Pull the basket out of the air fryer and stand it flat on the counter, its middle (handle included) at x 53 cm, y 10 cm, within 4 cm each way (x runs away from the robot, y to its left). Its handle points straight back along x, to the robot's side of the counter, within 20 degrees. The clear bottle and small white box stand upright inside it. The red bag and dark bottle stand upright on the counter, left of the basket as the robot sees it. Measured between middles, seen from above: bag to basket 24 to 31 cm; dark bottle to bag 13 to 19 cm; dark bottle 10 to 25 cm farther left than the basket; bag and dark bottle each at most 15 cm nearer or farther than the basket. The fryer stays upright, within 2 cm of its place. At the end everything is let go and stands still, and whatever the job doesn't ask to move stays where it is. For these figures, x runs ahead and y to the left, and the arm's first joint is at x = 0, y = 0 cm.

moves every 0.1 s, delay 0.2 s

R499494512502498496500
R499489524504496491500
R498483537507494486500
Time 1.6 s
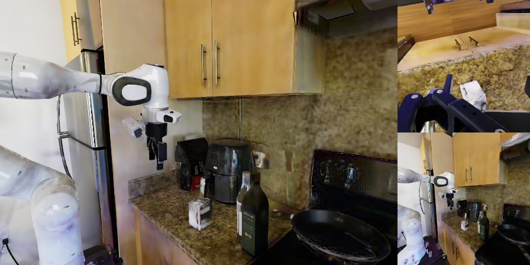C509 R458564431491599514452484586087e357504365

R495479545509493484500
R493481539509494485500
R492481539510495485500
R493481540510495485500
R493483536510496486500
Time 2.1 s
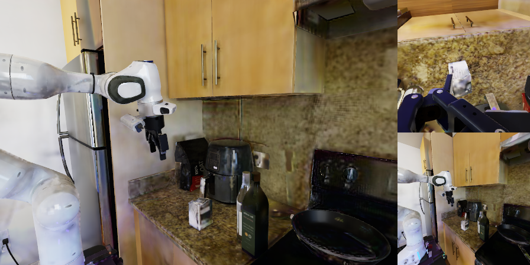C509 R459558444504598519443486581087e356505363

R493483538510495486500
R493482540510495485500
R493483536509496487500
R493482538510495486500
R493481540510495485500
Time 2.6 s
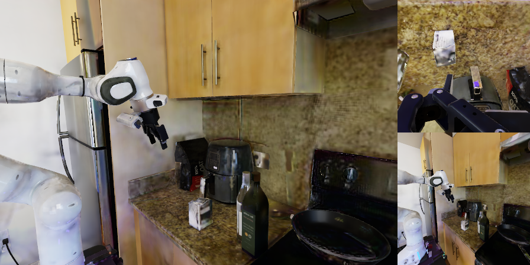C509 R458551458520593530435490575087e353508360

R493483536509495487500
R492484535509496488500
R493485532509496489500
R494486529508496490500
R495489525507497491500
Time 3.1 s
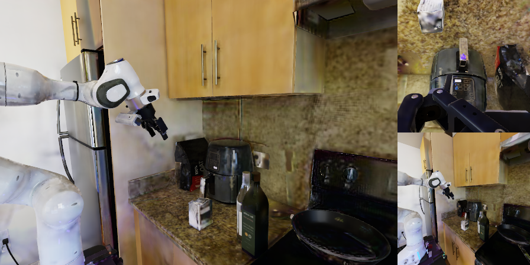C509 R457544472533585540428495569087e353509359

R495492517506498494500
R496494515505499495500
R497494513505499496500
R497494513504499496500
R496495513504499497500
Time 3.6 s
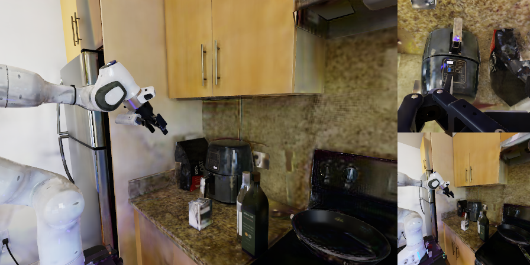C509 R456541479539579546425499566087e353509358

R496495513504499497500
R497496513504499497500
R497496513504499497500
R498498510503499498500
R498499508
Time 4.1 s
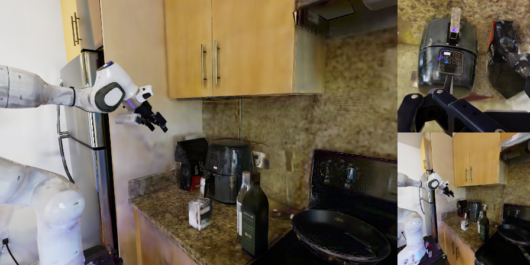C509 R456539482542576549424501565087e353509359

R498499506
R498500505
R498499505
R498499505
R498500504
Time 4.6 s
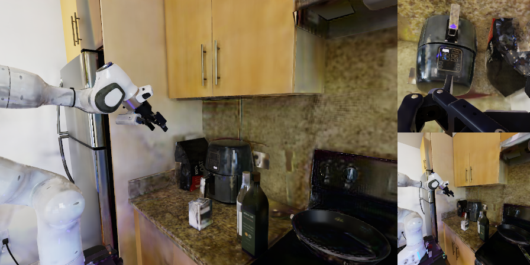C509 R456538484543575550423501564087e353509359

R499501503
R499501501
hold
hold
hold
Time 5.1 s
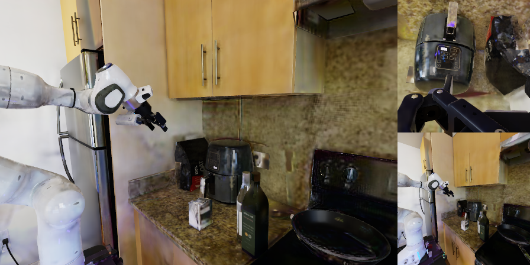C509 R455538485543574551423500564087e354508359

hold
R503503514501500501500
R506506528502500502500
R507508531
R510510539502500503500
R513509544502500503500
R514508549503500503500
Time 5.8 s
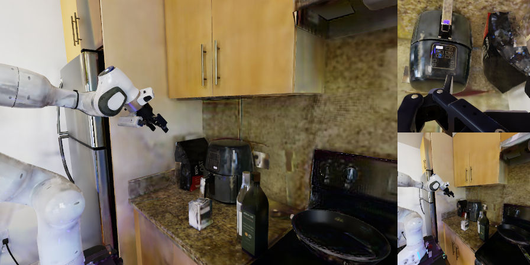C509 R456541491542573553423497564087e357505363

R512505541502500503500
R512505543502500503500
R513505544503500504500
R514506549503500504500
R513505540502499503500
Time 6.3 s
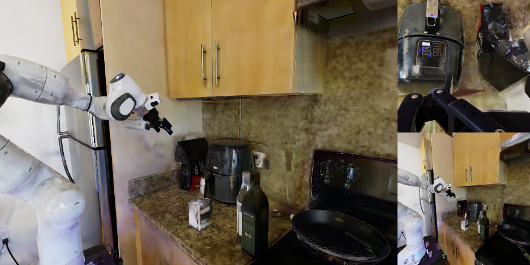C509 R458544504540573556424493564087e365498372

R513506542502499503500
R514506545503500503500
R514506549503500503500
R513505541502500503500
R515506542502500503500
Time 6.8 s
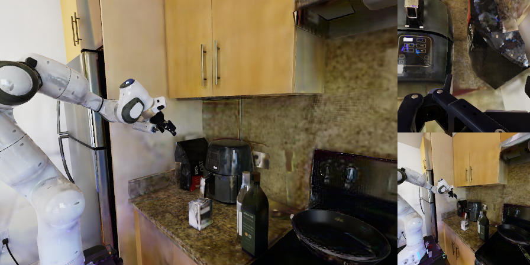C509 R461548519538572559424488564087e374493383

R518505543503500502500
R519506547503500502500
R518505539
R519506541502501502500
R520506543502501502500
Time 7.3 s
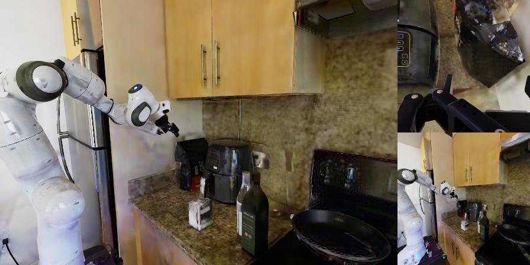C509 R463552535534570562424482562087e384491396

R520506548502501502500
R518505539
R520505541502500501500
R521506543503500501500
R522506547503500501500
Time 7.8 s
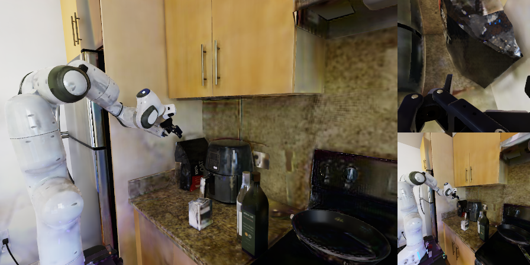C509 R466555548532570564425477562087e393492407

R520505539
R520506541502500501500
R521506543503500501500
R521506548503500501500
R518505541
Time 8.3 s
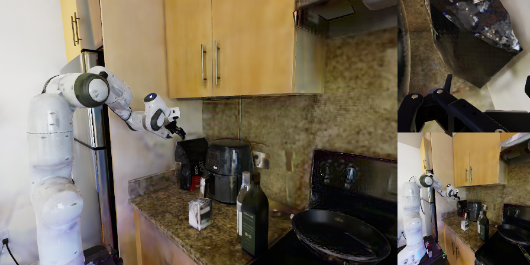C509 R469558562530568567426472561087e403495417

R519507543502500500500
R521508544502500500500
R523509548503501500500
R521508539
R523511540
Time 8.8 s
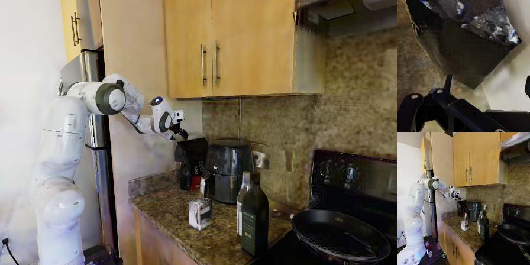C509 R472561576527567570427467560087e412501427

R524512539
R525512538
R524512535
R521509525499500498500
R520507520
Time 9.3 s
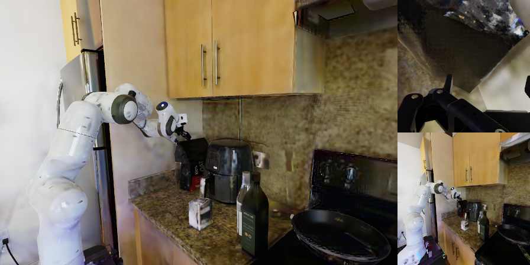C509 R475566589526565572427464559087e418509438

R519505516497501498500
R518504514497501497500
R516504512497500497500
R516505510497500497500
R516505509496500497500
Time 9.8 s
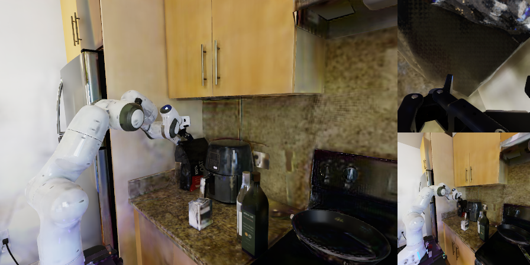C509 R478569597526564573428463558087e421516444

R516505508496500497500
R515504508496500496500
R514503506496500496500
R513503503496500496500
R512502500496500496500
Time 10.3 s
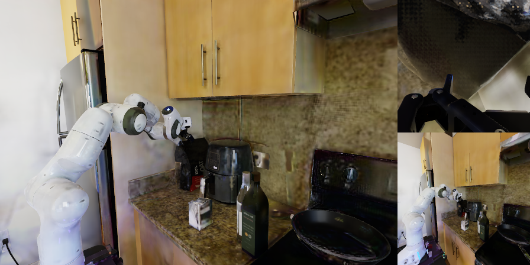C509 R480571601525564573428462558087e423520447

R512501498496500496500
R512500497496500496500
R512500497496500496500
R510500498496500497500
R507500499498500498500
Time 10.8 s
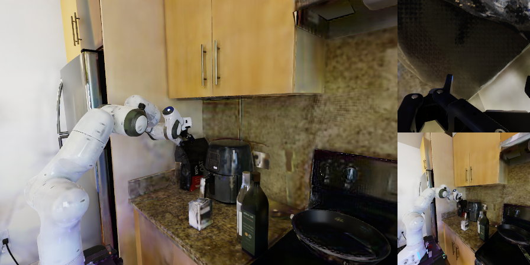C509 R481571601526564572428463558087e423521448

R503501500
hold
hold
hold
hold
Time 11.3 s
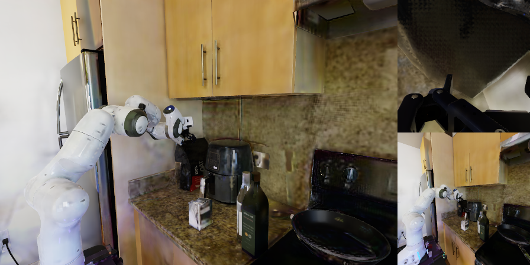C509 R483571601527565571427466560087e424522449

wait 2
R500506499
R499513499
R499518499
R499519499
R498517499
R498512499
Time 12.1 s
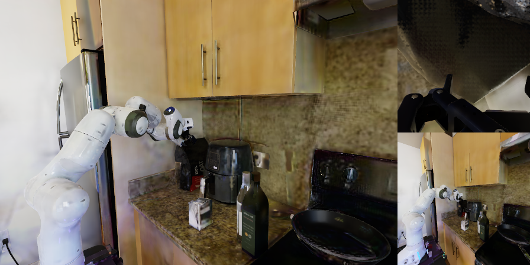C509 R483574601527566570427467560087e424522450

R498506498501500499460
R498502498501500499460
R498500498501500500460
R499501497501500500460
R502504494500501500460
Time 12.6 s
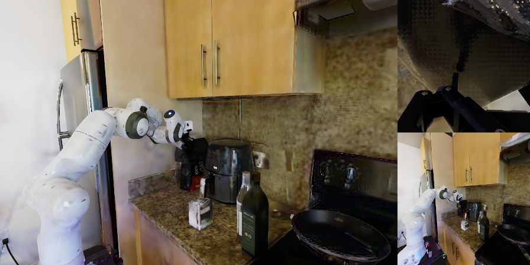C509 R483577602527565571426467559069e424524451

R504507492499501501460
R504509491499501501460
R504511491498501501464
R504513490498501501473
R502513491498501502474
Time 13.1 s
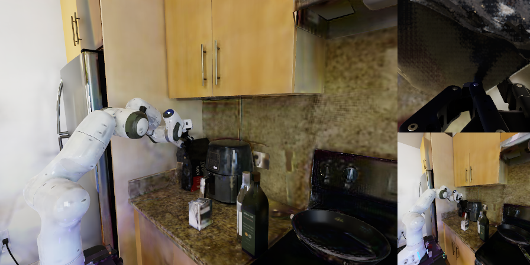C509 R482575603528563572426466558026e424524451

R501513491498501502475
R501513492498501502490
R500513492498501502490
R500513492498501502490
R500513492498501502490
R501513490496503501490
R502512489495504500490
R504511487492508498490
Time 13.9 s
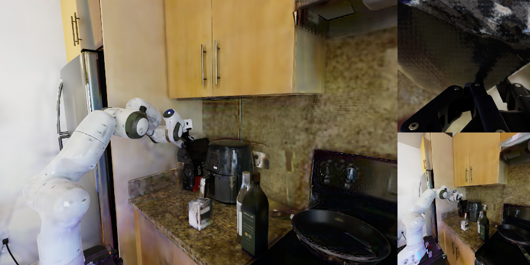C509 R483575603528563572426467558024e423523451

R505511485490511498490
R503511486491510499477
R504510487490512498478
R505510487489514497480
R505510488489514497481
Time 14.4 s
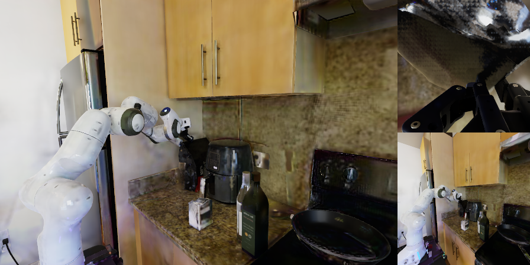C509 R484574601537566565429475566019e418522453

R504511489490514498482
R504511491493511500483
R504511494496508501483
R503510496498506502490
R502510497499505502490
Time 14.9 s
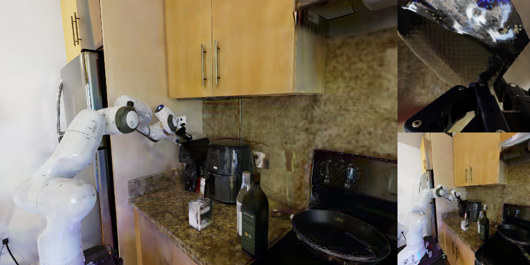C509 R485574599548570553435487575016e413522455

R501510497499504503490
R501510497500504503490
R500510497500503503490
R499510498500503502490
R499510498499502502490
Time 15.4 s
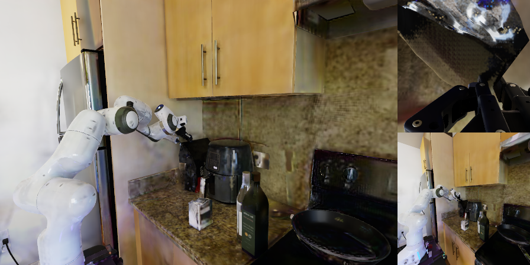C509 R485574598549570552437487576015e413523455

R490502491499502502490
R481494484499502502490
R470493475
R459491466
R461491468500500503490
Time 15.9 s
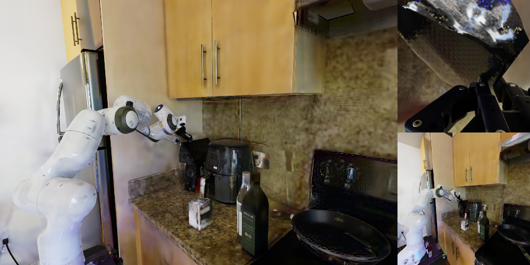C509 R484574597550570551438488577015e411521454

R457491464501499504490
R455491462502499503490
R461492467502499503490
R457492465502498503490
R454492463503498503490
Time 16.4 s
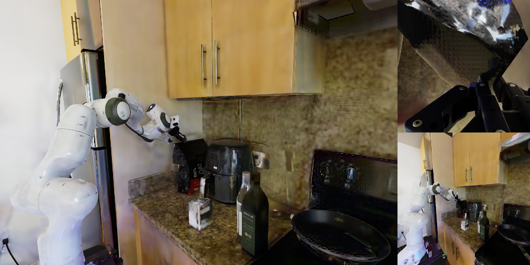C509 R475574590551571549439490578015e406513448

R460492468503498503490
R459492468503497503490
R460491470504497504490
R461492471504497503490
R466492476504498503490
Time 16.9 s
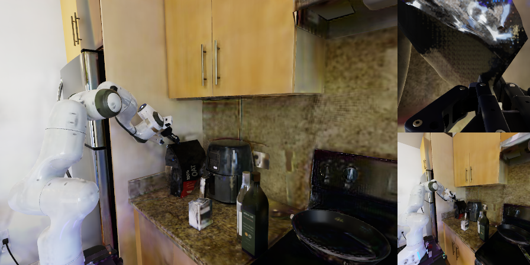C509 R465574581551572548439490578014e402506440

R469492478504498503490
R472492481503498503490
R474492483503498503490
R475492485503498503490
R476492486503498503490
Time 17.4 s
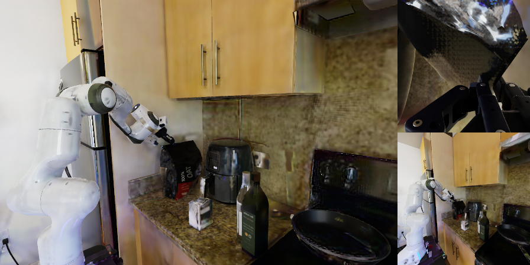C509 R459574575550571549438490578014e399501434

R476492487503498503490
R477492487503498503490
R477492488503498503490
R480493490503498503490
R482493492503498503490
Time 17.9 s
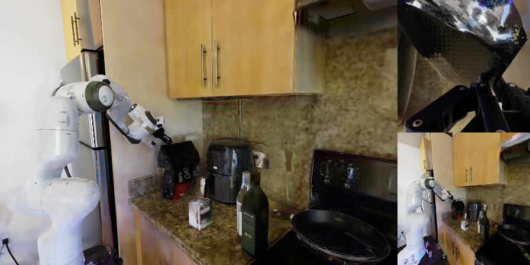C509 R455574572550572549438490578014e399500431

R484493493503498503490
R484493494503498503490
R484493494503498503490
R484493495503498503490
R486493495503499503490
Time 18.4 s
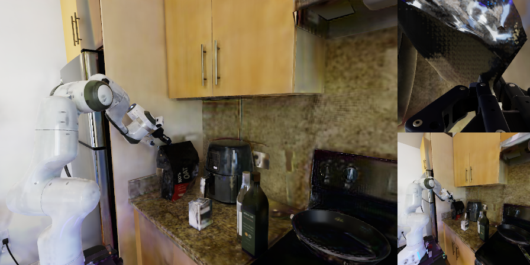C509 R454574571549572549438490577014e398499429

R489494497503499502490
R493495500
R497496502
R501497504
R502497504
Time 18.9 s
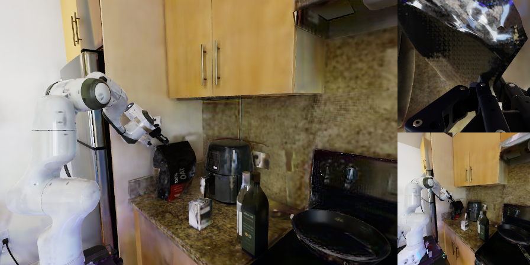C509 R450573569547572551437486577014e398498426

R502497504
R502497504
R502497504501500499540
R502497504500500499540
R503498504500500499540
R505502500498500499533
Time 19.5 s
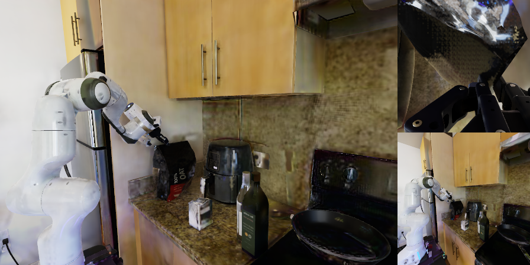C509 R449571570546571553437484576024e398497426

R506506498497500499524
R505508497497500499515
R503508498497500499506
R502507499
R501505499
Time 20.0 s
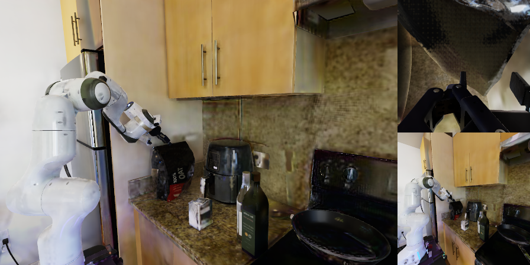C509 R450570570547571553437484576057e398497426

R500502500
hold
hold
hold
hold
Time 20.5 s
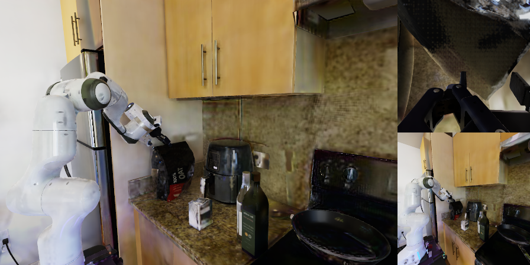C509 R451572570547571552437486576057e398498427

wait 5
R498484498
R496468497
R499459481498500502530
R503456464497499503530
R508471451495498504527
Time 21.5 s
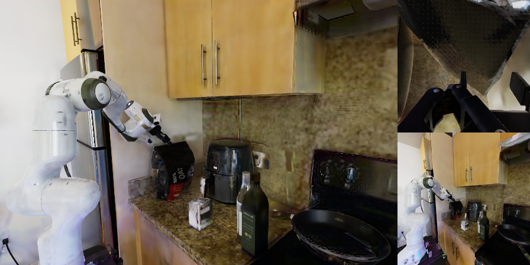C509 R450568570547571551437487577059e398497425

R511487443495498504517
R510502439494498505508
R505508453495498504500
R504510453495498505500
R505510452495498505500
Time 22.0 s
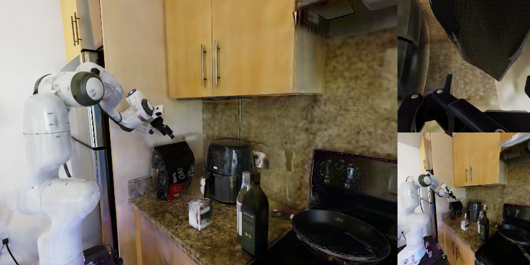C509 R456559556544576547437490577087e398493413

R508510447495498505500
R506507457497498504500
R507508455497498504500
R507510453496498504500
R510512448496498505500
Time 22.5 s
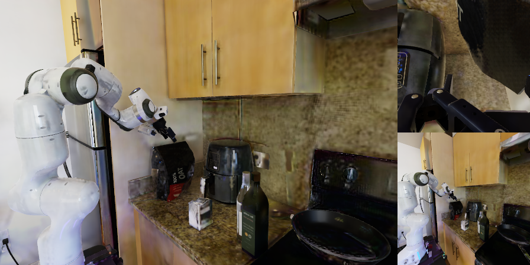C509 R459562544541580543436492576087e398492404

R507509458497499504500
R507510457497499504500
R507513456497498505500
R510516452496498505500
R507512461498499504500
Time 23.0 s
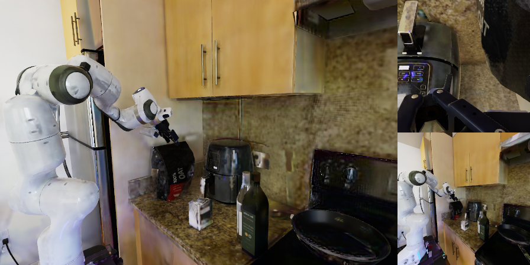C509 R464565530538584539435494576087e398491396

R508514461498499504500
R508516460498498504500
R511520455497498505500
R508515464498499504500
R508516463498499504500
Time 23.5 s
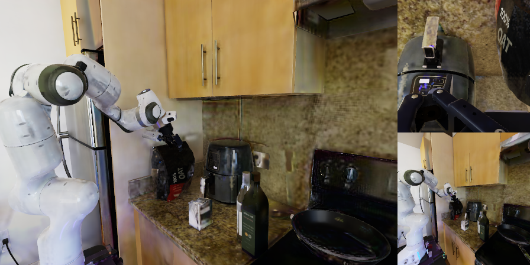C509 R470570518534588534434496575087e398491390

R508518463498499504500
R511522459497498505500
R508517467499499504500
R509517466499499504500
R509518465499499504500
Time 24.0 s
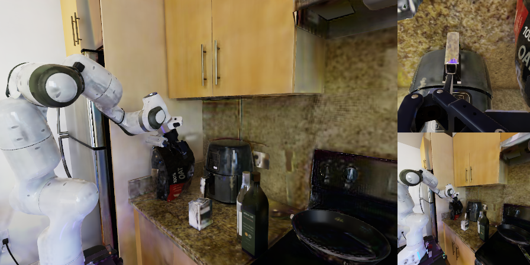C509 R476577505530590530434498575087e399491385

R511522460498498504500
R507517468499499504500
R508517467499499504500
R508518466499499504500
R511521462498499504500
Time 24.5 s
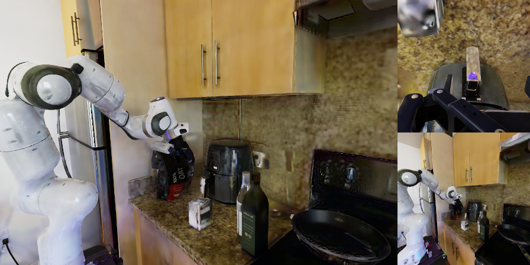C509 R481584494527593526433499574087e399492382

R508517469499499503500
R508517469499499504500
R509519468499499504500
R511522463498499504500
R508517470499499503500
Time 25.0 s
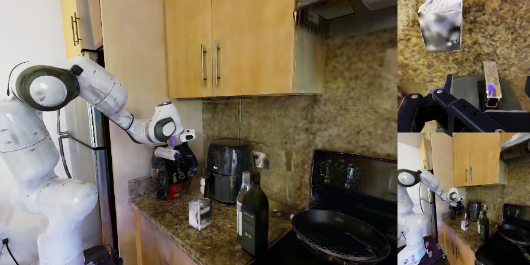C509 R487591481524595521432501573087e400492380

R509520472499499503500
R509522475499499503500
R510524476499500503500
R510524478
R508519486
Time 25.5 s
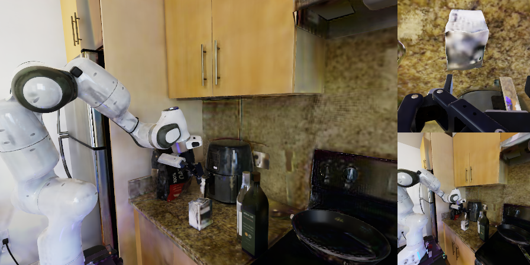C509 R491597471520596518431501572087e401493379

R506518495
R505518501
R505518503
R505517504
R504516504
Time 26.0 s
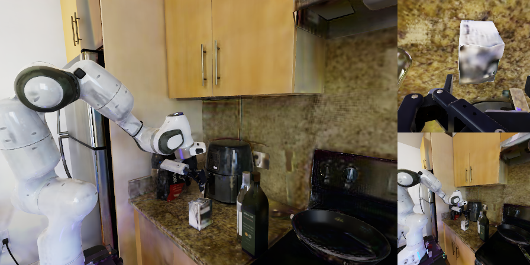C509 R494603467518597516431501572087e403492382

R504515504502500500500
R504514504
R504513504
R504510504
R504507503
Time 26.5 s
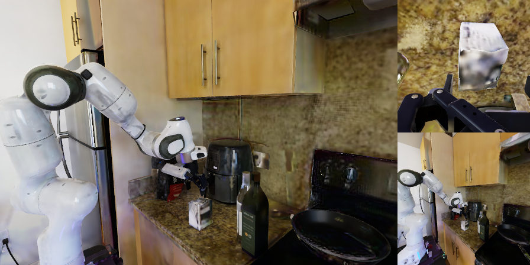C509 R494608467517597516430501572087e404492385

R504505503
R503503503
R503502503503501499500
R503502503503501499500
R502503502
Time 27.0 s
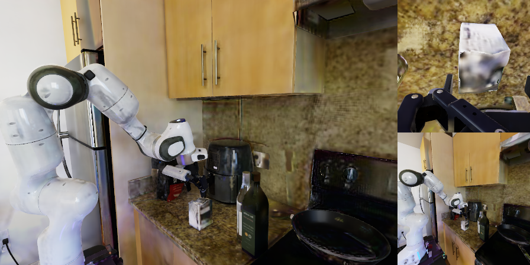C509 R495609467517597516430501572087e405492387

R500503501
R499502500
hold
hold
hold
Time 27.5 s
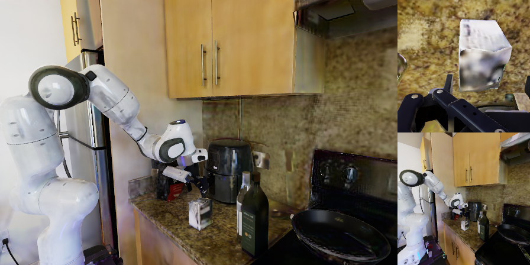C509 R495610468518597518431500572087e405492387

hold
R501508502
R503517504
R505525505
R507530505
R509532505497499499500
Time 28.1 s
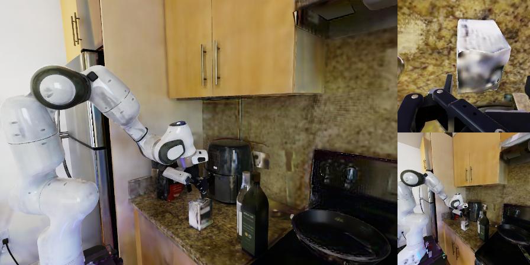C509 R495613469518596520431498572087e406492391

R510531505497499498500
R509522503497499498500
R509513502497499498500
R508505501497499498500
R507499502
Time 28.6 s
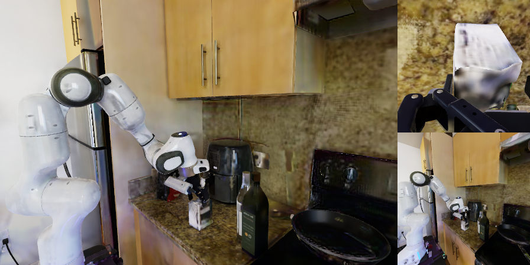C509 R496622470517596520431498572087e408493402

R505497502
R504497502
R503498501499500500460
R501500500499500500460
R500501500499500501460
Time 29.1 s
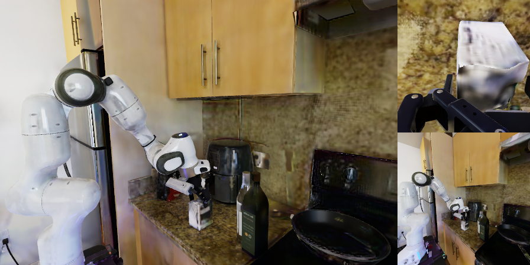C509 R498622471519596519430500572085e408493405

R499501499499500501460
R498502500499500501460
R498502500499500501460
R498502500499500501460
R498502500
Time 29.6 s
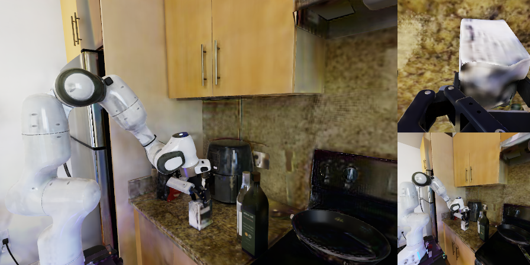C509 R498622471519596519430500572070e408493405

R498502500
R498502500
R498502500
R500491495
R502480490499501501490
R509480477500504501490
R516481465502506501490
R515482469504506501490
R515483469505506500490
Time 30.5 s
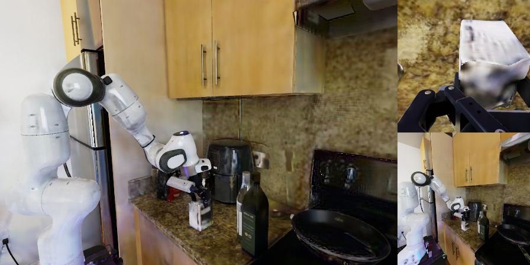C509 R499621467519597514430504572070e408493403

R512484473506505500490
R510485477506505500490
R510486479506504500490
R509487483506502500490
R508488486505501500490
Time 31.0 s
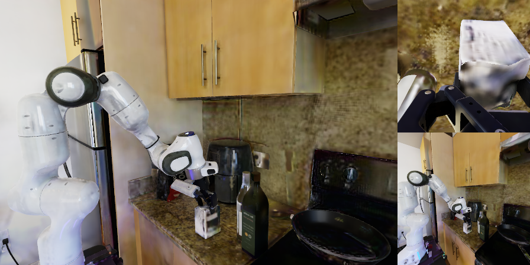C509 R506621452520597512437503578070e409493398

R505488491505501500490
R503491497506501500490
R501493501506500500490
R501495503506500500490
R501497505506500499490
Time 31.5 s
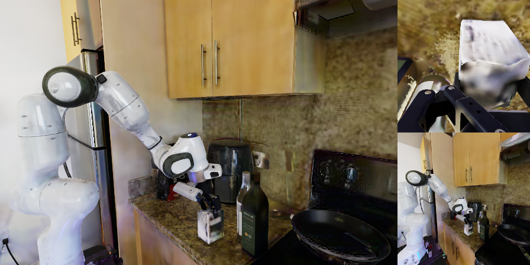C509 R508621447520597511438503579070e410493397

R501500506505500499490
R501502507504500498490
R501502507503500498490
R500501506503500498490
R500501505
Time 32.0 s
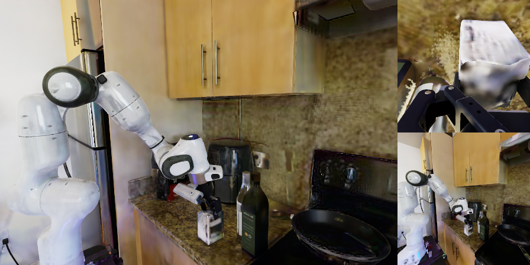C509 R509622447519597514438501578070e410493397

R500500504
R499500504
R499500504
R499500504
R499500504
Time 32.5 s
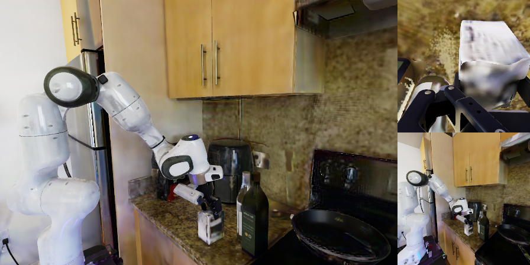C509 R509622447519597515438500578070e410493398

R499500503
R499500503
R498500502
R498500502
R498500501
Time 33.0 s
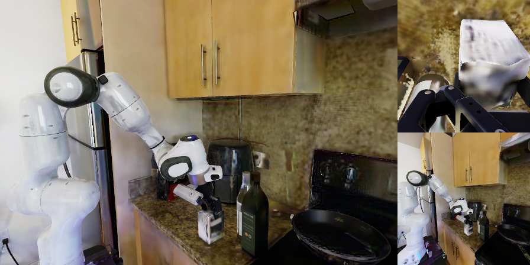C509 R509622448521597516438500579070e410493398

R498500501500500500514
R498500501500500500514
R498500501500500500514
R499500500500500501508
hold
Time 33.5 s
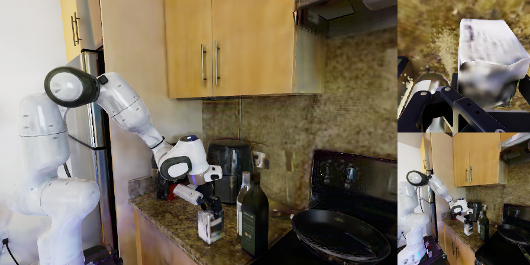C509 R509622448521596516438500578084e410493398

R500500498
R500500498
R500500498
R500500498
R500500498
R500500498
R499483498
R498465498
R501443494502501498478
R504426491505501497478
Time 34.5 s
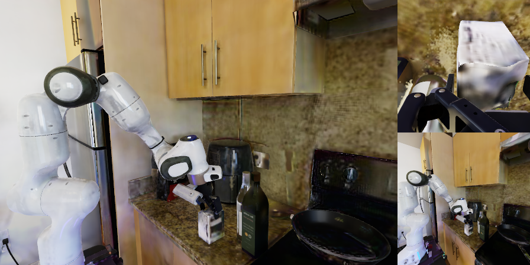C509 R509622448520597515438501578084e409493396

R514421481508502493481
R522422473510503489491
R527429466510504487500
R529435465509504487500
R530438466508503488500
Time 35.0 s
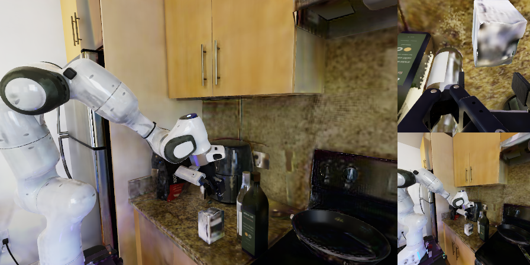C509 R515598442527594520440500580061e402493376

R532439467507502488500
R534439466505501489500
R535440464504500490500
R538443465503499491500
R540446466502499492500
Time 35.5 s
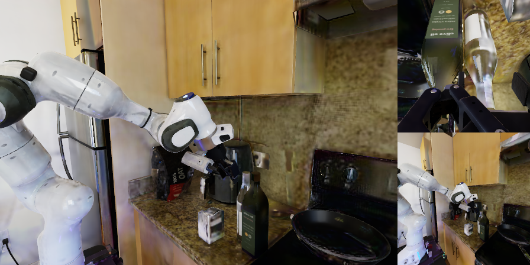C509 R528575429542586529446498584061e395497363

R532468481501499495500
R523488496500498497500
R515503508499497499500
R512509511498497499500
R513509509498498499500
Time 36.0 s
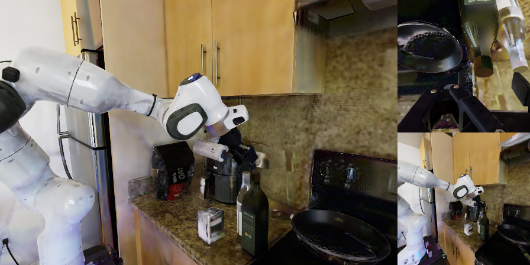C509 R539561418549581532447498585061e395499359

R514507507498499498500
R515505506498499497500
R515505506498499497500
R513503506498499497500
R511501505497499497500
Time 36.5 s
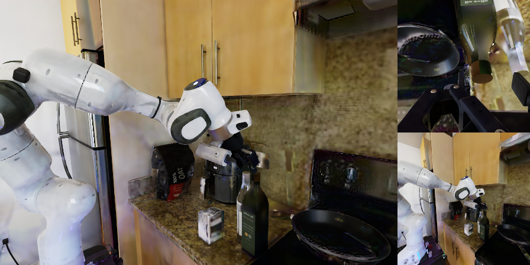C509 R541565420547582533447497585061e399498360

R510499504497498497500
R509497503498498497500
R509497503498499497500
R508497503498499497500
R507498503498499497500
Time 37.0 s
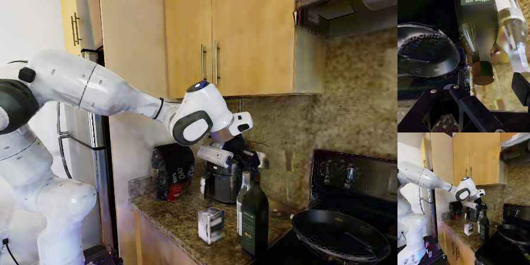C509 R542566420548582533446497584061e400498361

R505500502
R503500501
hold
hold
hold
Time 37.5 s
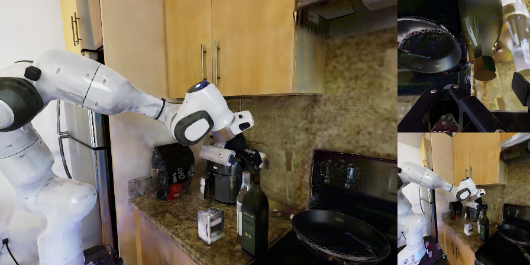C509 R544565421550581532446500584061e401497363

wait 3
R503508504
R508516507
R512523511
R514527513
R515528513
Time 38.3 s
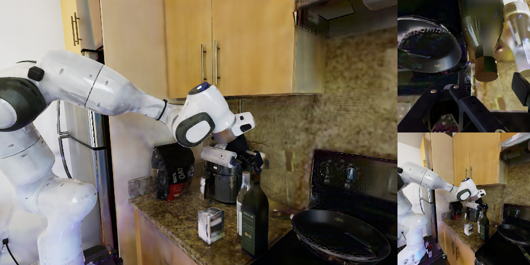C509 R545567422550580533445499584061e403497364

R516527512
R512518507
R508509503
R505501500
R503499499
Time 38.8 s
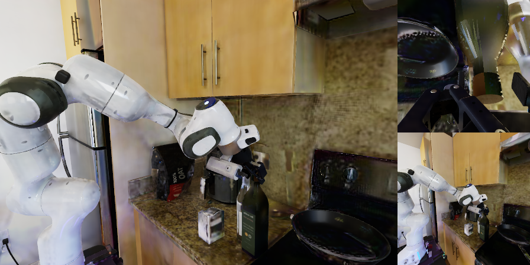C509 R549576426549581533445499584061e410497368

R502499500
hold
R500501501499500501460
R500501501500500501460
R500501500500500501460
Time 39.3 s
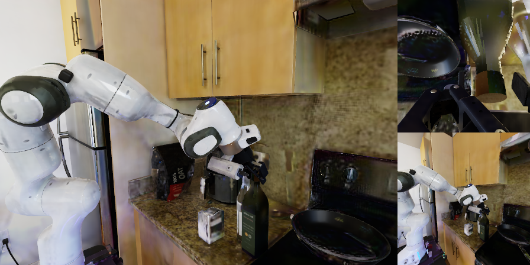C509 R550576426550581532445500584058e411497370

R499501500500500501460
R499501499500500501461
R499501500500500501468
R498501500500500501468
R498501500500500501468
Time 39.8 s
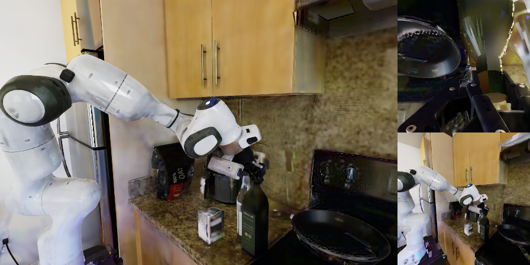C509 R551576426550581532446500584031e411497370

hold
hold
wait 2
R497489496
R495477491
R490461487
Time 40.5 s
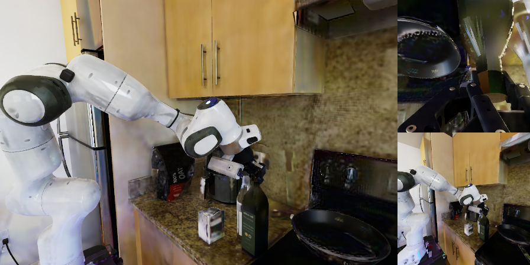C509 R550576426549581532446500584031e411497370

R489445484
R488424483502501495490
R495427488504501493490
R493414487505501492490
R497429491505501492490
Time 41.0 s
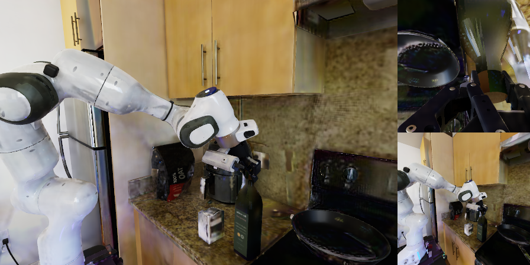C509 R544571421543586529445500583031e404496369

R487422494505501492490
R478416498505501492490
R482426499504501493490
R479432507504501492490
R476441513504501492490
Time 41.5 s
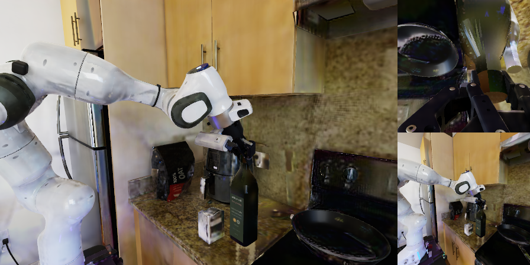C509 R538556419543585530443499582031e396497363

R472446519504500492490
R477453517504501493490
R474457520504500493490
R471460521504500492490
R468460524504500492490
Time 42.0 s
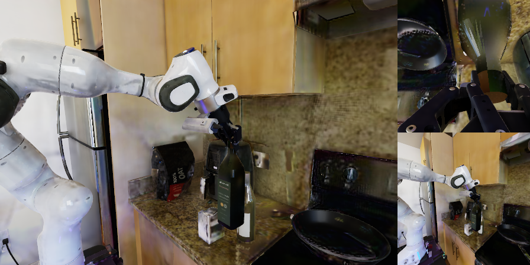C509 R528546425542585532441499581031e389498360

R474461518504501492490
R472463519504501492490
R471464521504501492490
R468465524504500492490
R474466518504501492490
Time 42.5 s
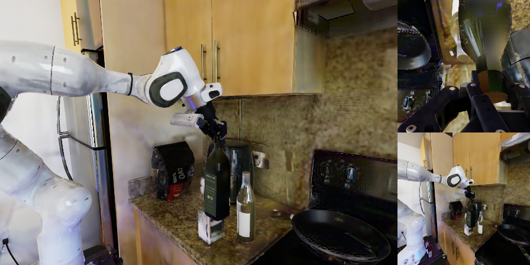C509 R517543435540585533439498579031e384500358

R473467520505501492490
R471468521505501492490
R468468524504500491490
R475468518504501491490
R473468520505501492490
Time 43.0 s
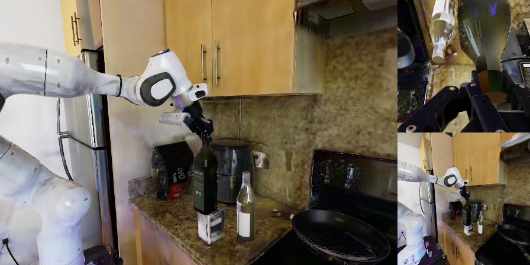C509 R504543446539585535436498577031e379501356

R473468521505501492490
R469468524505501492490
R475468519505501492490
R474469521505501492490
R472470523506500493490
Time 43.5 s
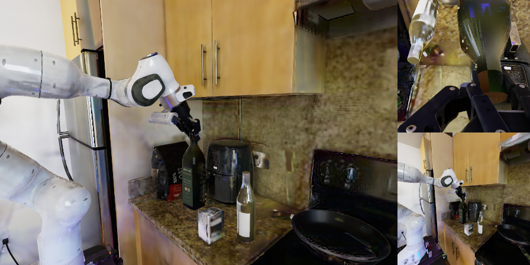C509 R492543456538585535433499575031e376502355

R469471526506500493490
R475470522506500493490
R473473525507500493490
R471476527508499494490
R468478531508499494490
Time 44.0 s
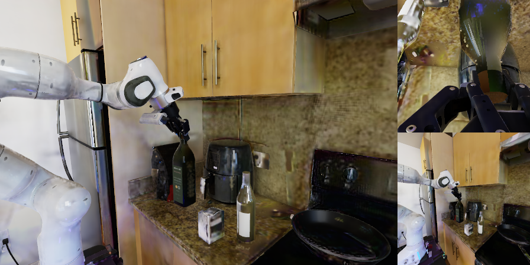C509 R483544463538586534432501573031e374503355

R475476526508499494490
R476479528509499493490
R476482530510499493490
R474486533510499493490
R479483527509499493490
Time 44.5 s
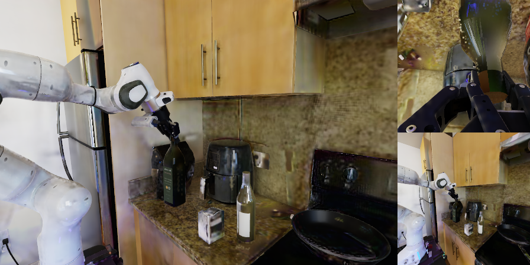C509 R472549472537586534429502571031e373503355

R478485529509499494490
R478487530509498494490
R477490534510498494490
R483487530510499494490
R482489532509499494490
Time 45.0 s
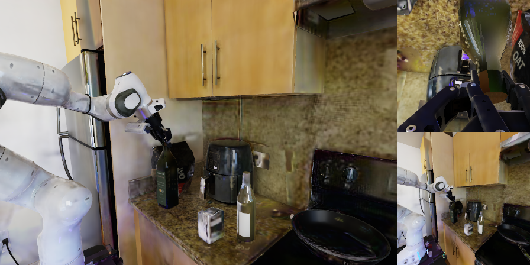C509 R462555480536586536427502568031e373502356

R481490534509498495490
R478492537509498495490
R483487532509499495490
R481488534510499495490
R480488537510498495490
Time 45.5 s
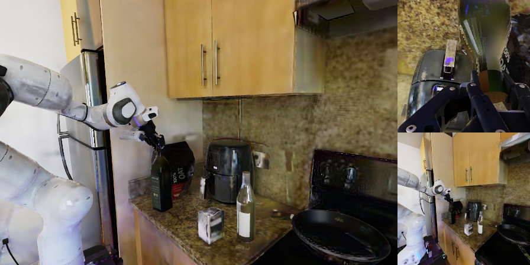C509 R453564488535586537425502566031e374501359

R477490540510497495490
R482486535509498496490
R482485539509498496490
R482483543509498496490
R484481544510498496490
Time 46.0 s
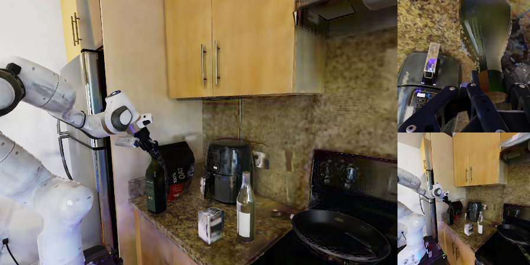C509 R443572497534586539422502563031e375498365

R483478550510498496490
R485475553509498496490
R487472552509499496490
R494472549509499496490
R501474544509500496490
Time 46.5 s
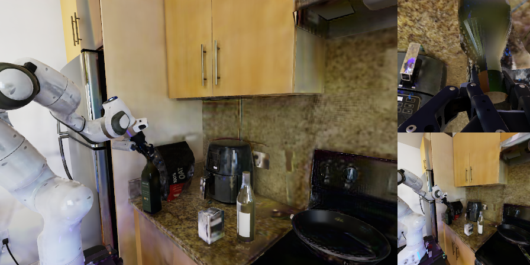C509 R435576509533585540420502560031e377494373

R506475539508500496490
R509475532508500496490
R510477527507500495490
R511478524507501495490
R511479522507501495490
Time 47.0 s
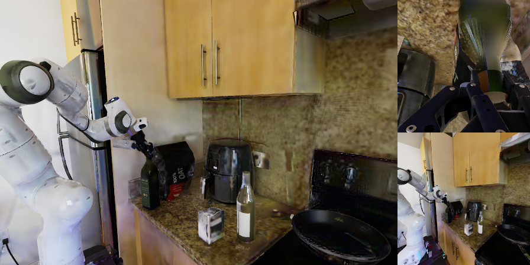C509 R433576518532585542420500560031e380492382

R511481521507501496490
R511482521507500496490
R510483520507500496490
R508483517506500496490
R507483515506500496490
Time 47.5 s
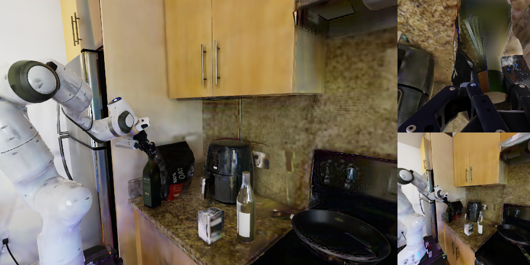C509 R435576521532585542420500560031e381492385

R506483513506500496490
R505483511506500496490
R505483511506500496490
R505483511506500496490
R504483510506500496490
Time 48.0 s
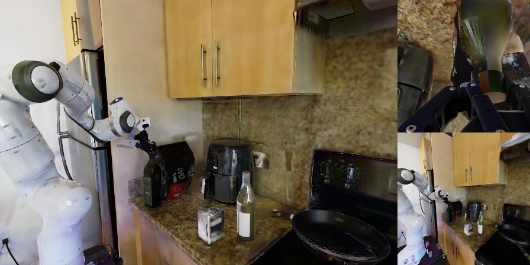C509 R436576522532584543420500560031e382491387

R503483507505501497490
R502484504504501498490
R501486502
R501489500
R500491498
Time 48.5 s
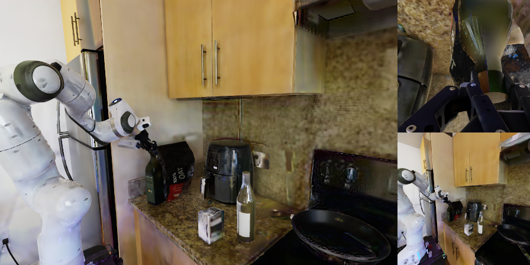C509 R437575525535582546420500560031e381491388

R500494497
R500496497
R500499497
R500502497
R500503497
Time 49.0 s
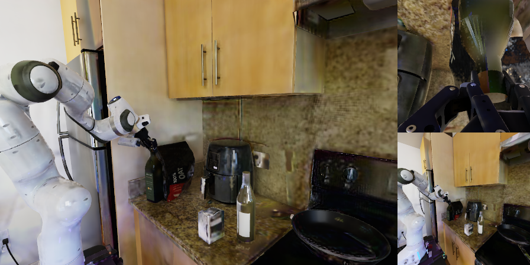C509 R437572526535580548420499560031e381491387

R500504497
R500507497
R500510497
R500512498
R499510499
R499510501
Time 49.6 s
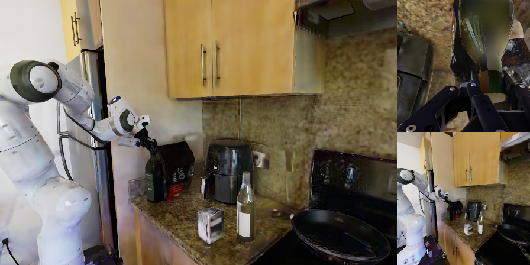C509 R437573525536581547420500561031e381492387

R499510502
R499508503
R499507504
R499507505
R499505505501498500540
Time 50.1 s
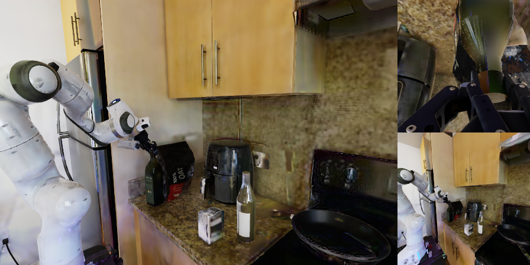C509 R437575523536581546421501561031e380492387

R499504506501498500540
R500504506501498500540
R499511502499499501532
R497522498497499502523
R497526497496499503514
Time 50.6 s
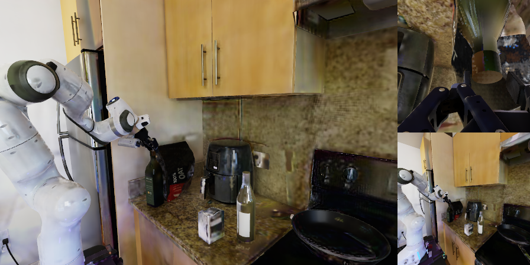C509 R438571525537579549421500561053e380492387

R497523498497499503505
R498516500
R498509501
R499502501
hold
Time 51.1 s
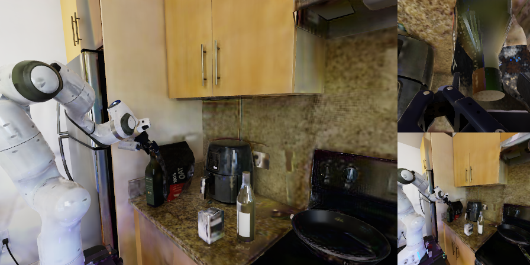C509 R437577524536581547420500560072e381491388

R500497500
R500497500
R500497500
R499497500
R499498500
R499498500
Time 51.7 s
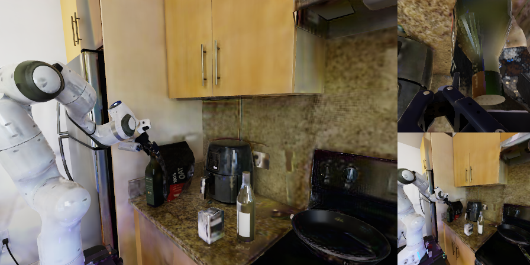C509 R437577525535581547420500560072e381491389

hold
hold
hold
hold
hold
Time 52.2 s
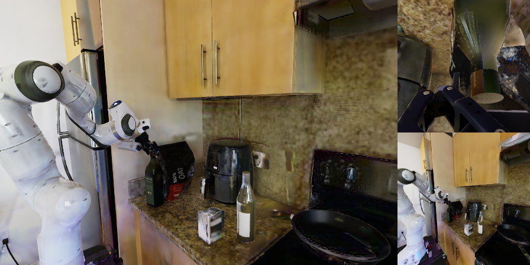C509 R437577525535581548420499560072e381491389

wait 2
R500500494
R500499489
R499499489
R499500489
R498502491
R498503493499501499460
R499503494499501500460
R499503495499501500460
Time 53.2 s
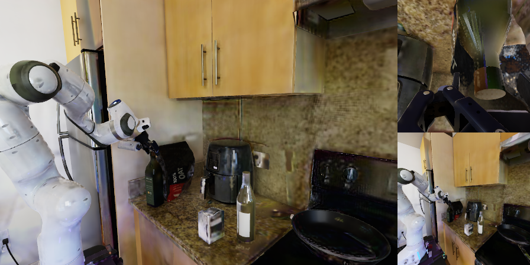C509 R437576523535580548420499560070e381492387

R499502496499501500460
R499501497499500500460
R499501499500500500460
R499500500500500500468
R500500500500500500468
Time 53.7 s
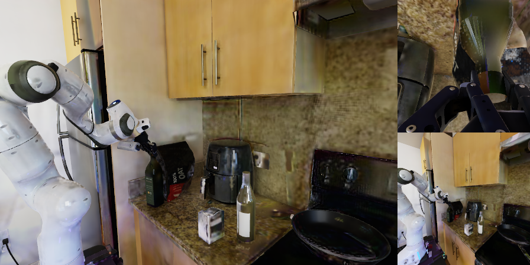C509 R437576522535581547420500560031e380492386

R500500500500500500468
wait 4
R500496500
R500493500
R500491502
R500490505
R501490509
R502490513
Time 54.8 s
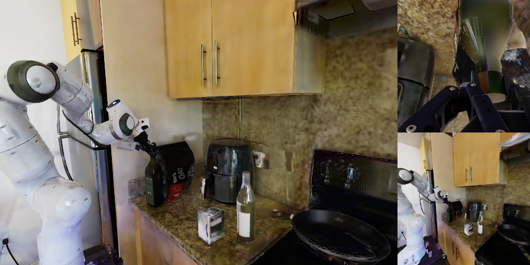C509 R437576522535581547420500560031e380492386

R502490513
R502489513
R502489513
R502489513
R502489513
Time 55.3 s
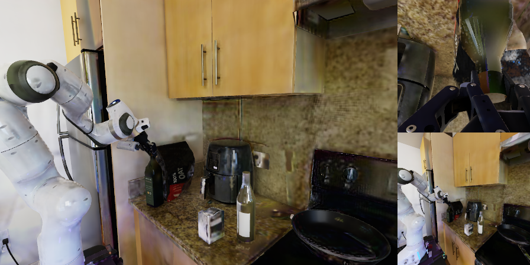C509 R437576522535582546420500560031e380492386

R502489513
R502489513
R502490511
R502490509
R502490506
R502490504
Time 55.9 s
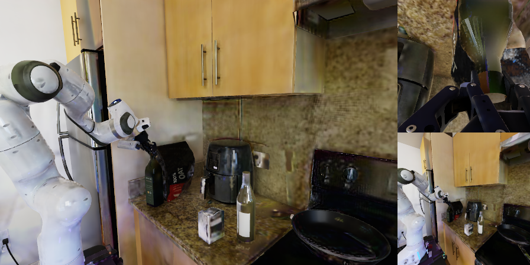C509 R437576524534582546420500560031e381491388

R502491501
R501493500
R501496498
R501498497
R501498497
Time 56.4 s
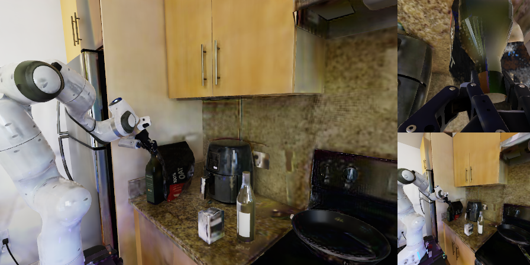C509 R437574526534581547420500560031e382491388

R501498497
R501500497
R501503497
R501506497
R501507497
R501508497
R501508498
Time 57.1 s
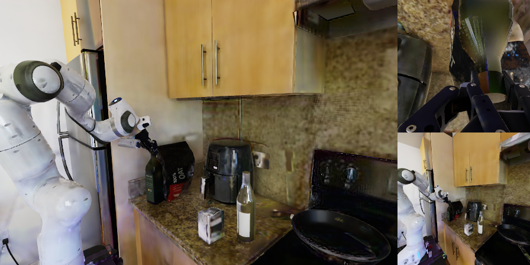C509 R437574525535581547420500560031e381491388

R501508499
R501507499
R501506500500500499540
R501505500500500499540
R501505500500500499540
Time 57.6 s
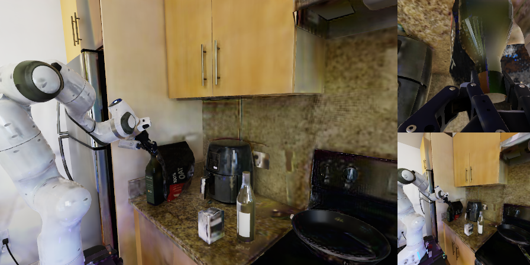C509 R437575525534581547420499560031e381491388

R500513496498501500532
R499524493496501501523
R499526493496501501514
R499521496497501501505
R499514499
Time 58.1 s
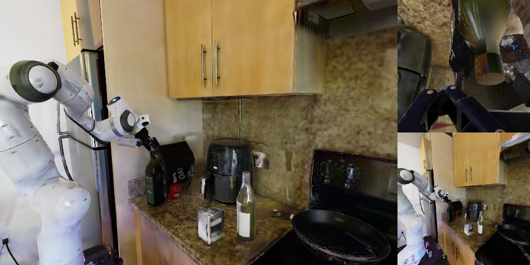C509 R438572526536579549420500560069e380492387

R499506502
R499501503
R500498502
R500497502
R500497501
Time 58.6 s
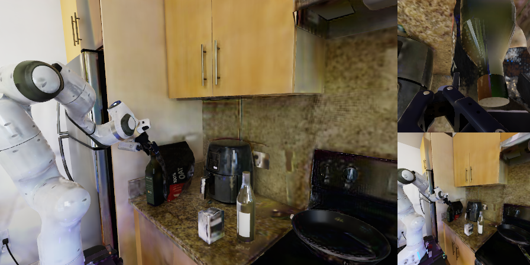C509 R437577525535581547420500560072e381491389

R500498501
R500498501
R500498501
hold
hold
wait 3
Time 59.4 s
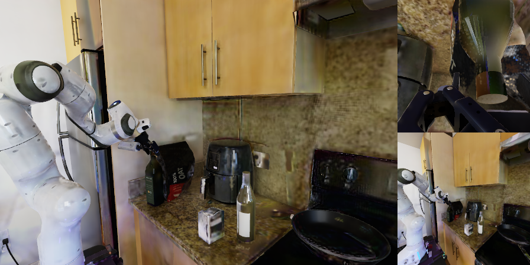C509 R437577525536581547420500560072e381491388

R497484494
R493468489
R493449479499500501487
R492435470498500502487
R505449465497501503491
R518469463497501503500
R528490465496501504500
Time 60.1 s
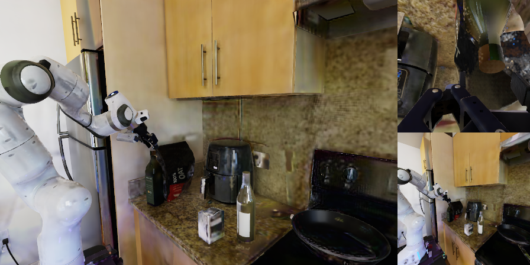C509 R438563522538580546422500562059e379492382

R522503475496500505500
R524510478496500505500
R526512479496500505500
R532514478496500506500
R526513482497500505500
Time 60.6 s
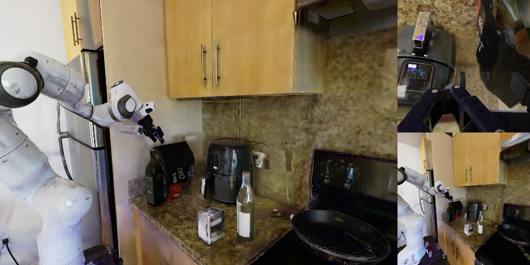C509 R449557512539582543425501567059e378494375

R529517486497500505500
R530519489496500505500
R536522490496500505500
R529518494497500505500
R531520500498500505500
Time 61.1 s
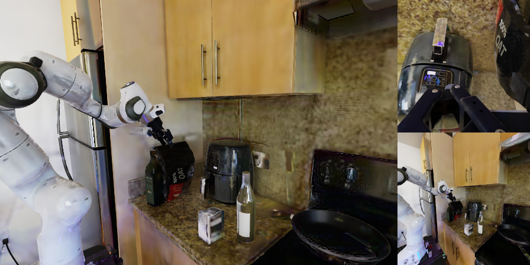C509 R461561505538584538429501570059e380493377

R532523505498500505500
R537527507498500504500
R531523508499499504500
R531525511499499503500
R531527514499499503500
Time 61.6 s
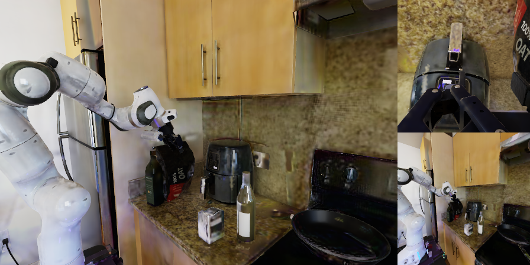C509 R475569503537587533432501573059e386491385

R534531515499500503500
R528526514499499503500
R530528515499500503500
R532529516499500503500
R536531516499500503500
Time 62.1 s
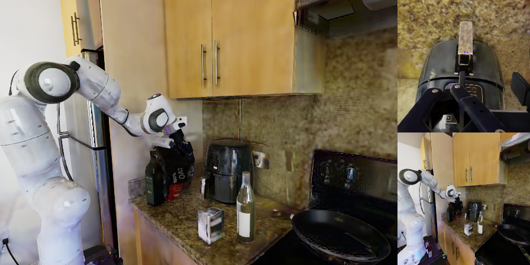C509 R484577505536588530434501575059e393491394

R530526514499499503500
R530529515499499503500
R528530515
R527530515500499502500
R525529514
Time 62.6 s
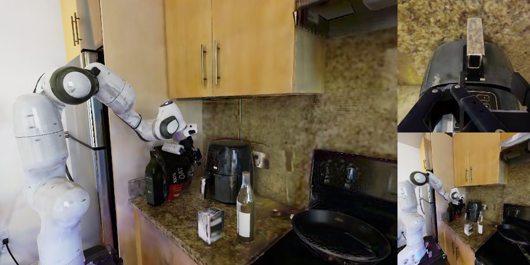C509 R495587509534590527436501577059e401492405

R518521511
R514518510500498501500
R510516508
R508514508
R507514507
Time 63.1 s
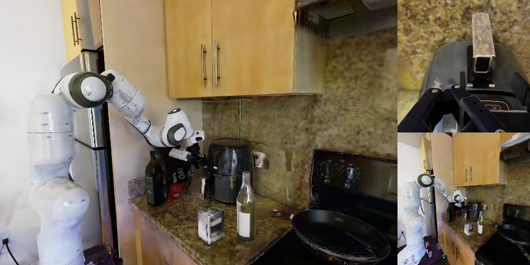C509 R502595512533591526437500578059e408495414

R506513506
R506512505
R506511505
R506511505
R505509504
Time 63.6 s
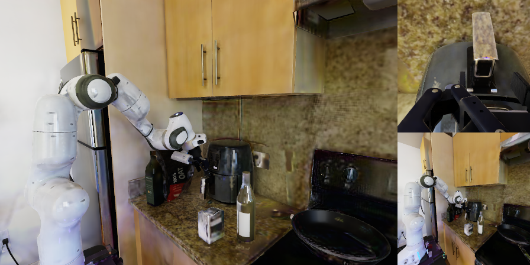C509 R503600514533591526437500578059e410496417

R503507503
R502504503
R502503502
R502502502
R501502502
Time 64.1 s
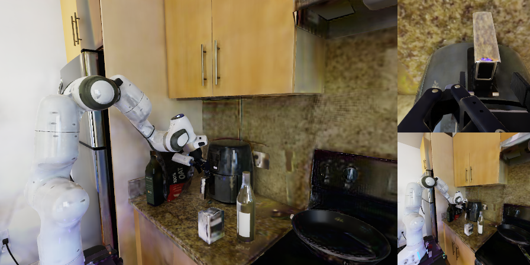C509 R504602514533591526437500578059e411497418

R501502501
R501502501
hold
hold
R498500501
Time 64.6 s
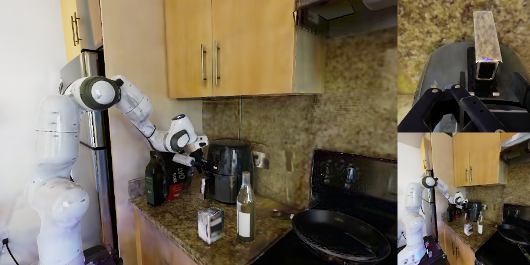C509 R505602515532591527436500577059e412497419

R498499501
hold
hold
hold
hold
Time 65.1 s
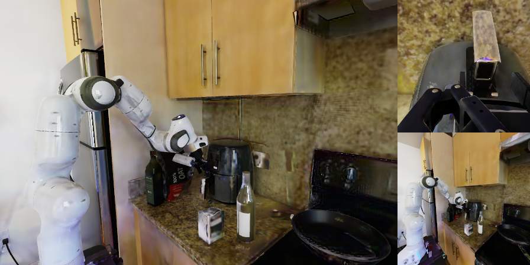C509 R505602515532591527435500576059e412498420

R502508502
R505516505
R508524507
R511530509
R512531510
R513531511
R511521508
R508512506
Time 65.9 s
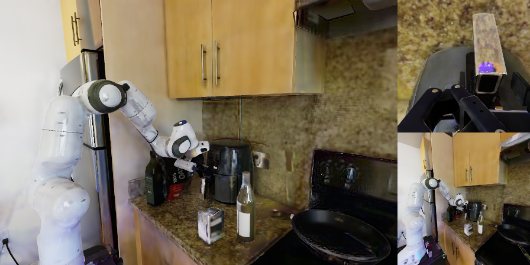C509 R507610517532591527436500577059e415500424

R506504503
R504500501
R503499500500500500460
R502500499500500500460
R501501499500500500460
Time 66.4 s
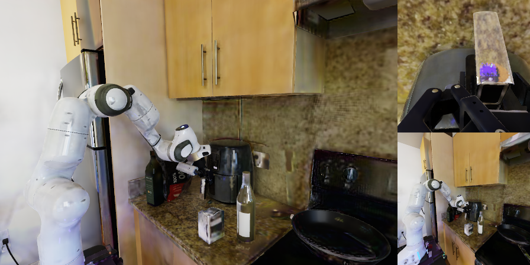C509 R509614519532591527436500577058e417503427

R500501500500500500460
R500501500500500500463
R501501499500500500468
R501501499500500500468
R501501499499500500468
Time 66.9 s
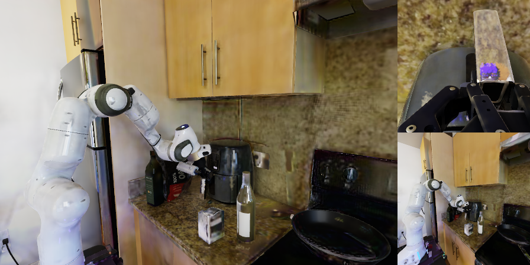C509 R509614519532591527436500577031e417503427

R501501499
R501501499
R501501499
R501501499
R489501490
R477501481
R476501480
R465500472500501500490
R456499465
R453499463499502502490
R445499458499503503490
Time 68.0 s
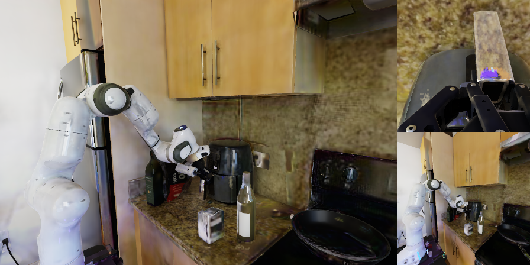C509 R507615517534590528435501576031e416502426

R440498455499503503490
R443498458500503503490
R441497457500503503490
R440495456501503503490
R445494461501503503490
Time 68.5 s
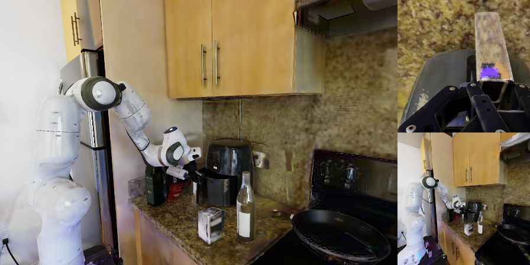C509 R497616508535590526436502577032e411497419

R444493461502503503490
R443491461502503502490
R450489466503502502490
R452487467503502501490
R454485468504502500490
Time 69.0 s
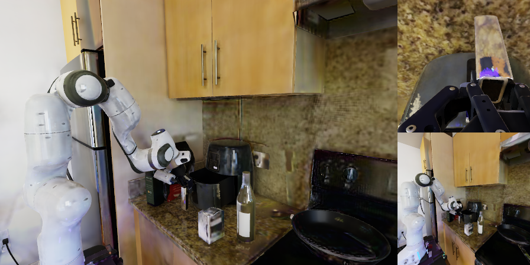C509 R483618497533591524437503577031e405494410

R455485469504502500490
R458485471504502499490
R467485478504502499490
R472487481505502499490
R477489484505502499490
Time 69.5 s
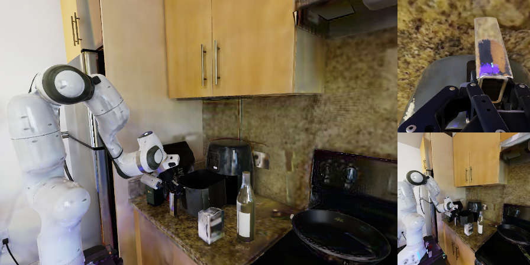C509 R470620487532592523437502578031e399491400

R480491487505502498490
R484489491505502498490
R484493490504502499490
R485495491504502499490
R485497492504502499490
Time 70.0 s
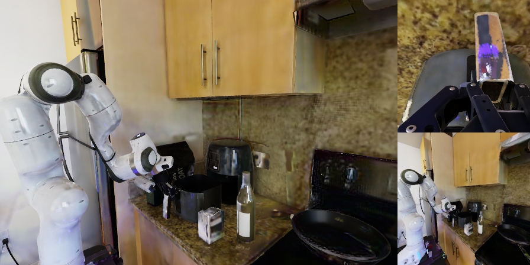C509 R464620483532592524437502578031e395491396

R484498491503502499490
R483500490503502500490
R482502489503502500490
R483502490
R484502491
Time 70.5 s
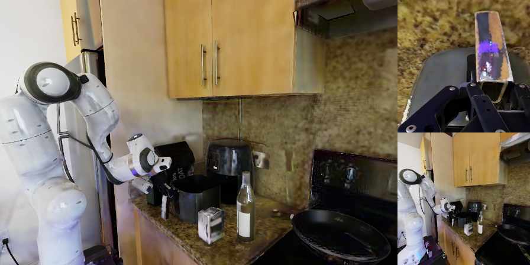C509 R463620482534591525437502578031e393491395

R485502491
R486502492
R487502493
R490502494
R494502496
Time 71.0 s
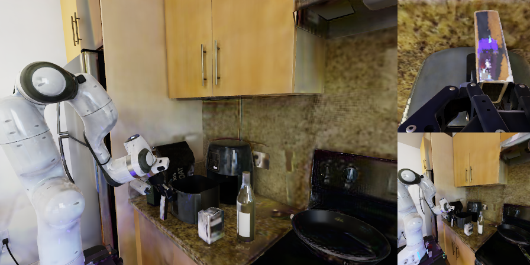C509 R461620480534590526438501579031e391491394

R497501498
hold
hold
hold
hold
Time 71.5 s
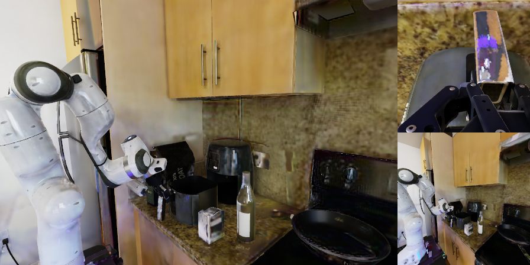C509 R459620479534590526439500579031e390491392

R501501501499500501523
R501501501499500501523
R500501501499500501523
R502499502500500500516
R505497504500499499507
R506497504
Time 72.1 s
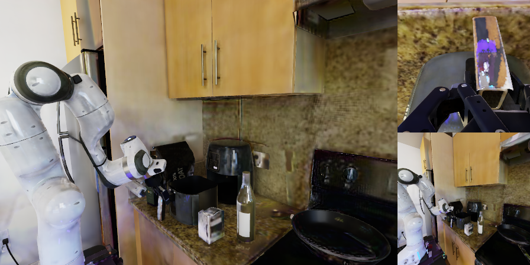C509 R458621478533591526439499579051e390491392

R506497504
R505497503
R504499502
R503500501
hold
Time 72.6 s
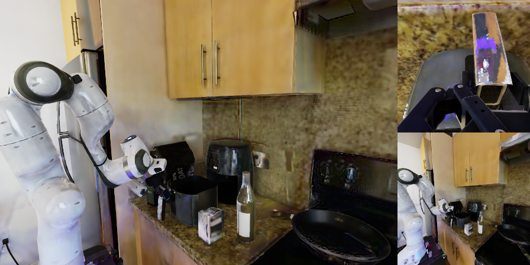C509 R459620479533590527439499579055e390491392

hold
R498484497
R496467496
R495445492500500501532
R494427487501500500532
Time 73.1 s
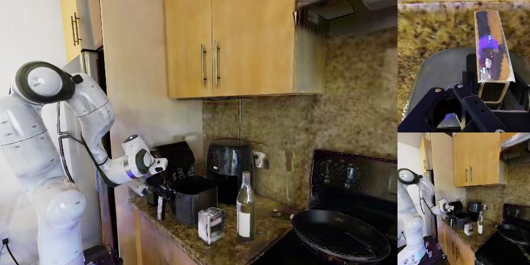C509 R460620479533591525438500579055e390491390

R502434479501500501529
R511448472501499503520
R519465467500499504511
R514481476500499504500
R518488479499499504500
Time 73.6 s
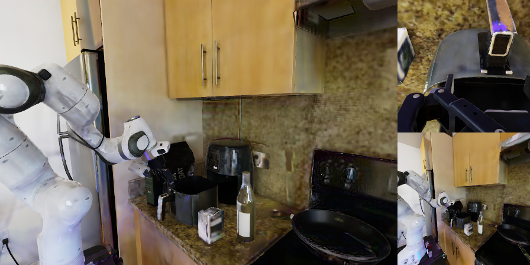C509 R464600474532592523439502579086e384494370

R522491479499499504500
R529491476499499504500
R523492482499500503500
R525495482499500503500
R528498481499500503500e514500499
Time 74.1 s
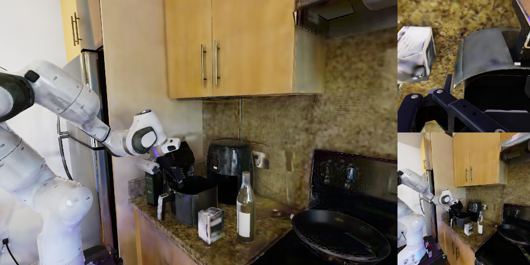C509 R474596464528594521439501579087e384496364

R535500478498500504500e518498502
R529500483498500503500
R531503484498500503500
R532506484498500503500
R537509481498500503500
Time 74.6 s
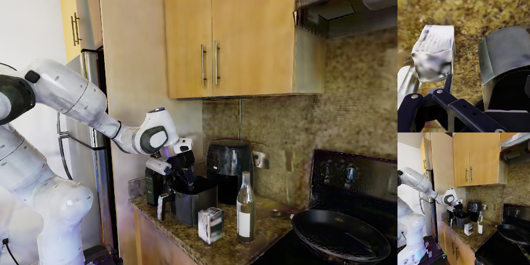C509 R486596454525595519439500579087e389496364

R530507486
R532510486
R531512489499500502500
R531514489
R531513491
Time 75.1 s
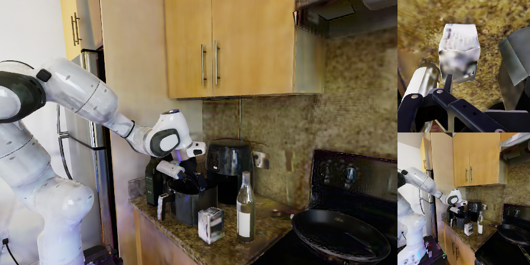C509 R496599447522596517439500579087e394495368

R524509496
R517510502
R512511506
R509513507
R508512506
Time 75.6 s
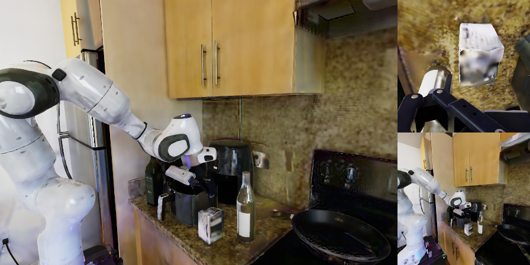C509 R503603443519597516439500579087e399494373

R508511505
R508510505501500499500
R507509505
R508509505
R507506505
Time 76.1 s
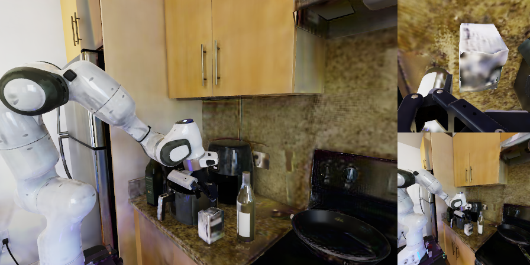C509 R504608444519597515438500579087e402493377

R506503504
R505501504
R505499504
R505499504
R505499504
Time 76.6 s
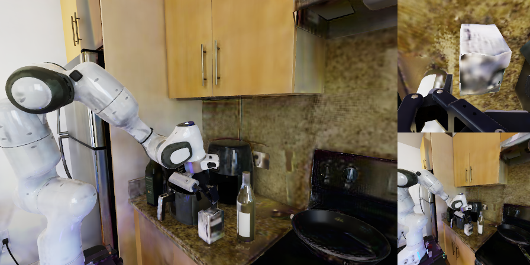C509 R505610444519597515438500579087e404493380

R503500503
R502500502
hold
hold
hold
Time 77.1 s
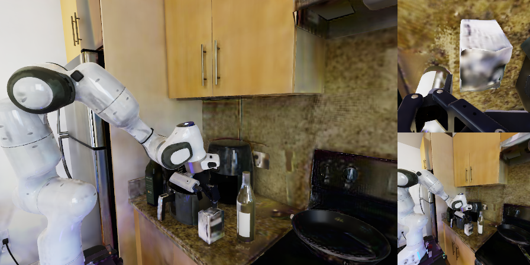C509 R506610445520597516438500579087e404493380

hold
R501509501
R503518503
R505526504
R505532505
R505534504
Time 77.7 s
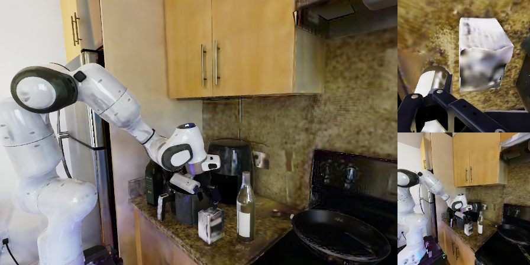C509 R507612446520596518439498579087e406493384

R505534504497499499500
R504524501497499499500
R503515499497499499500
R503507498497499499500
R502502498
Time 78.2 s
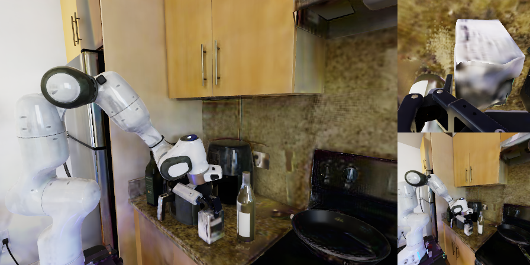C509 R508622448520597517438499579087e410493396

hold
hold
R498500500500500500460
R498500501500500500460
R498500501500500500460
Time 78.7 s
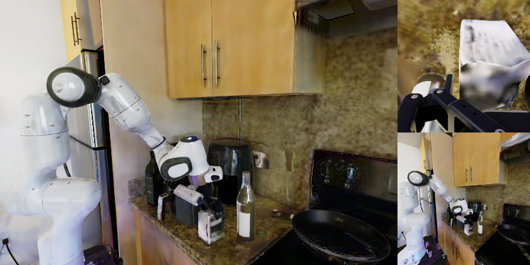C509 R509623448521597516438500578085e410493399

R498500501500500500460
R498500501500500500460
R498500501500500500460
R498501501500500500460
R498501501
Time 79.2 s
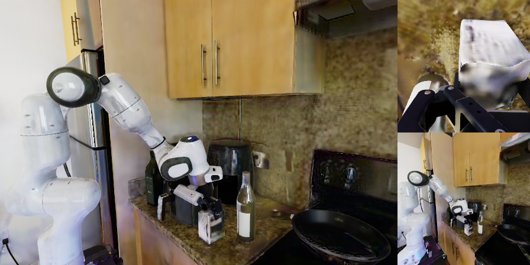C509 R509623448521597516438500578070e410493399

R498501501
R498501501
R498501501
R497485501
R498483501
R498466500
R494444498504501501490
R491422496505502501490
R495429497507502500490
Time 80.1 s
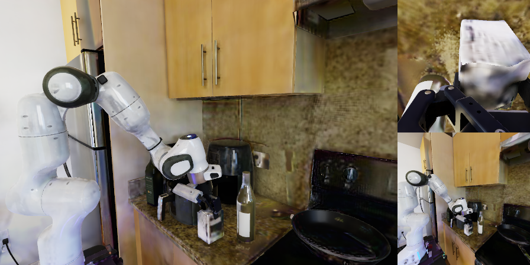C509 R508621447520597511437504577070e409493395

R491420493507502499490
R486418488505502498490
R479414495503503498490
R483430498503503498490
R482429505503503498490
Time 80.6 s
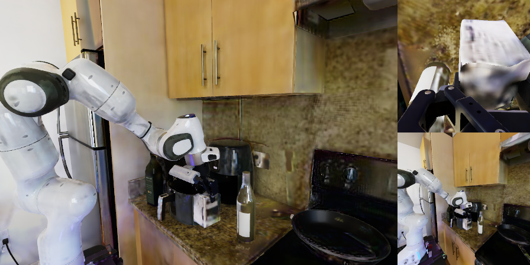C509 R505601445518597514436501577070e402494374

R484445516501503498490
R486455528500503497490e488500498
R489463537500504497490
R493473530500504498490
R496480533500504499490
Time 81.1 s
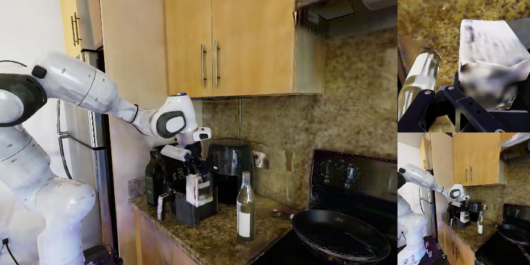C509 R497583451518597517435499576070e394496365

R498484537499504500490
R498485544499504500490
R500485539500504499490
R501485542500504499490
R501485544500504498490
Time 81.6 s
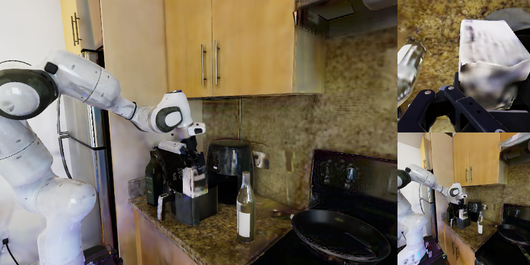C509 R493581464519597517436499576070e396494370

R501485550501504498490
R502485543501504498490
R502486545501504498490
R503486546501504498490
R502485551502504498490
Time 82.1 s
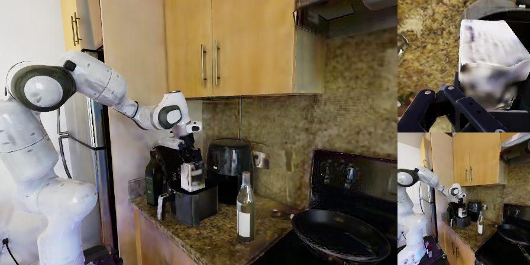C509 R490581479518597515436500577070e400492381

R503485543502504498490
R500486545502504498490
R498487546502504498490
R499487538502504499490
R496491540502503499490
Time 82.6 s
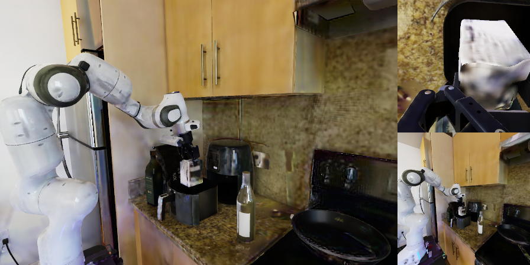C509 R488581493519597515436501577070e402491392

R494495542502503499490
R495508537502504498490
R497520531502504498490
R500521522502504498490
R502527514502503499490
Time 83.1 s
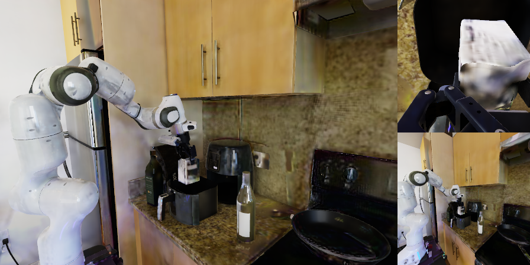C509 R484584504519597515436501577070e403492400

R503530508503503499490
R502526506503503500490
R502529503503503499490
R501532502503502499490
R501525502503502499490
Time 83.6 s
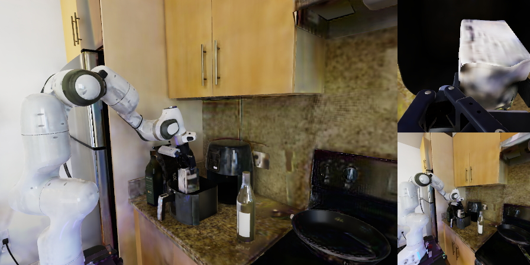C509 R484600508520597514437502578070e404493410

R498524500503502500490
R496521500503501500490
R497511501503501500490
R495509500503500499490
R493507500503500499490
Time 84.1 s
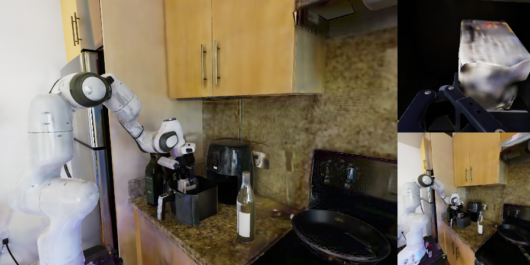C509 R483613506520597513438502579070e405495416

R491506500503500499490
R492502502503500500490
R493501502503501500490
R494499503503501500490
R494499503504501500490
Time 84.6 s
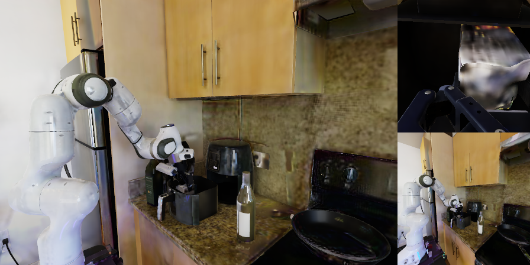C509 R481619505520597513438502578070e405495418

R494499504504501500490
R493499504504501500490
R494499504503501500490
R494498504503501500490
R494498503
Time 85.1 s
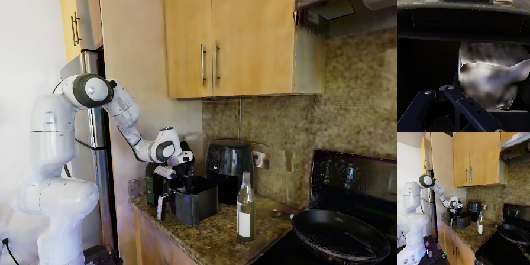C509 R479621504520597514437502578070e405496418

R494498503
R494498503
R494498503
R494498503
R495498502
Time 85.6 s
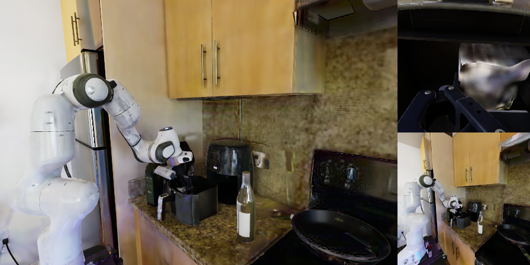C509 R479622504520597514437502578070e405496418

R496497502
R497497501
R497497501
R497497501
R498497500
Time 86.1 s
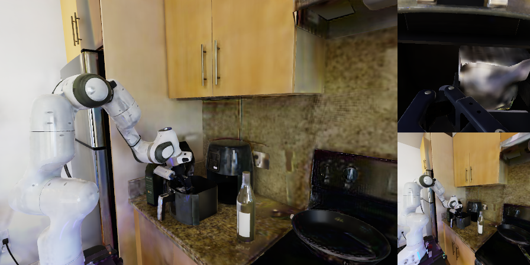C509 R478622505520597515438501578070e405496418

R499497500
R500497500
R501497499
R501497499
R502497499
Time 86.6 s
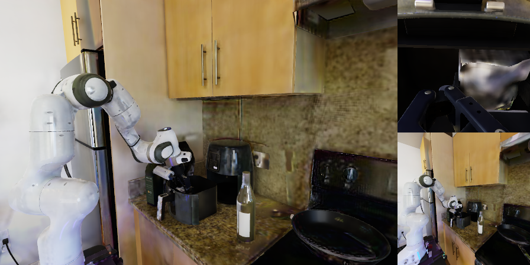C509 R477622505520597516438500579070e405495418

R502498500
R503498499
R503499499
R503499499
R503500499
hold
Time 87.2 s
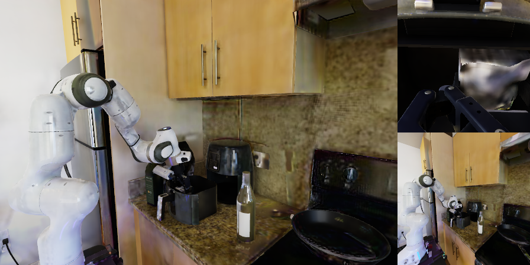C509 R477621505520597516438500579070e404495417

hold
hold
hold
R501500500500500499514
R501500500500500499514
R501500500500500499514
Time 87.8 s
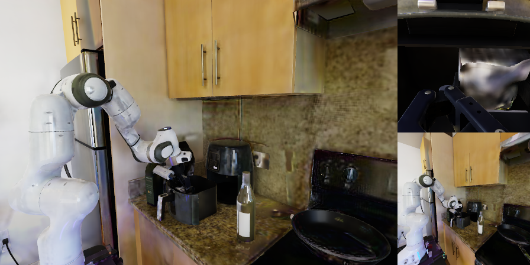C509 R477621505520597516439499579070e405495417

R500501499499500500508
R499507496
R498510495
R498510495
R499510496
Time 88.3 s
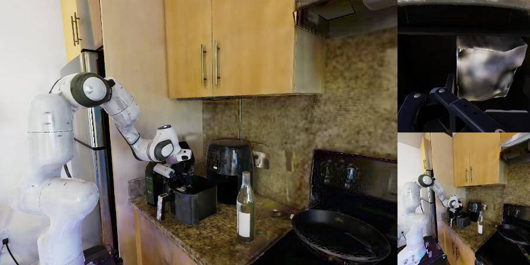C509 R478619506521596518438498579084e404495416

R500508497
R500505499
R500502500
R499483501
R499465501
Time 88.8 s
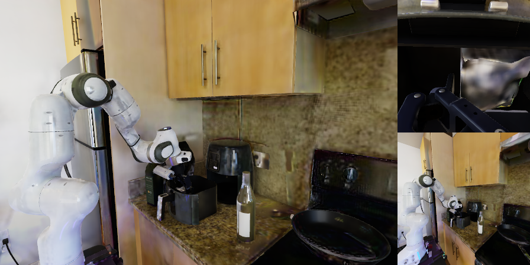C509 R478621505520597516438500579084e405495417

R498442498
R497425495
R503424478504503498478
R510430462505505497478
R514449452505506496481
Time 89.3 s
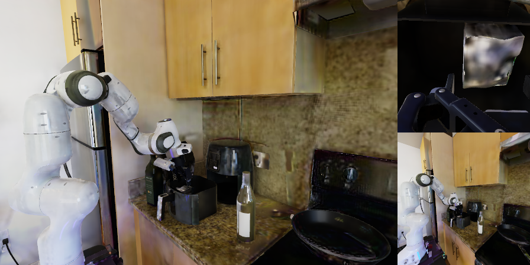C509 R479609504522597514438502579082e404493410

R514465448505506496491
R512477450505505496500
R504486464504504497500
R504487467505504497500
R507485467505504497500
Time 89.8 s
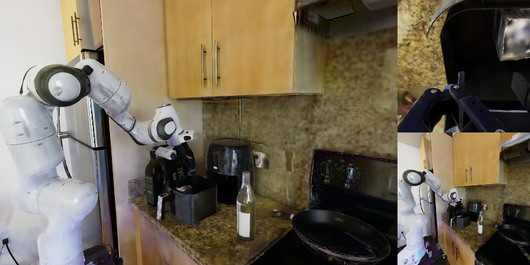C509 R488592489529595515444503583061e401491390

R512483462506504496500
R509485470505503496500
R509484469506503496500
R509483469506504495500
R513482465506504494500
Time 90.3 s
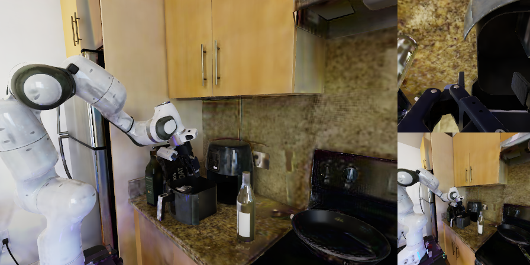C509 R494588475534593515450504586061e397492380

R509485472506503495500
R509484471506503495500
R510484469507503495500
R514482465507504494500
R510485472506503495500e480505483
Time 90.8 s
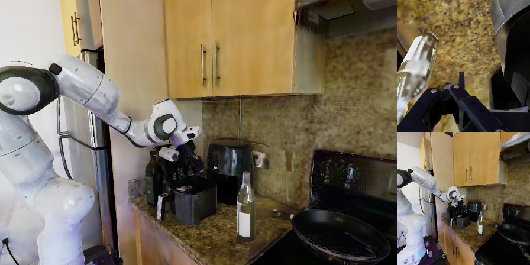C509 R500584463539591516455504589061e393494372

R511484472506502495500e479505484
R512483471505502494500
R516482466505502493500
R512484474504501494500
R518485477504501493500
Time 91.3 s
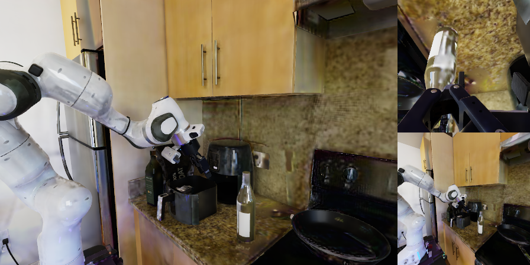C509 R507579450545588516462502593061e388495368

R525486480504501492500
R533486479504502492500
R528489484503501493500
R535494492502501494500
R539499500501500495500
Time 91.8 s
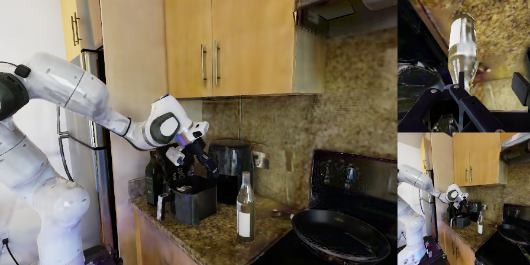C509 R514576442551584518467500594061e387495367

R542502504500500495500
R541503507500500496500
R532501509500499497500
R527501511
R524500511
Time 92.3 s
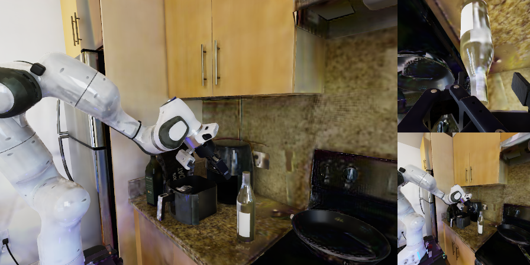C509 R525577439555582517470500595061e392494372

R521500510501498498500
R520499509501498498500
R518499509501498498500
R517498509501498498500
R516498509501497498500
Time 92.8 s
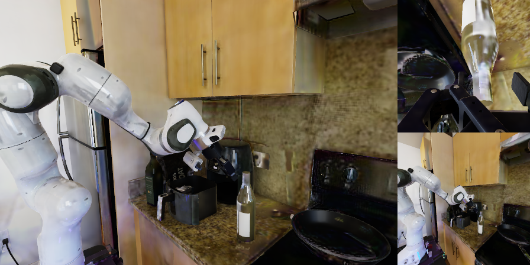C509 R530579441555582517471500596061e398492378

R516498508501497498500
R513498507501498498500
R511497506
R508495506501498498500
R507495506502498498500
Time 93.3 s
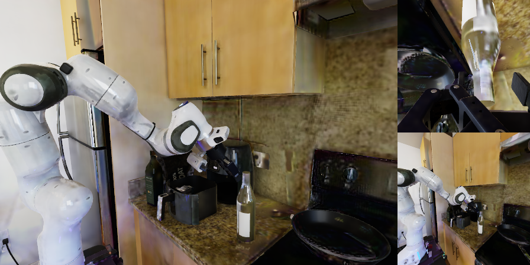C509 R534580442555582516470501595061e401492382

R506494506502498498500
R506494505502498498500
R505496504
R503498503
R502499501
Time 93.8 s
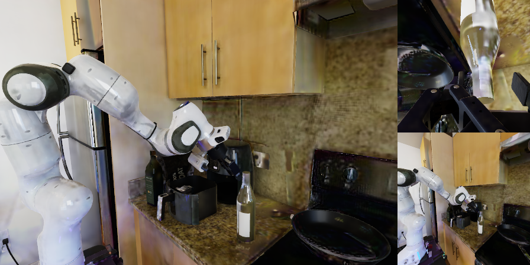C509 R535579443556581518469500595061e401492383

hold
hold
hold
hold
hold
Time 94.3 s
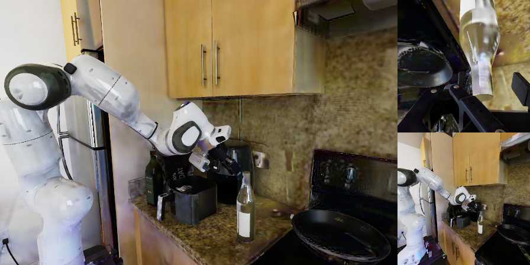C509 R536579443556581519469500595061e402492384

R507503503
R515507505
R522510507
R527512508
R529512509
R530512509
R523508506
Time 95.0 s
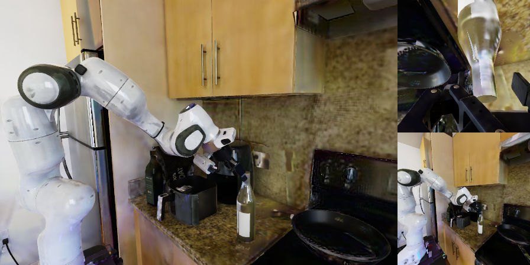C509 R541581445555581521468498595061e406492388

R515505504497500499500
R508502501
R504501499
R502500498
hold
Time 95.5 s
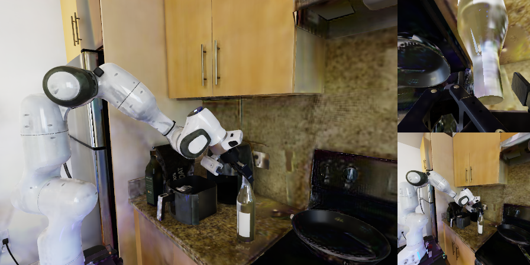C509 R547584448556581519468500595061e410493399

R499501500500500500460
R499501501500500501460
R499501501500500501460
R499501501500500501460
R499501500500500500461
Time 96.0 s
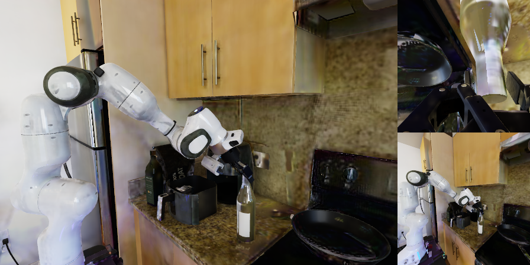C509 R548583447556581519468500595043e410493399

R499501500500500500468
R499501500500500500469
R499501500500500500469
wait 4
R497487499
R494474499
R491457503
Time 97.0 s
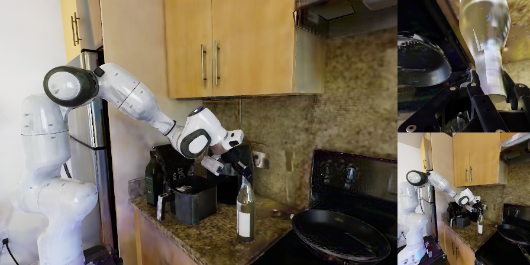C509 R547583447556581519468500595031e410493398

R489440507
R488421515504501499490
R492430512504501498490
R491425515504501498490
R487426519503501498490
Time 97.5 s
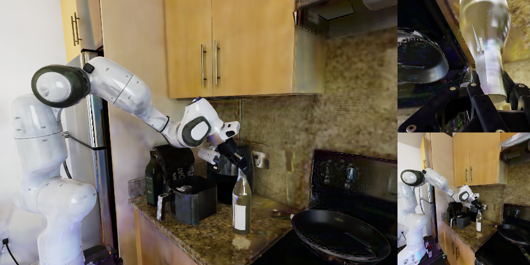C509 R544574451554582517467502594031e407492392

R483422526502501498490
R479431532502501498490
R477442533502502497490
R476453531502502497490
R484466519502503497490
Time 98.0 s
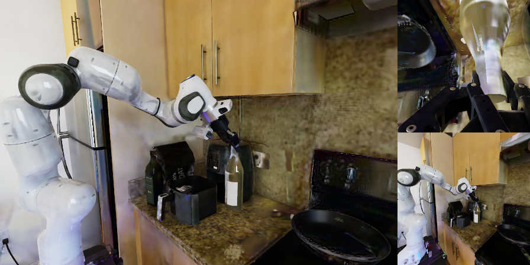C509 R536554463553582519465501594031e403492386

R484472519502503498490
R482476521501503498490
R478477527501502497490
R483477521502502497490
R482478523502502497490
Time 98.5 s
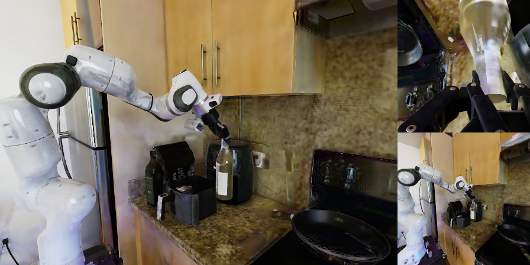C509 R528551473553583519465500594031e401492386

R481480524502503497490
R477481530501503497490
R483482523502503497490
R482483526502502497490
R482483529503503498490
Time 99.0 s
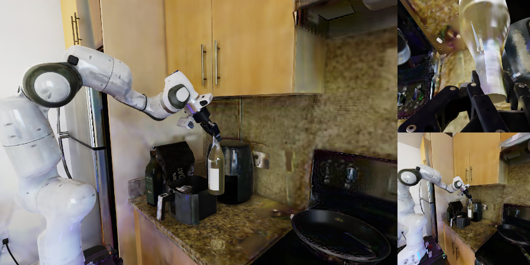C509 R519550485553583519464502593031e400491388

R479483532503503498490
R479482533504503498490
R484481527504503498490
R488481523504503498490
R491480519503503498490
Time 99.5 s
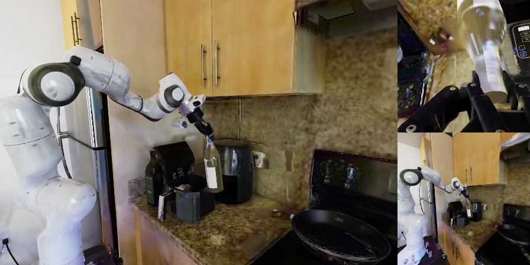C509 R513551492553582519464502593031e400491390

R492480517503503498490
R492480517503503498490
R492480517504503498490
R492480517504503498490
R492481516504503498490
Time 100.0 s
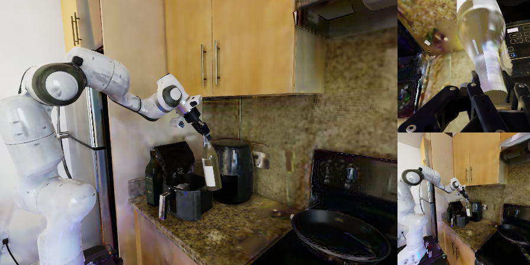C509 R510551497553582519464503593031e400491392

R492481516504503498490
R494481513503503498490
R496480511503503498490
R497480509504503498490
R497480509504503498490
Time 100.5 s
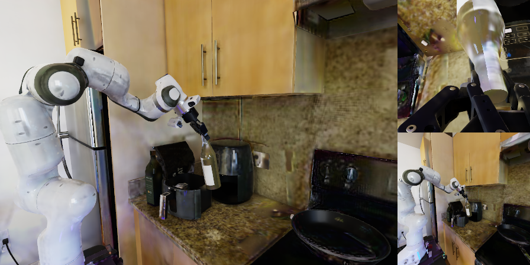C509 R508551499553582519464502593031e400491393

R497480508504502498490
R497480509504502498490
R497482507503502498490
R498486505502501499490
R498493501
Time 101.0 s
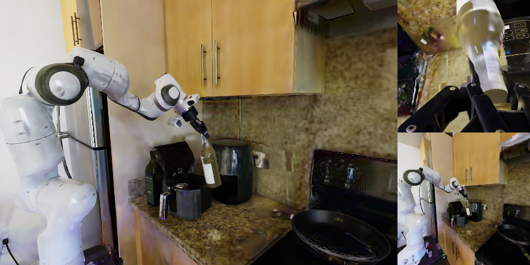C509 R508548501554582519465501594031e400491393

R501498496
R504501491
R505501491
R506512491
R506523491
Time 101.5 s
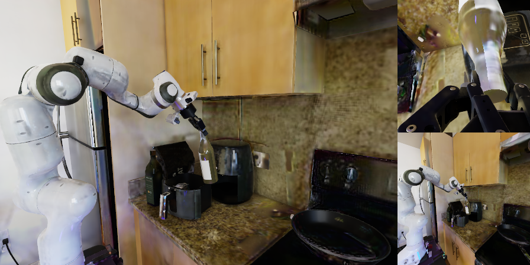C509 R506546503555581520466499594031e399491393

R504537493
R503547496
R499563496
R496578495
R492578494498501505490
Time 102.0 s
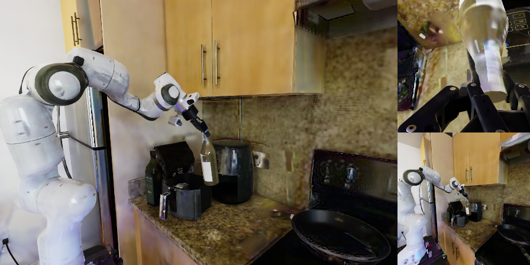C509 R510547501558579522465499594031e400491393

R488578493496502507490
R485578493495502509490
R484578493494502509490
R484577493494502510490
R484577493494502510490
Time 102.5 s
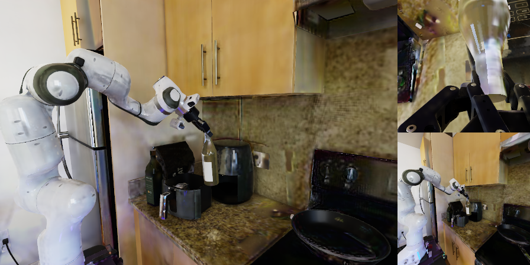C509 R512547502561575525464498593031e400491393

R484577493494502510490
R484577493494502510490
R484577493494502510490
R484577493494502510490
R484577493494502510490
R484577493494502510490
R484577493494502510490
R500500500500500500490
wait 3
R501494503498500503490
R502487505496499506490
R498484513495497507490
R494483522495495508490
R488492530496493505490
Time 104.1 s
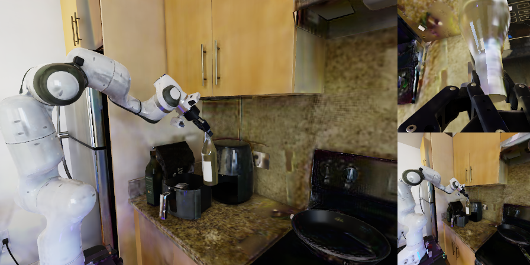C509 R512544501559578523465499594031e400491393

R484501534497491503490
R489506528498493502490
R488509525498493502490
R489508522498494501490
R489506522499494501490
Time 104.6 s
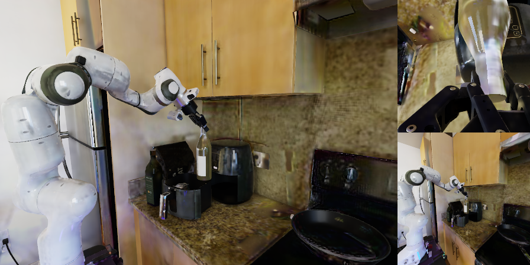C509 R507542508554580524460499592031e400491396

R491504519499494501490
R492504517500495501490
R494504516500495500490
R494504516500495500490
R494505516500495500490
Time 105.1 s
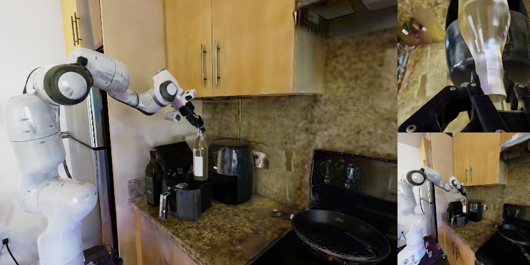C509 R503543512553581526456500590031e400491397

R494506517500495500490
R494506517500495500490
R495505515500495500490
R497504513500495500490
R499504511501496500490
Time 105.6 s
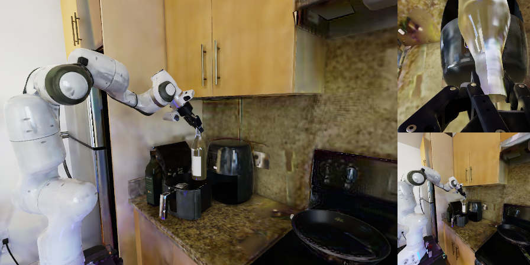C509 R500544515552581526454501589031e400491397

R500503510501496500490
R500503510501497501490
R500504510501497501490
R501503509
R502502507
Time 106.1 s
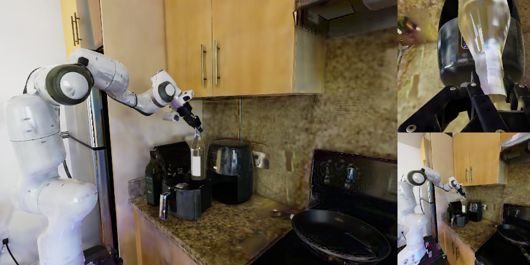C509 R500544516551581528452500588031e400491398

R502501504
R502499501
R502499500
R501499499
hold
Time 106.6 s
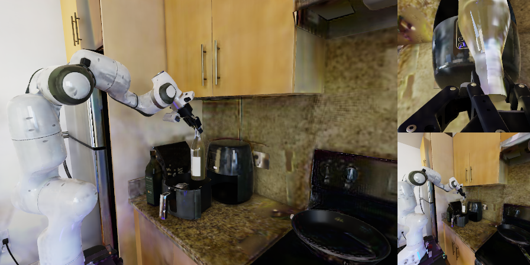C509 R500545518551581529451500587031e401491399

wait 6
R500510499
R499519499
R499528499
R499534499
R499541499
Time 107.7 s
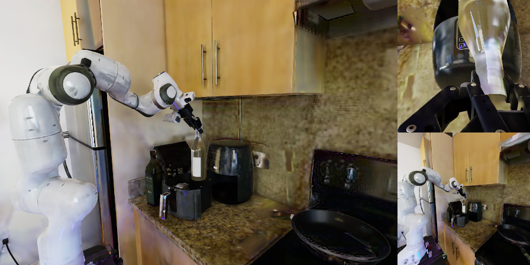C509 R500547518551581529451500587031e401491400

R500546498
R500536497
R501537496
R501538495
R501533495
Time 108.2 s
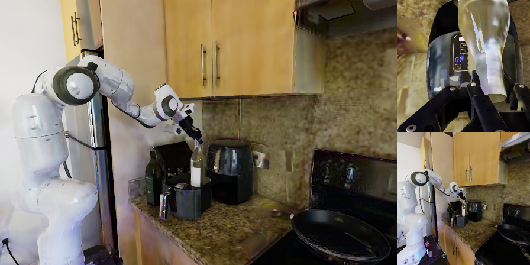C509 R500561519549582529450500586031e402492403

R501534495
R501531495
R501528495
R501520495
R501517495
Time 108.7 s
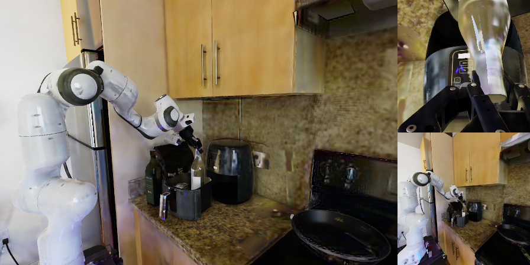C509 R500573519550582529450500586031e403493406

R501514495
R501513495
R500511495
R500510495
R500510495
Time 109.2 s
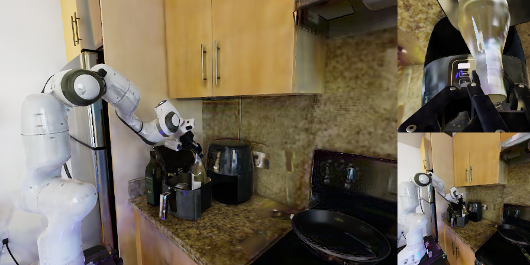C509 R500579519550582529450500586031e404493409

R500511495
R500512494
R500511494
R500508494
R500506494
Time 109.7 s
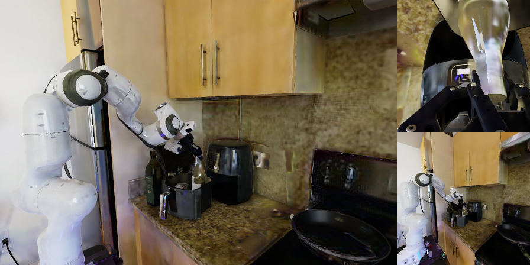C509 R500582519550582529450500587031e404493410

R500506494
R499506494
R499506494
R498506495
R497506495
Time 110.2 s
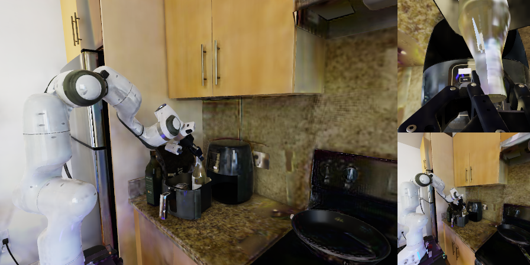C509 R501582519551581529451500587031e405493410

R496506495
R496506496
R496506496
R497506496
R497505497
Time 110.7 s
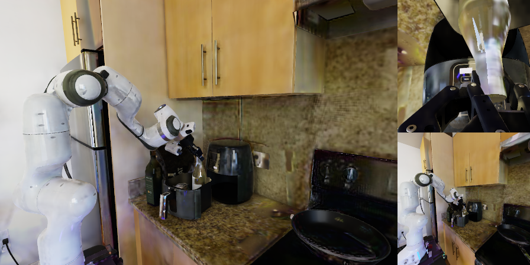C509 R501582518552580530451499587031e405493410

R498505498
R499505498
R499505498
R499505499
R500505499498500500540
R500505499498500500540
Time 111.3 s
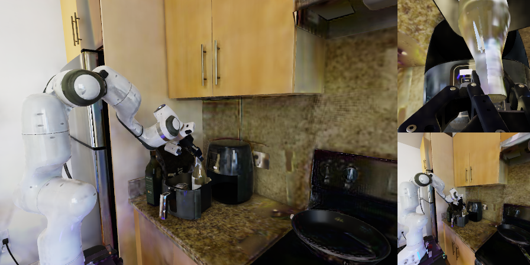C509 R500582518551581530451499587031e404493409

R500505499498500500540
R502501501499500500532
R503496504500500499523
R504495504500500499515
R504495504500500499505
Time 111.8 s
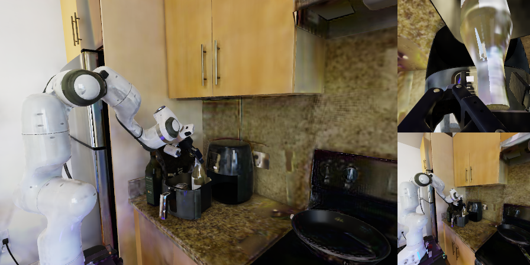C509 R499585517550581529451500587062e404493409

R503495504
R503497503
R502499502
hold
hold
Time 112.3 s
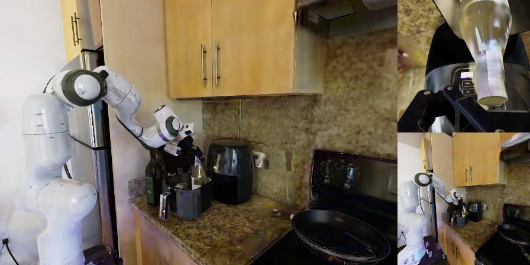C509 R500583517551581529451500587071e404493409

hold
hold
R494485497
R489470494
R480453488
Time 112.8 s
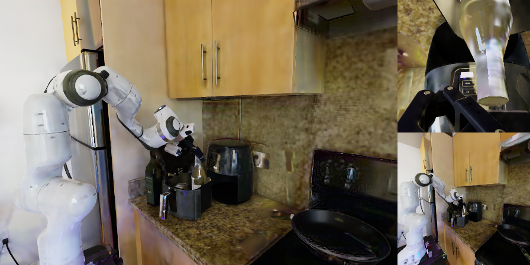C509 R500583518551581528451501587071e404493408

R471439482500498501500
R463456472499494503488
R458477465499490504488
R456500462498488506491
R455518461498487507500
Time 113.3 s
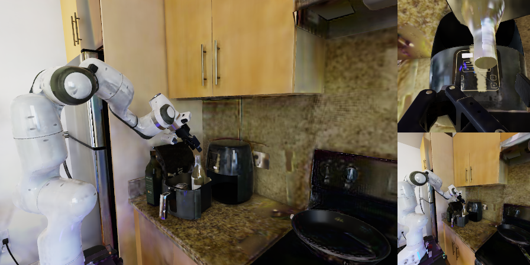C509 R496568515552581528450502587064e401492400

R454526462498486507500
R455529463498486507500
R455529464499486507500
R456528465500486507500
R456527467501486507500
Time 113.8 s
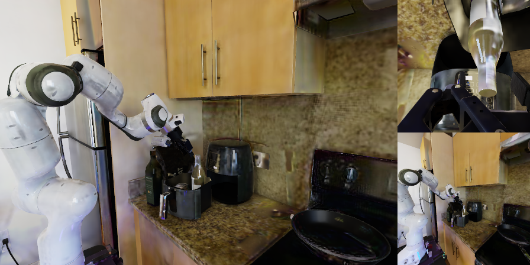C509 R483575501544585528439506579059e397492384

R456526468502486507500
R455526468502486507500
R455526469502487507500
R455525469503487506500
R455525470503488506500
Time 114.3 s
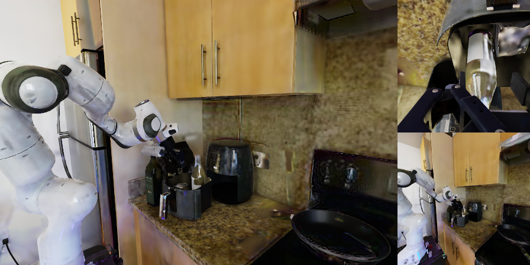C509 R473585489536589529429506570059e395494372

R456525470503488505500e487519453
R460528474503489505500
R466529478503490504500
R473528482504492503500
R478525486504493502500
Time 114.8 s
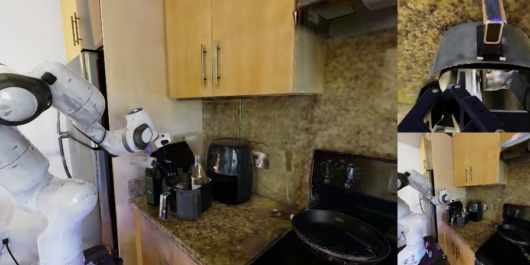C509 R461595479528591530422504562059e393497361

R486521493504494501500
R491517499504496501500
R496514502504497501500
R499513504503497500500
R500513504503497500500
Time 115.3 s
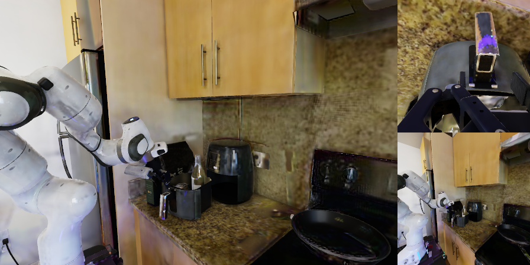C509 R456602476525592532419502559059e392498360

R500513504503498500500
R500513504503498500500
R500513504503498500500e510496510
R500510503e509498506
R498507503
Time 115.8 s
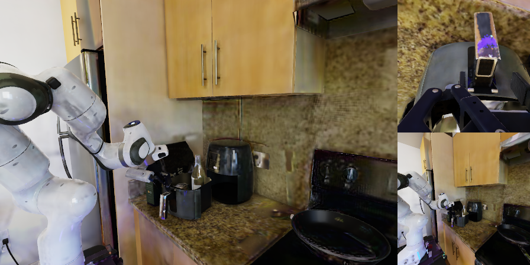C509 R457606477525591532418502558059e394497364

R496503504503500501500
R494501505503500501500
R494501505503500501500
R494501505503500501500
R495501504503500501500
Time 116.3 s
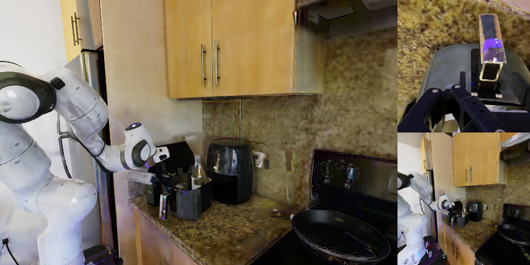C509 R458607477525591532418503557059e395496365

R496502502
R497502501
R498501500
hold
hold
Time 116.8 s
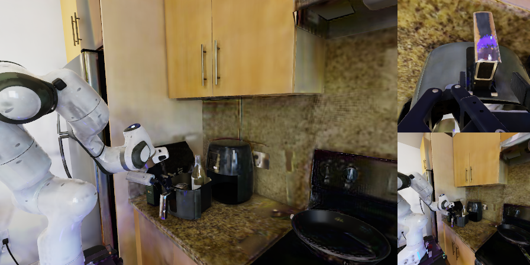C509 R457608478524591535418500557059e396496365

hold
R503508503
R505516506
R507524509
R509529510
R509524509
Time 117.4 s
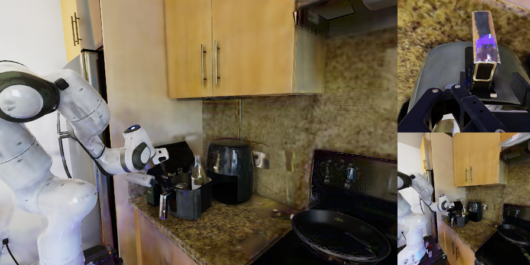C509 R457609479524590536418499557059e396495368

R510521509498501500500
R512517509
R512515509
R511512508
R509508506
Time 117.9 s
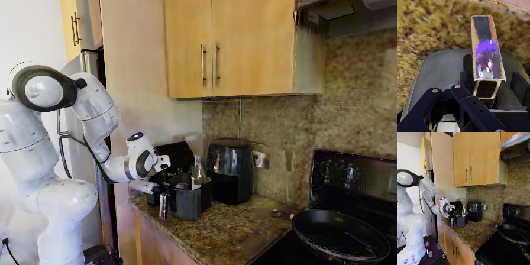C509 R458618481523591536418499557059e400492380

R507504505
R506500504
R505499503
R505498503500501499460
R505498503500501499460
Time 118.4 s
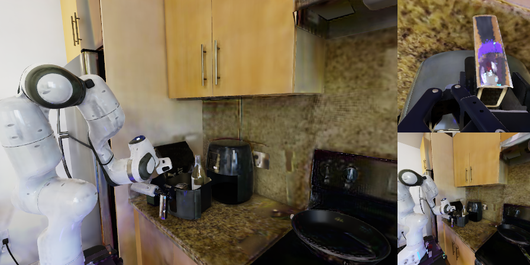C509 R459620482523591535418499557059e402492386

R504499502499501499460
R503500501499500499460
R502500500499500500463
R502500499499500500468
R502500499499500500468
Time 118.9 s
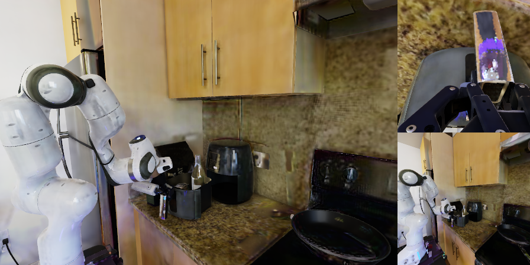C509 R460620483524590535418499558031e402492387

R502500499499500500468
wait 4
R502500499499501500490
R502499498499503500490
R501498497499506500490
R501498496499508500490
R501498495500511500490
R501497494500514500490
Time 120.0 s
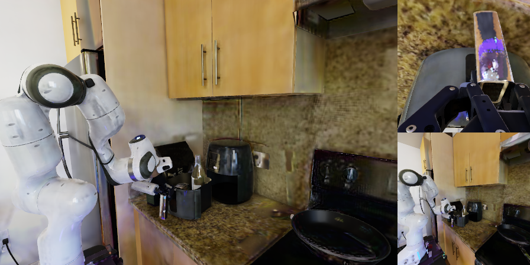C509 R460620483525591533420500559031e400491388

R501498492501516500490
R501498491501517500490
R502498490501516500490e492500495
R503499488501516501490e494500494
R504499488500515501490
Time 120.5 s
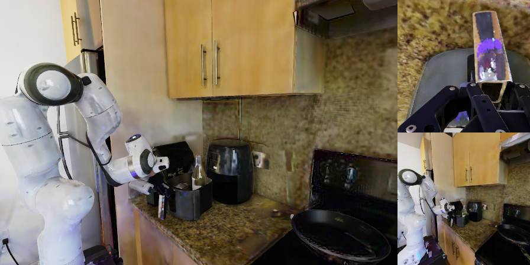C509 R458620483530591530428501570032e397491390

R504500487500515501490
R504500486500513500490
R504500486499512500490
R504500486499509500490
R504500486499508500490
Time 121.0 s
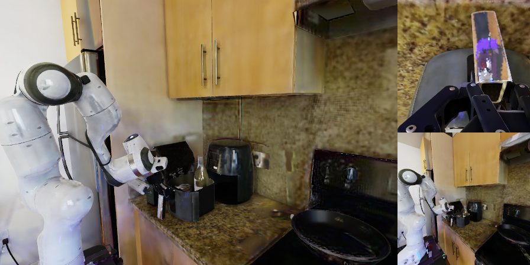C509 R458620483532591528436499577032e396491390

R505500486499506500490
R505500486499506500490
R504500486499505499490
R504500487499504499490
R503500489
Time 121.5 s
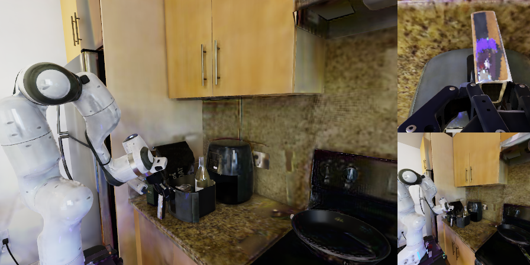C509 R459620483533591526440499580032e396491390

R501500490
R500500492
R499500493
R499500495
R498500495
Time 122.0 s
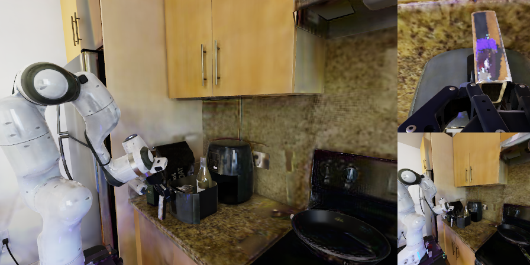C509 R460620481534591525442499582032e395491390

R498500496
R498500496
R498500496499499500526
R498500496499499500526
R498500496499499500526
R496500500501498500519
R494499504502497501510
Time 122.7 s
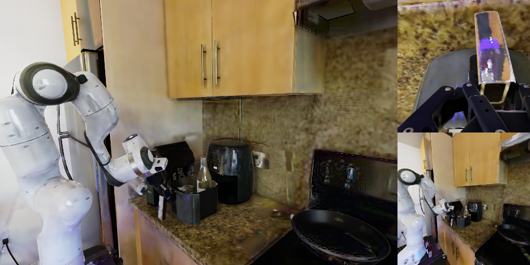C509 R461620479535591523443501582043e395491389

R494498507502497501500
R495497509502497500500
R496497509502497500500
R496499508502497501500
R497500506
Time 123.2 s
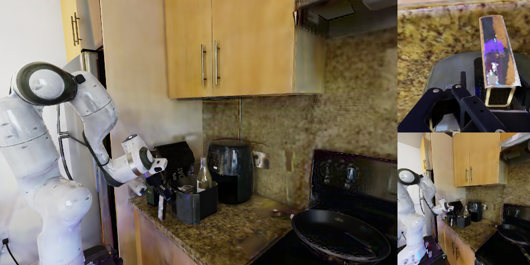C509 R460620478535591523444501582058e394491388

R499501503
hold
hold
R498488499
R496475498
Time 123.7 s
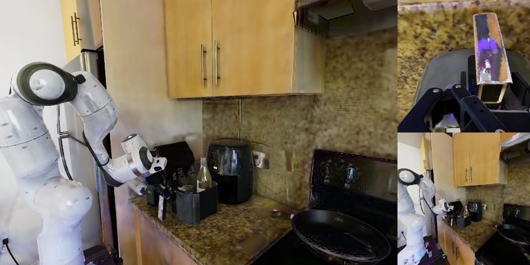C509 R459619480534591525441500581058e394491387

R495456495
R493441491
R493430491499500499529
R494426491499499499529
R498425493499498500526
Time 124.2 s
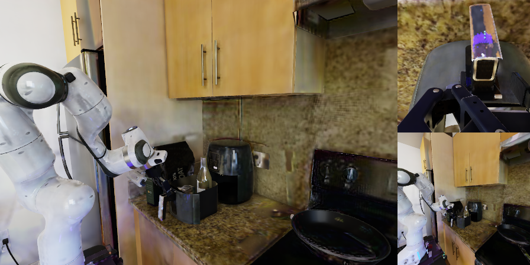C509 R459609480533591525441499581059e392493377

R501427496499497500517
R503437497499498500508
R504446498499498500500
R504465498
R504480498
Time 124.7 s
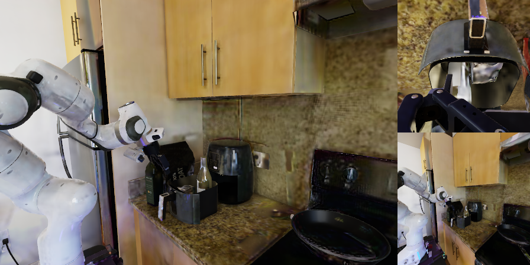C509 R458585480532591527438499579087e389500357

R504490497
R503495497497502500500
R503495497497502500500
R503495499
R502496500
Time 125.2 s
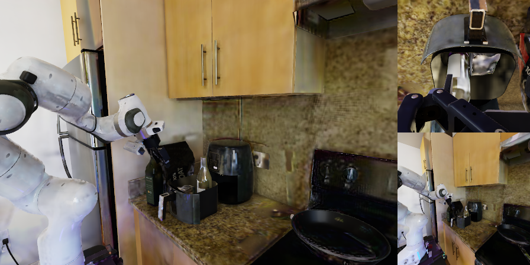C509 R458579479532591527437499578087e389501354

R502498501
hold
hold
hold
hold
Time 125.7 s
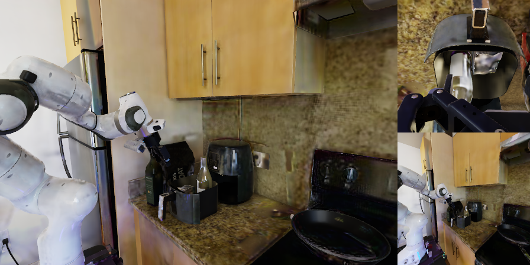C509 R459577479532591525438500578087e390501354

hold
hold
hold
hold
hold
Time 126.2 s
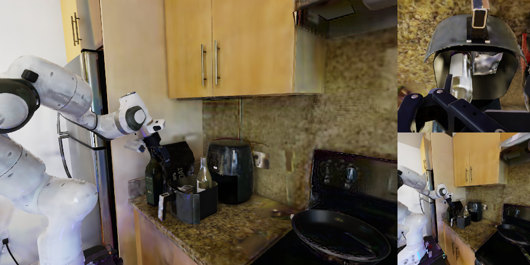C509 R459578479532592525438501578087e390501355

hold
hold
hold
hold
hold
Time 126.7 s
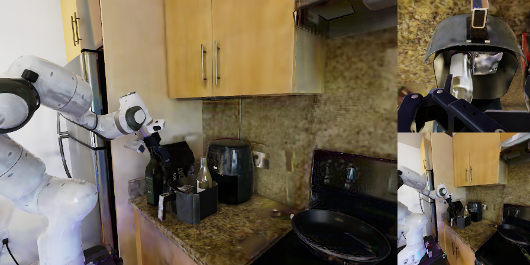C509 R459578480532592525438500579087e390501355

hold
hold
hold
hold
hold
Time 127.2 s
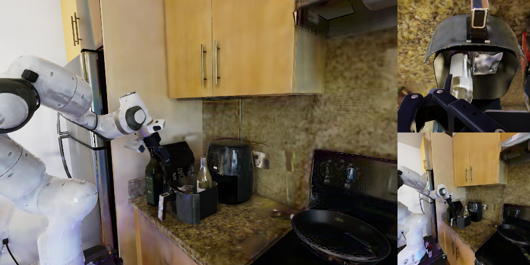C509 R459578480532592524439500579087e390501355

done
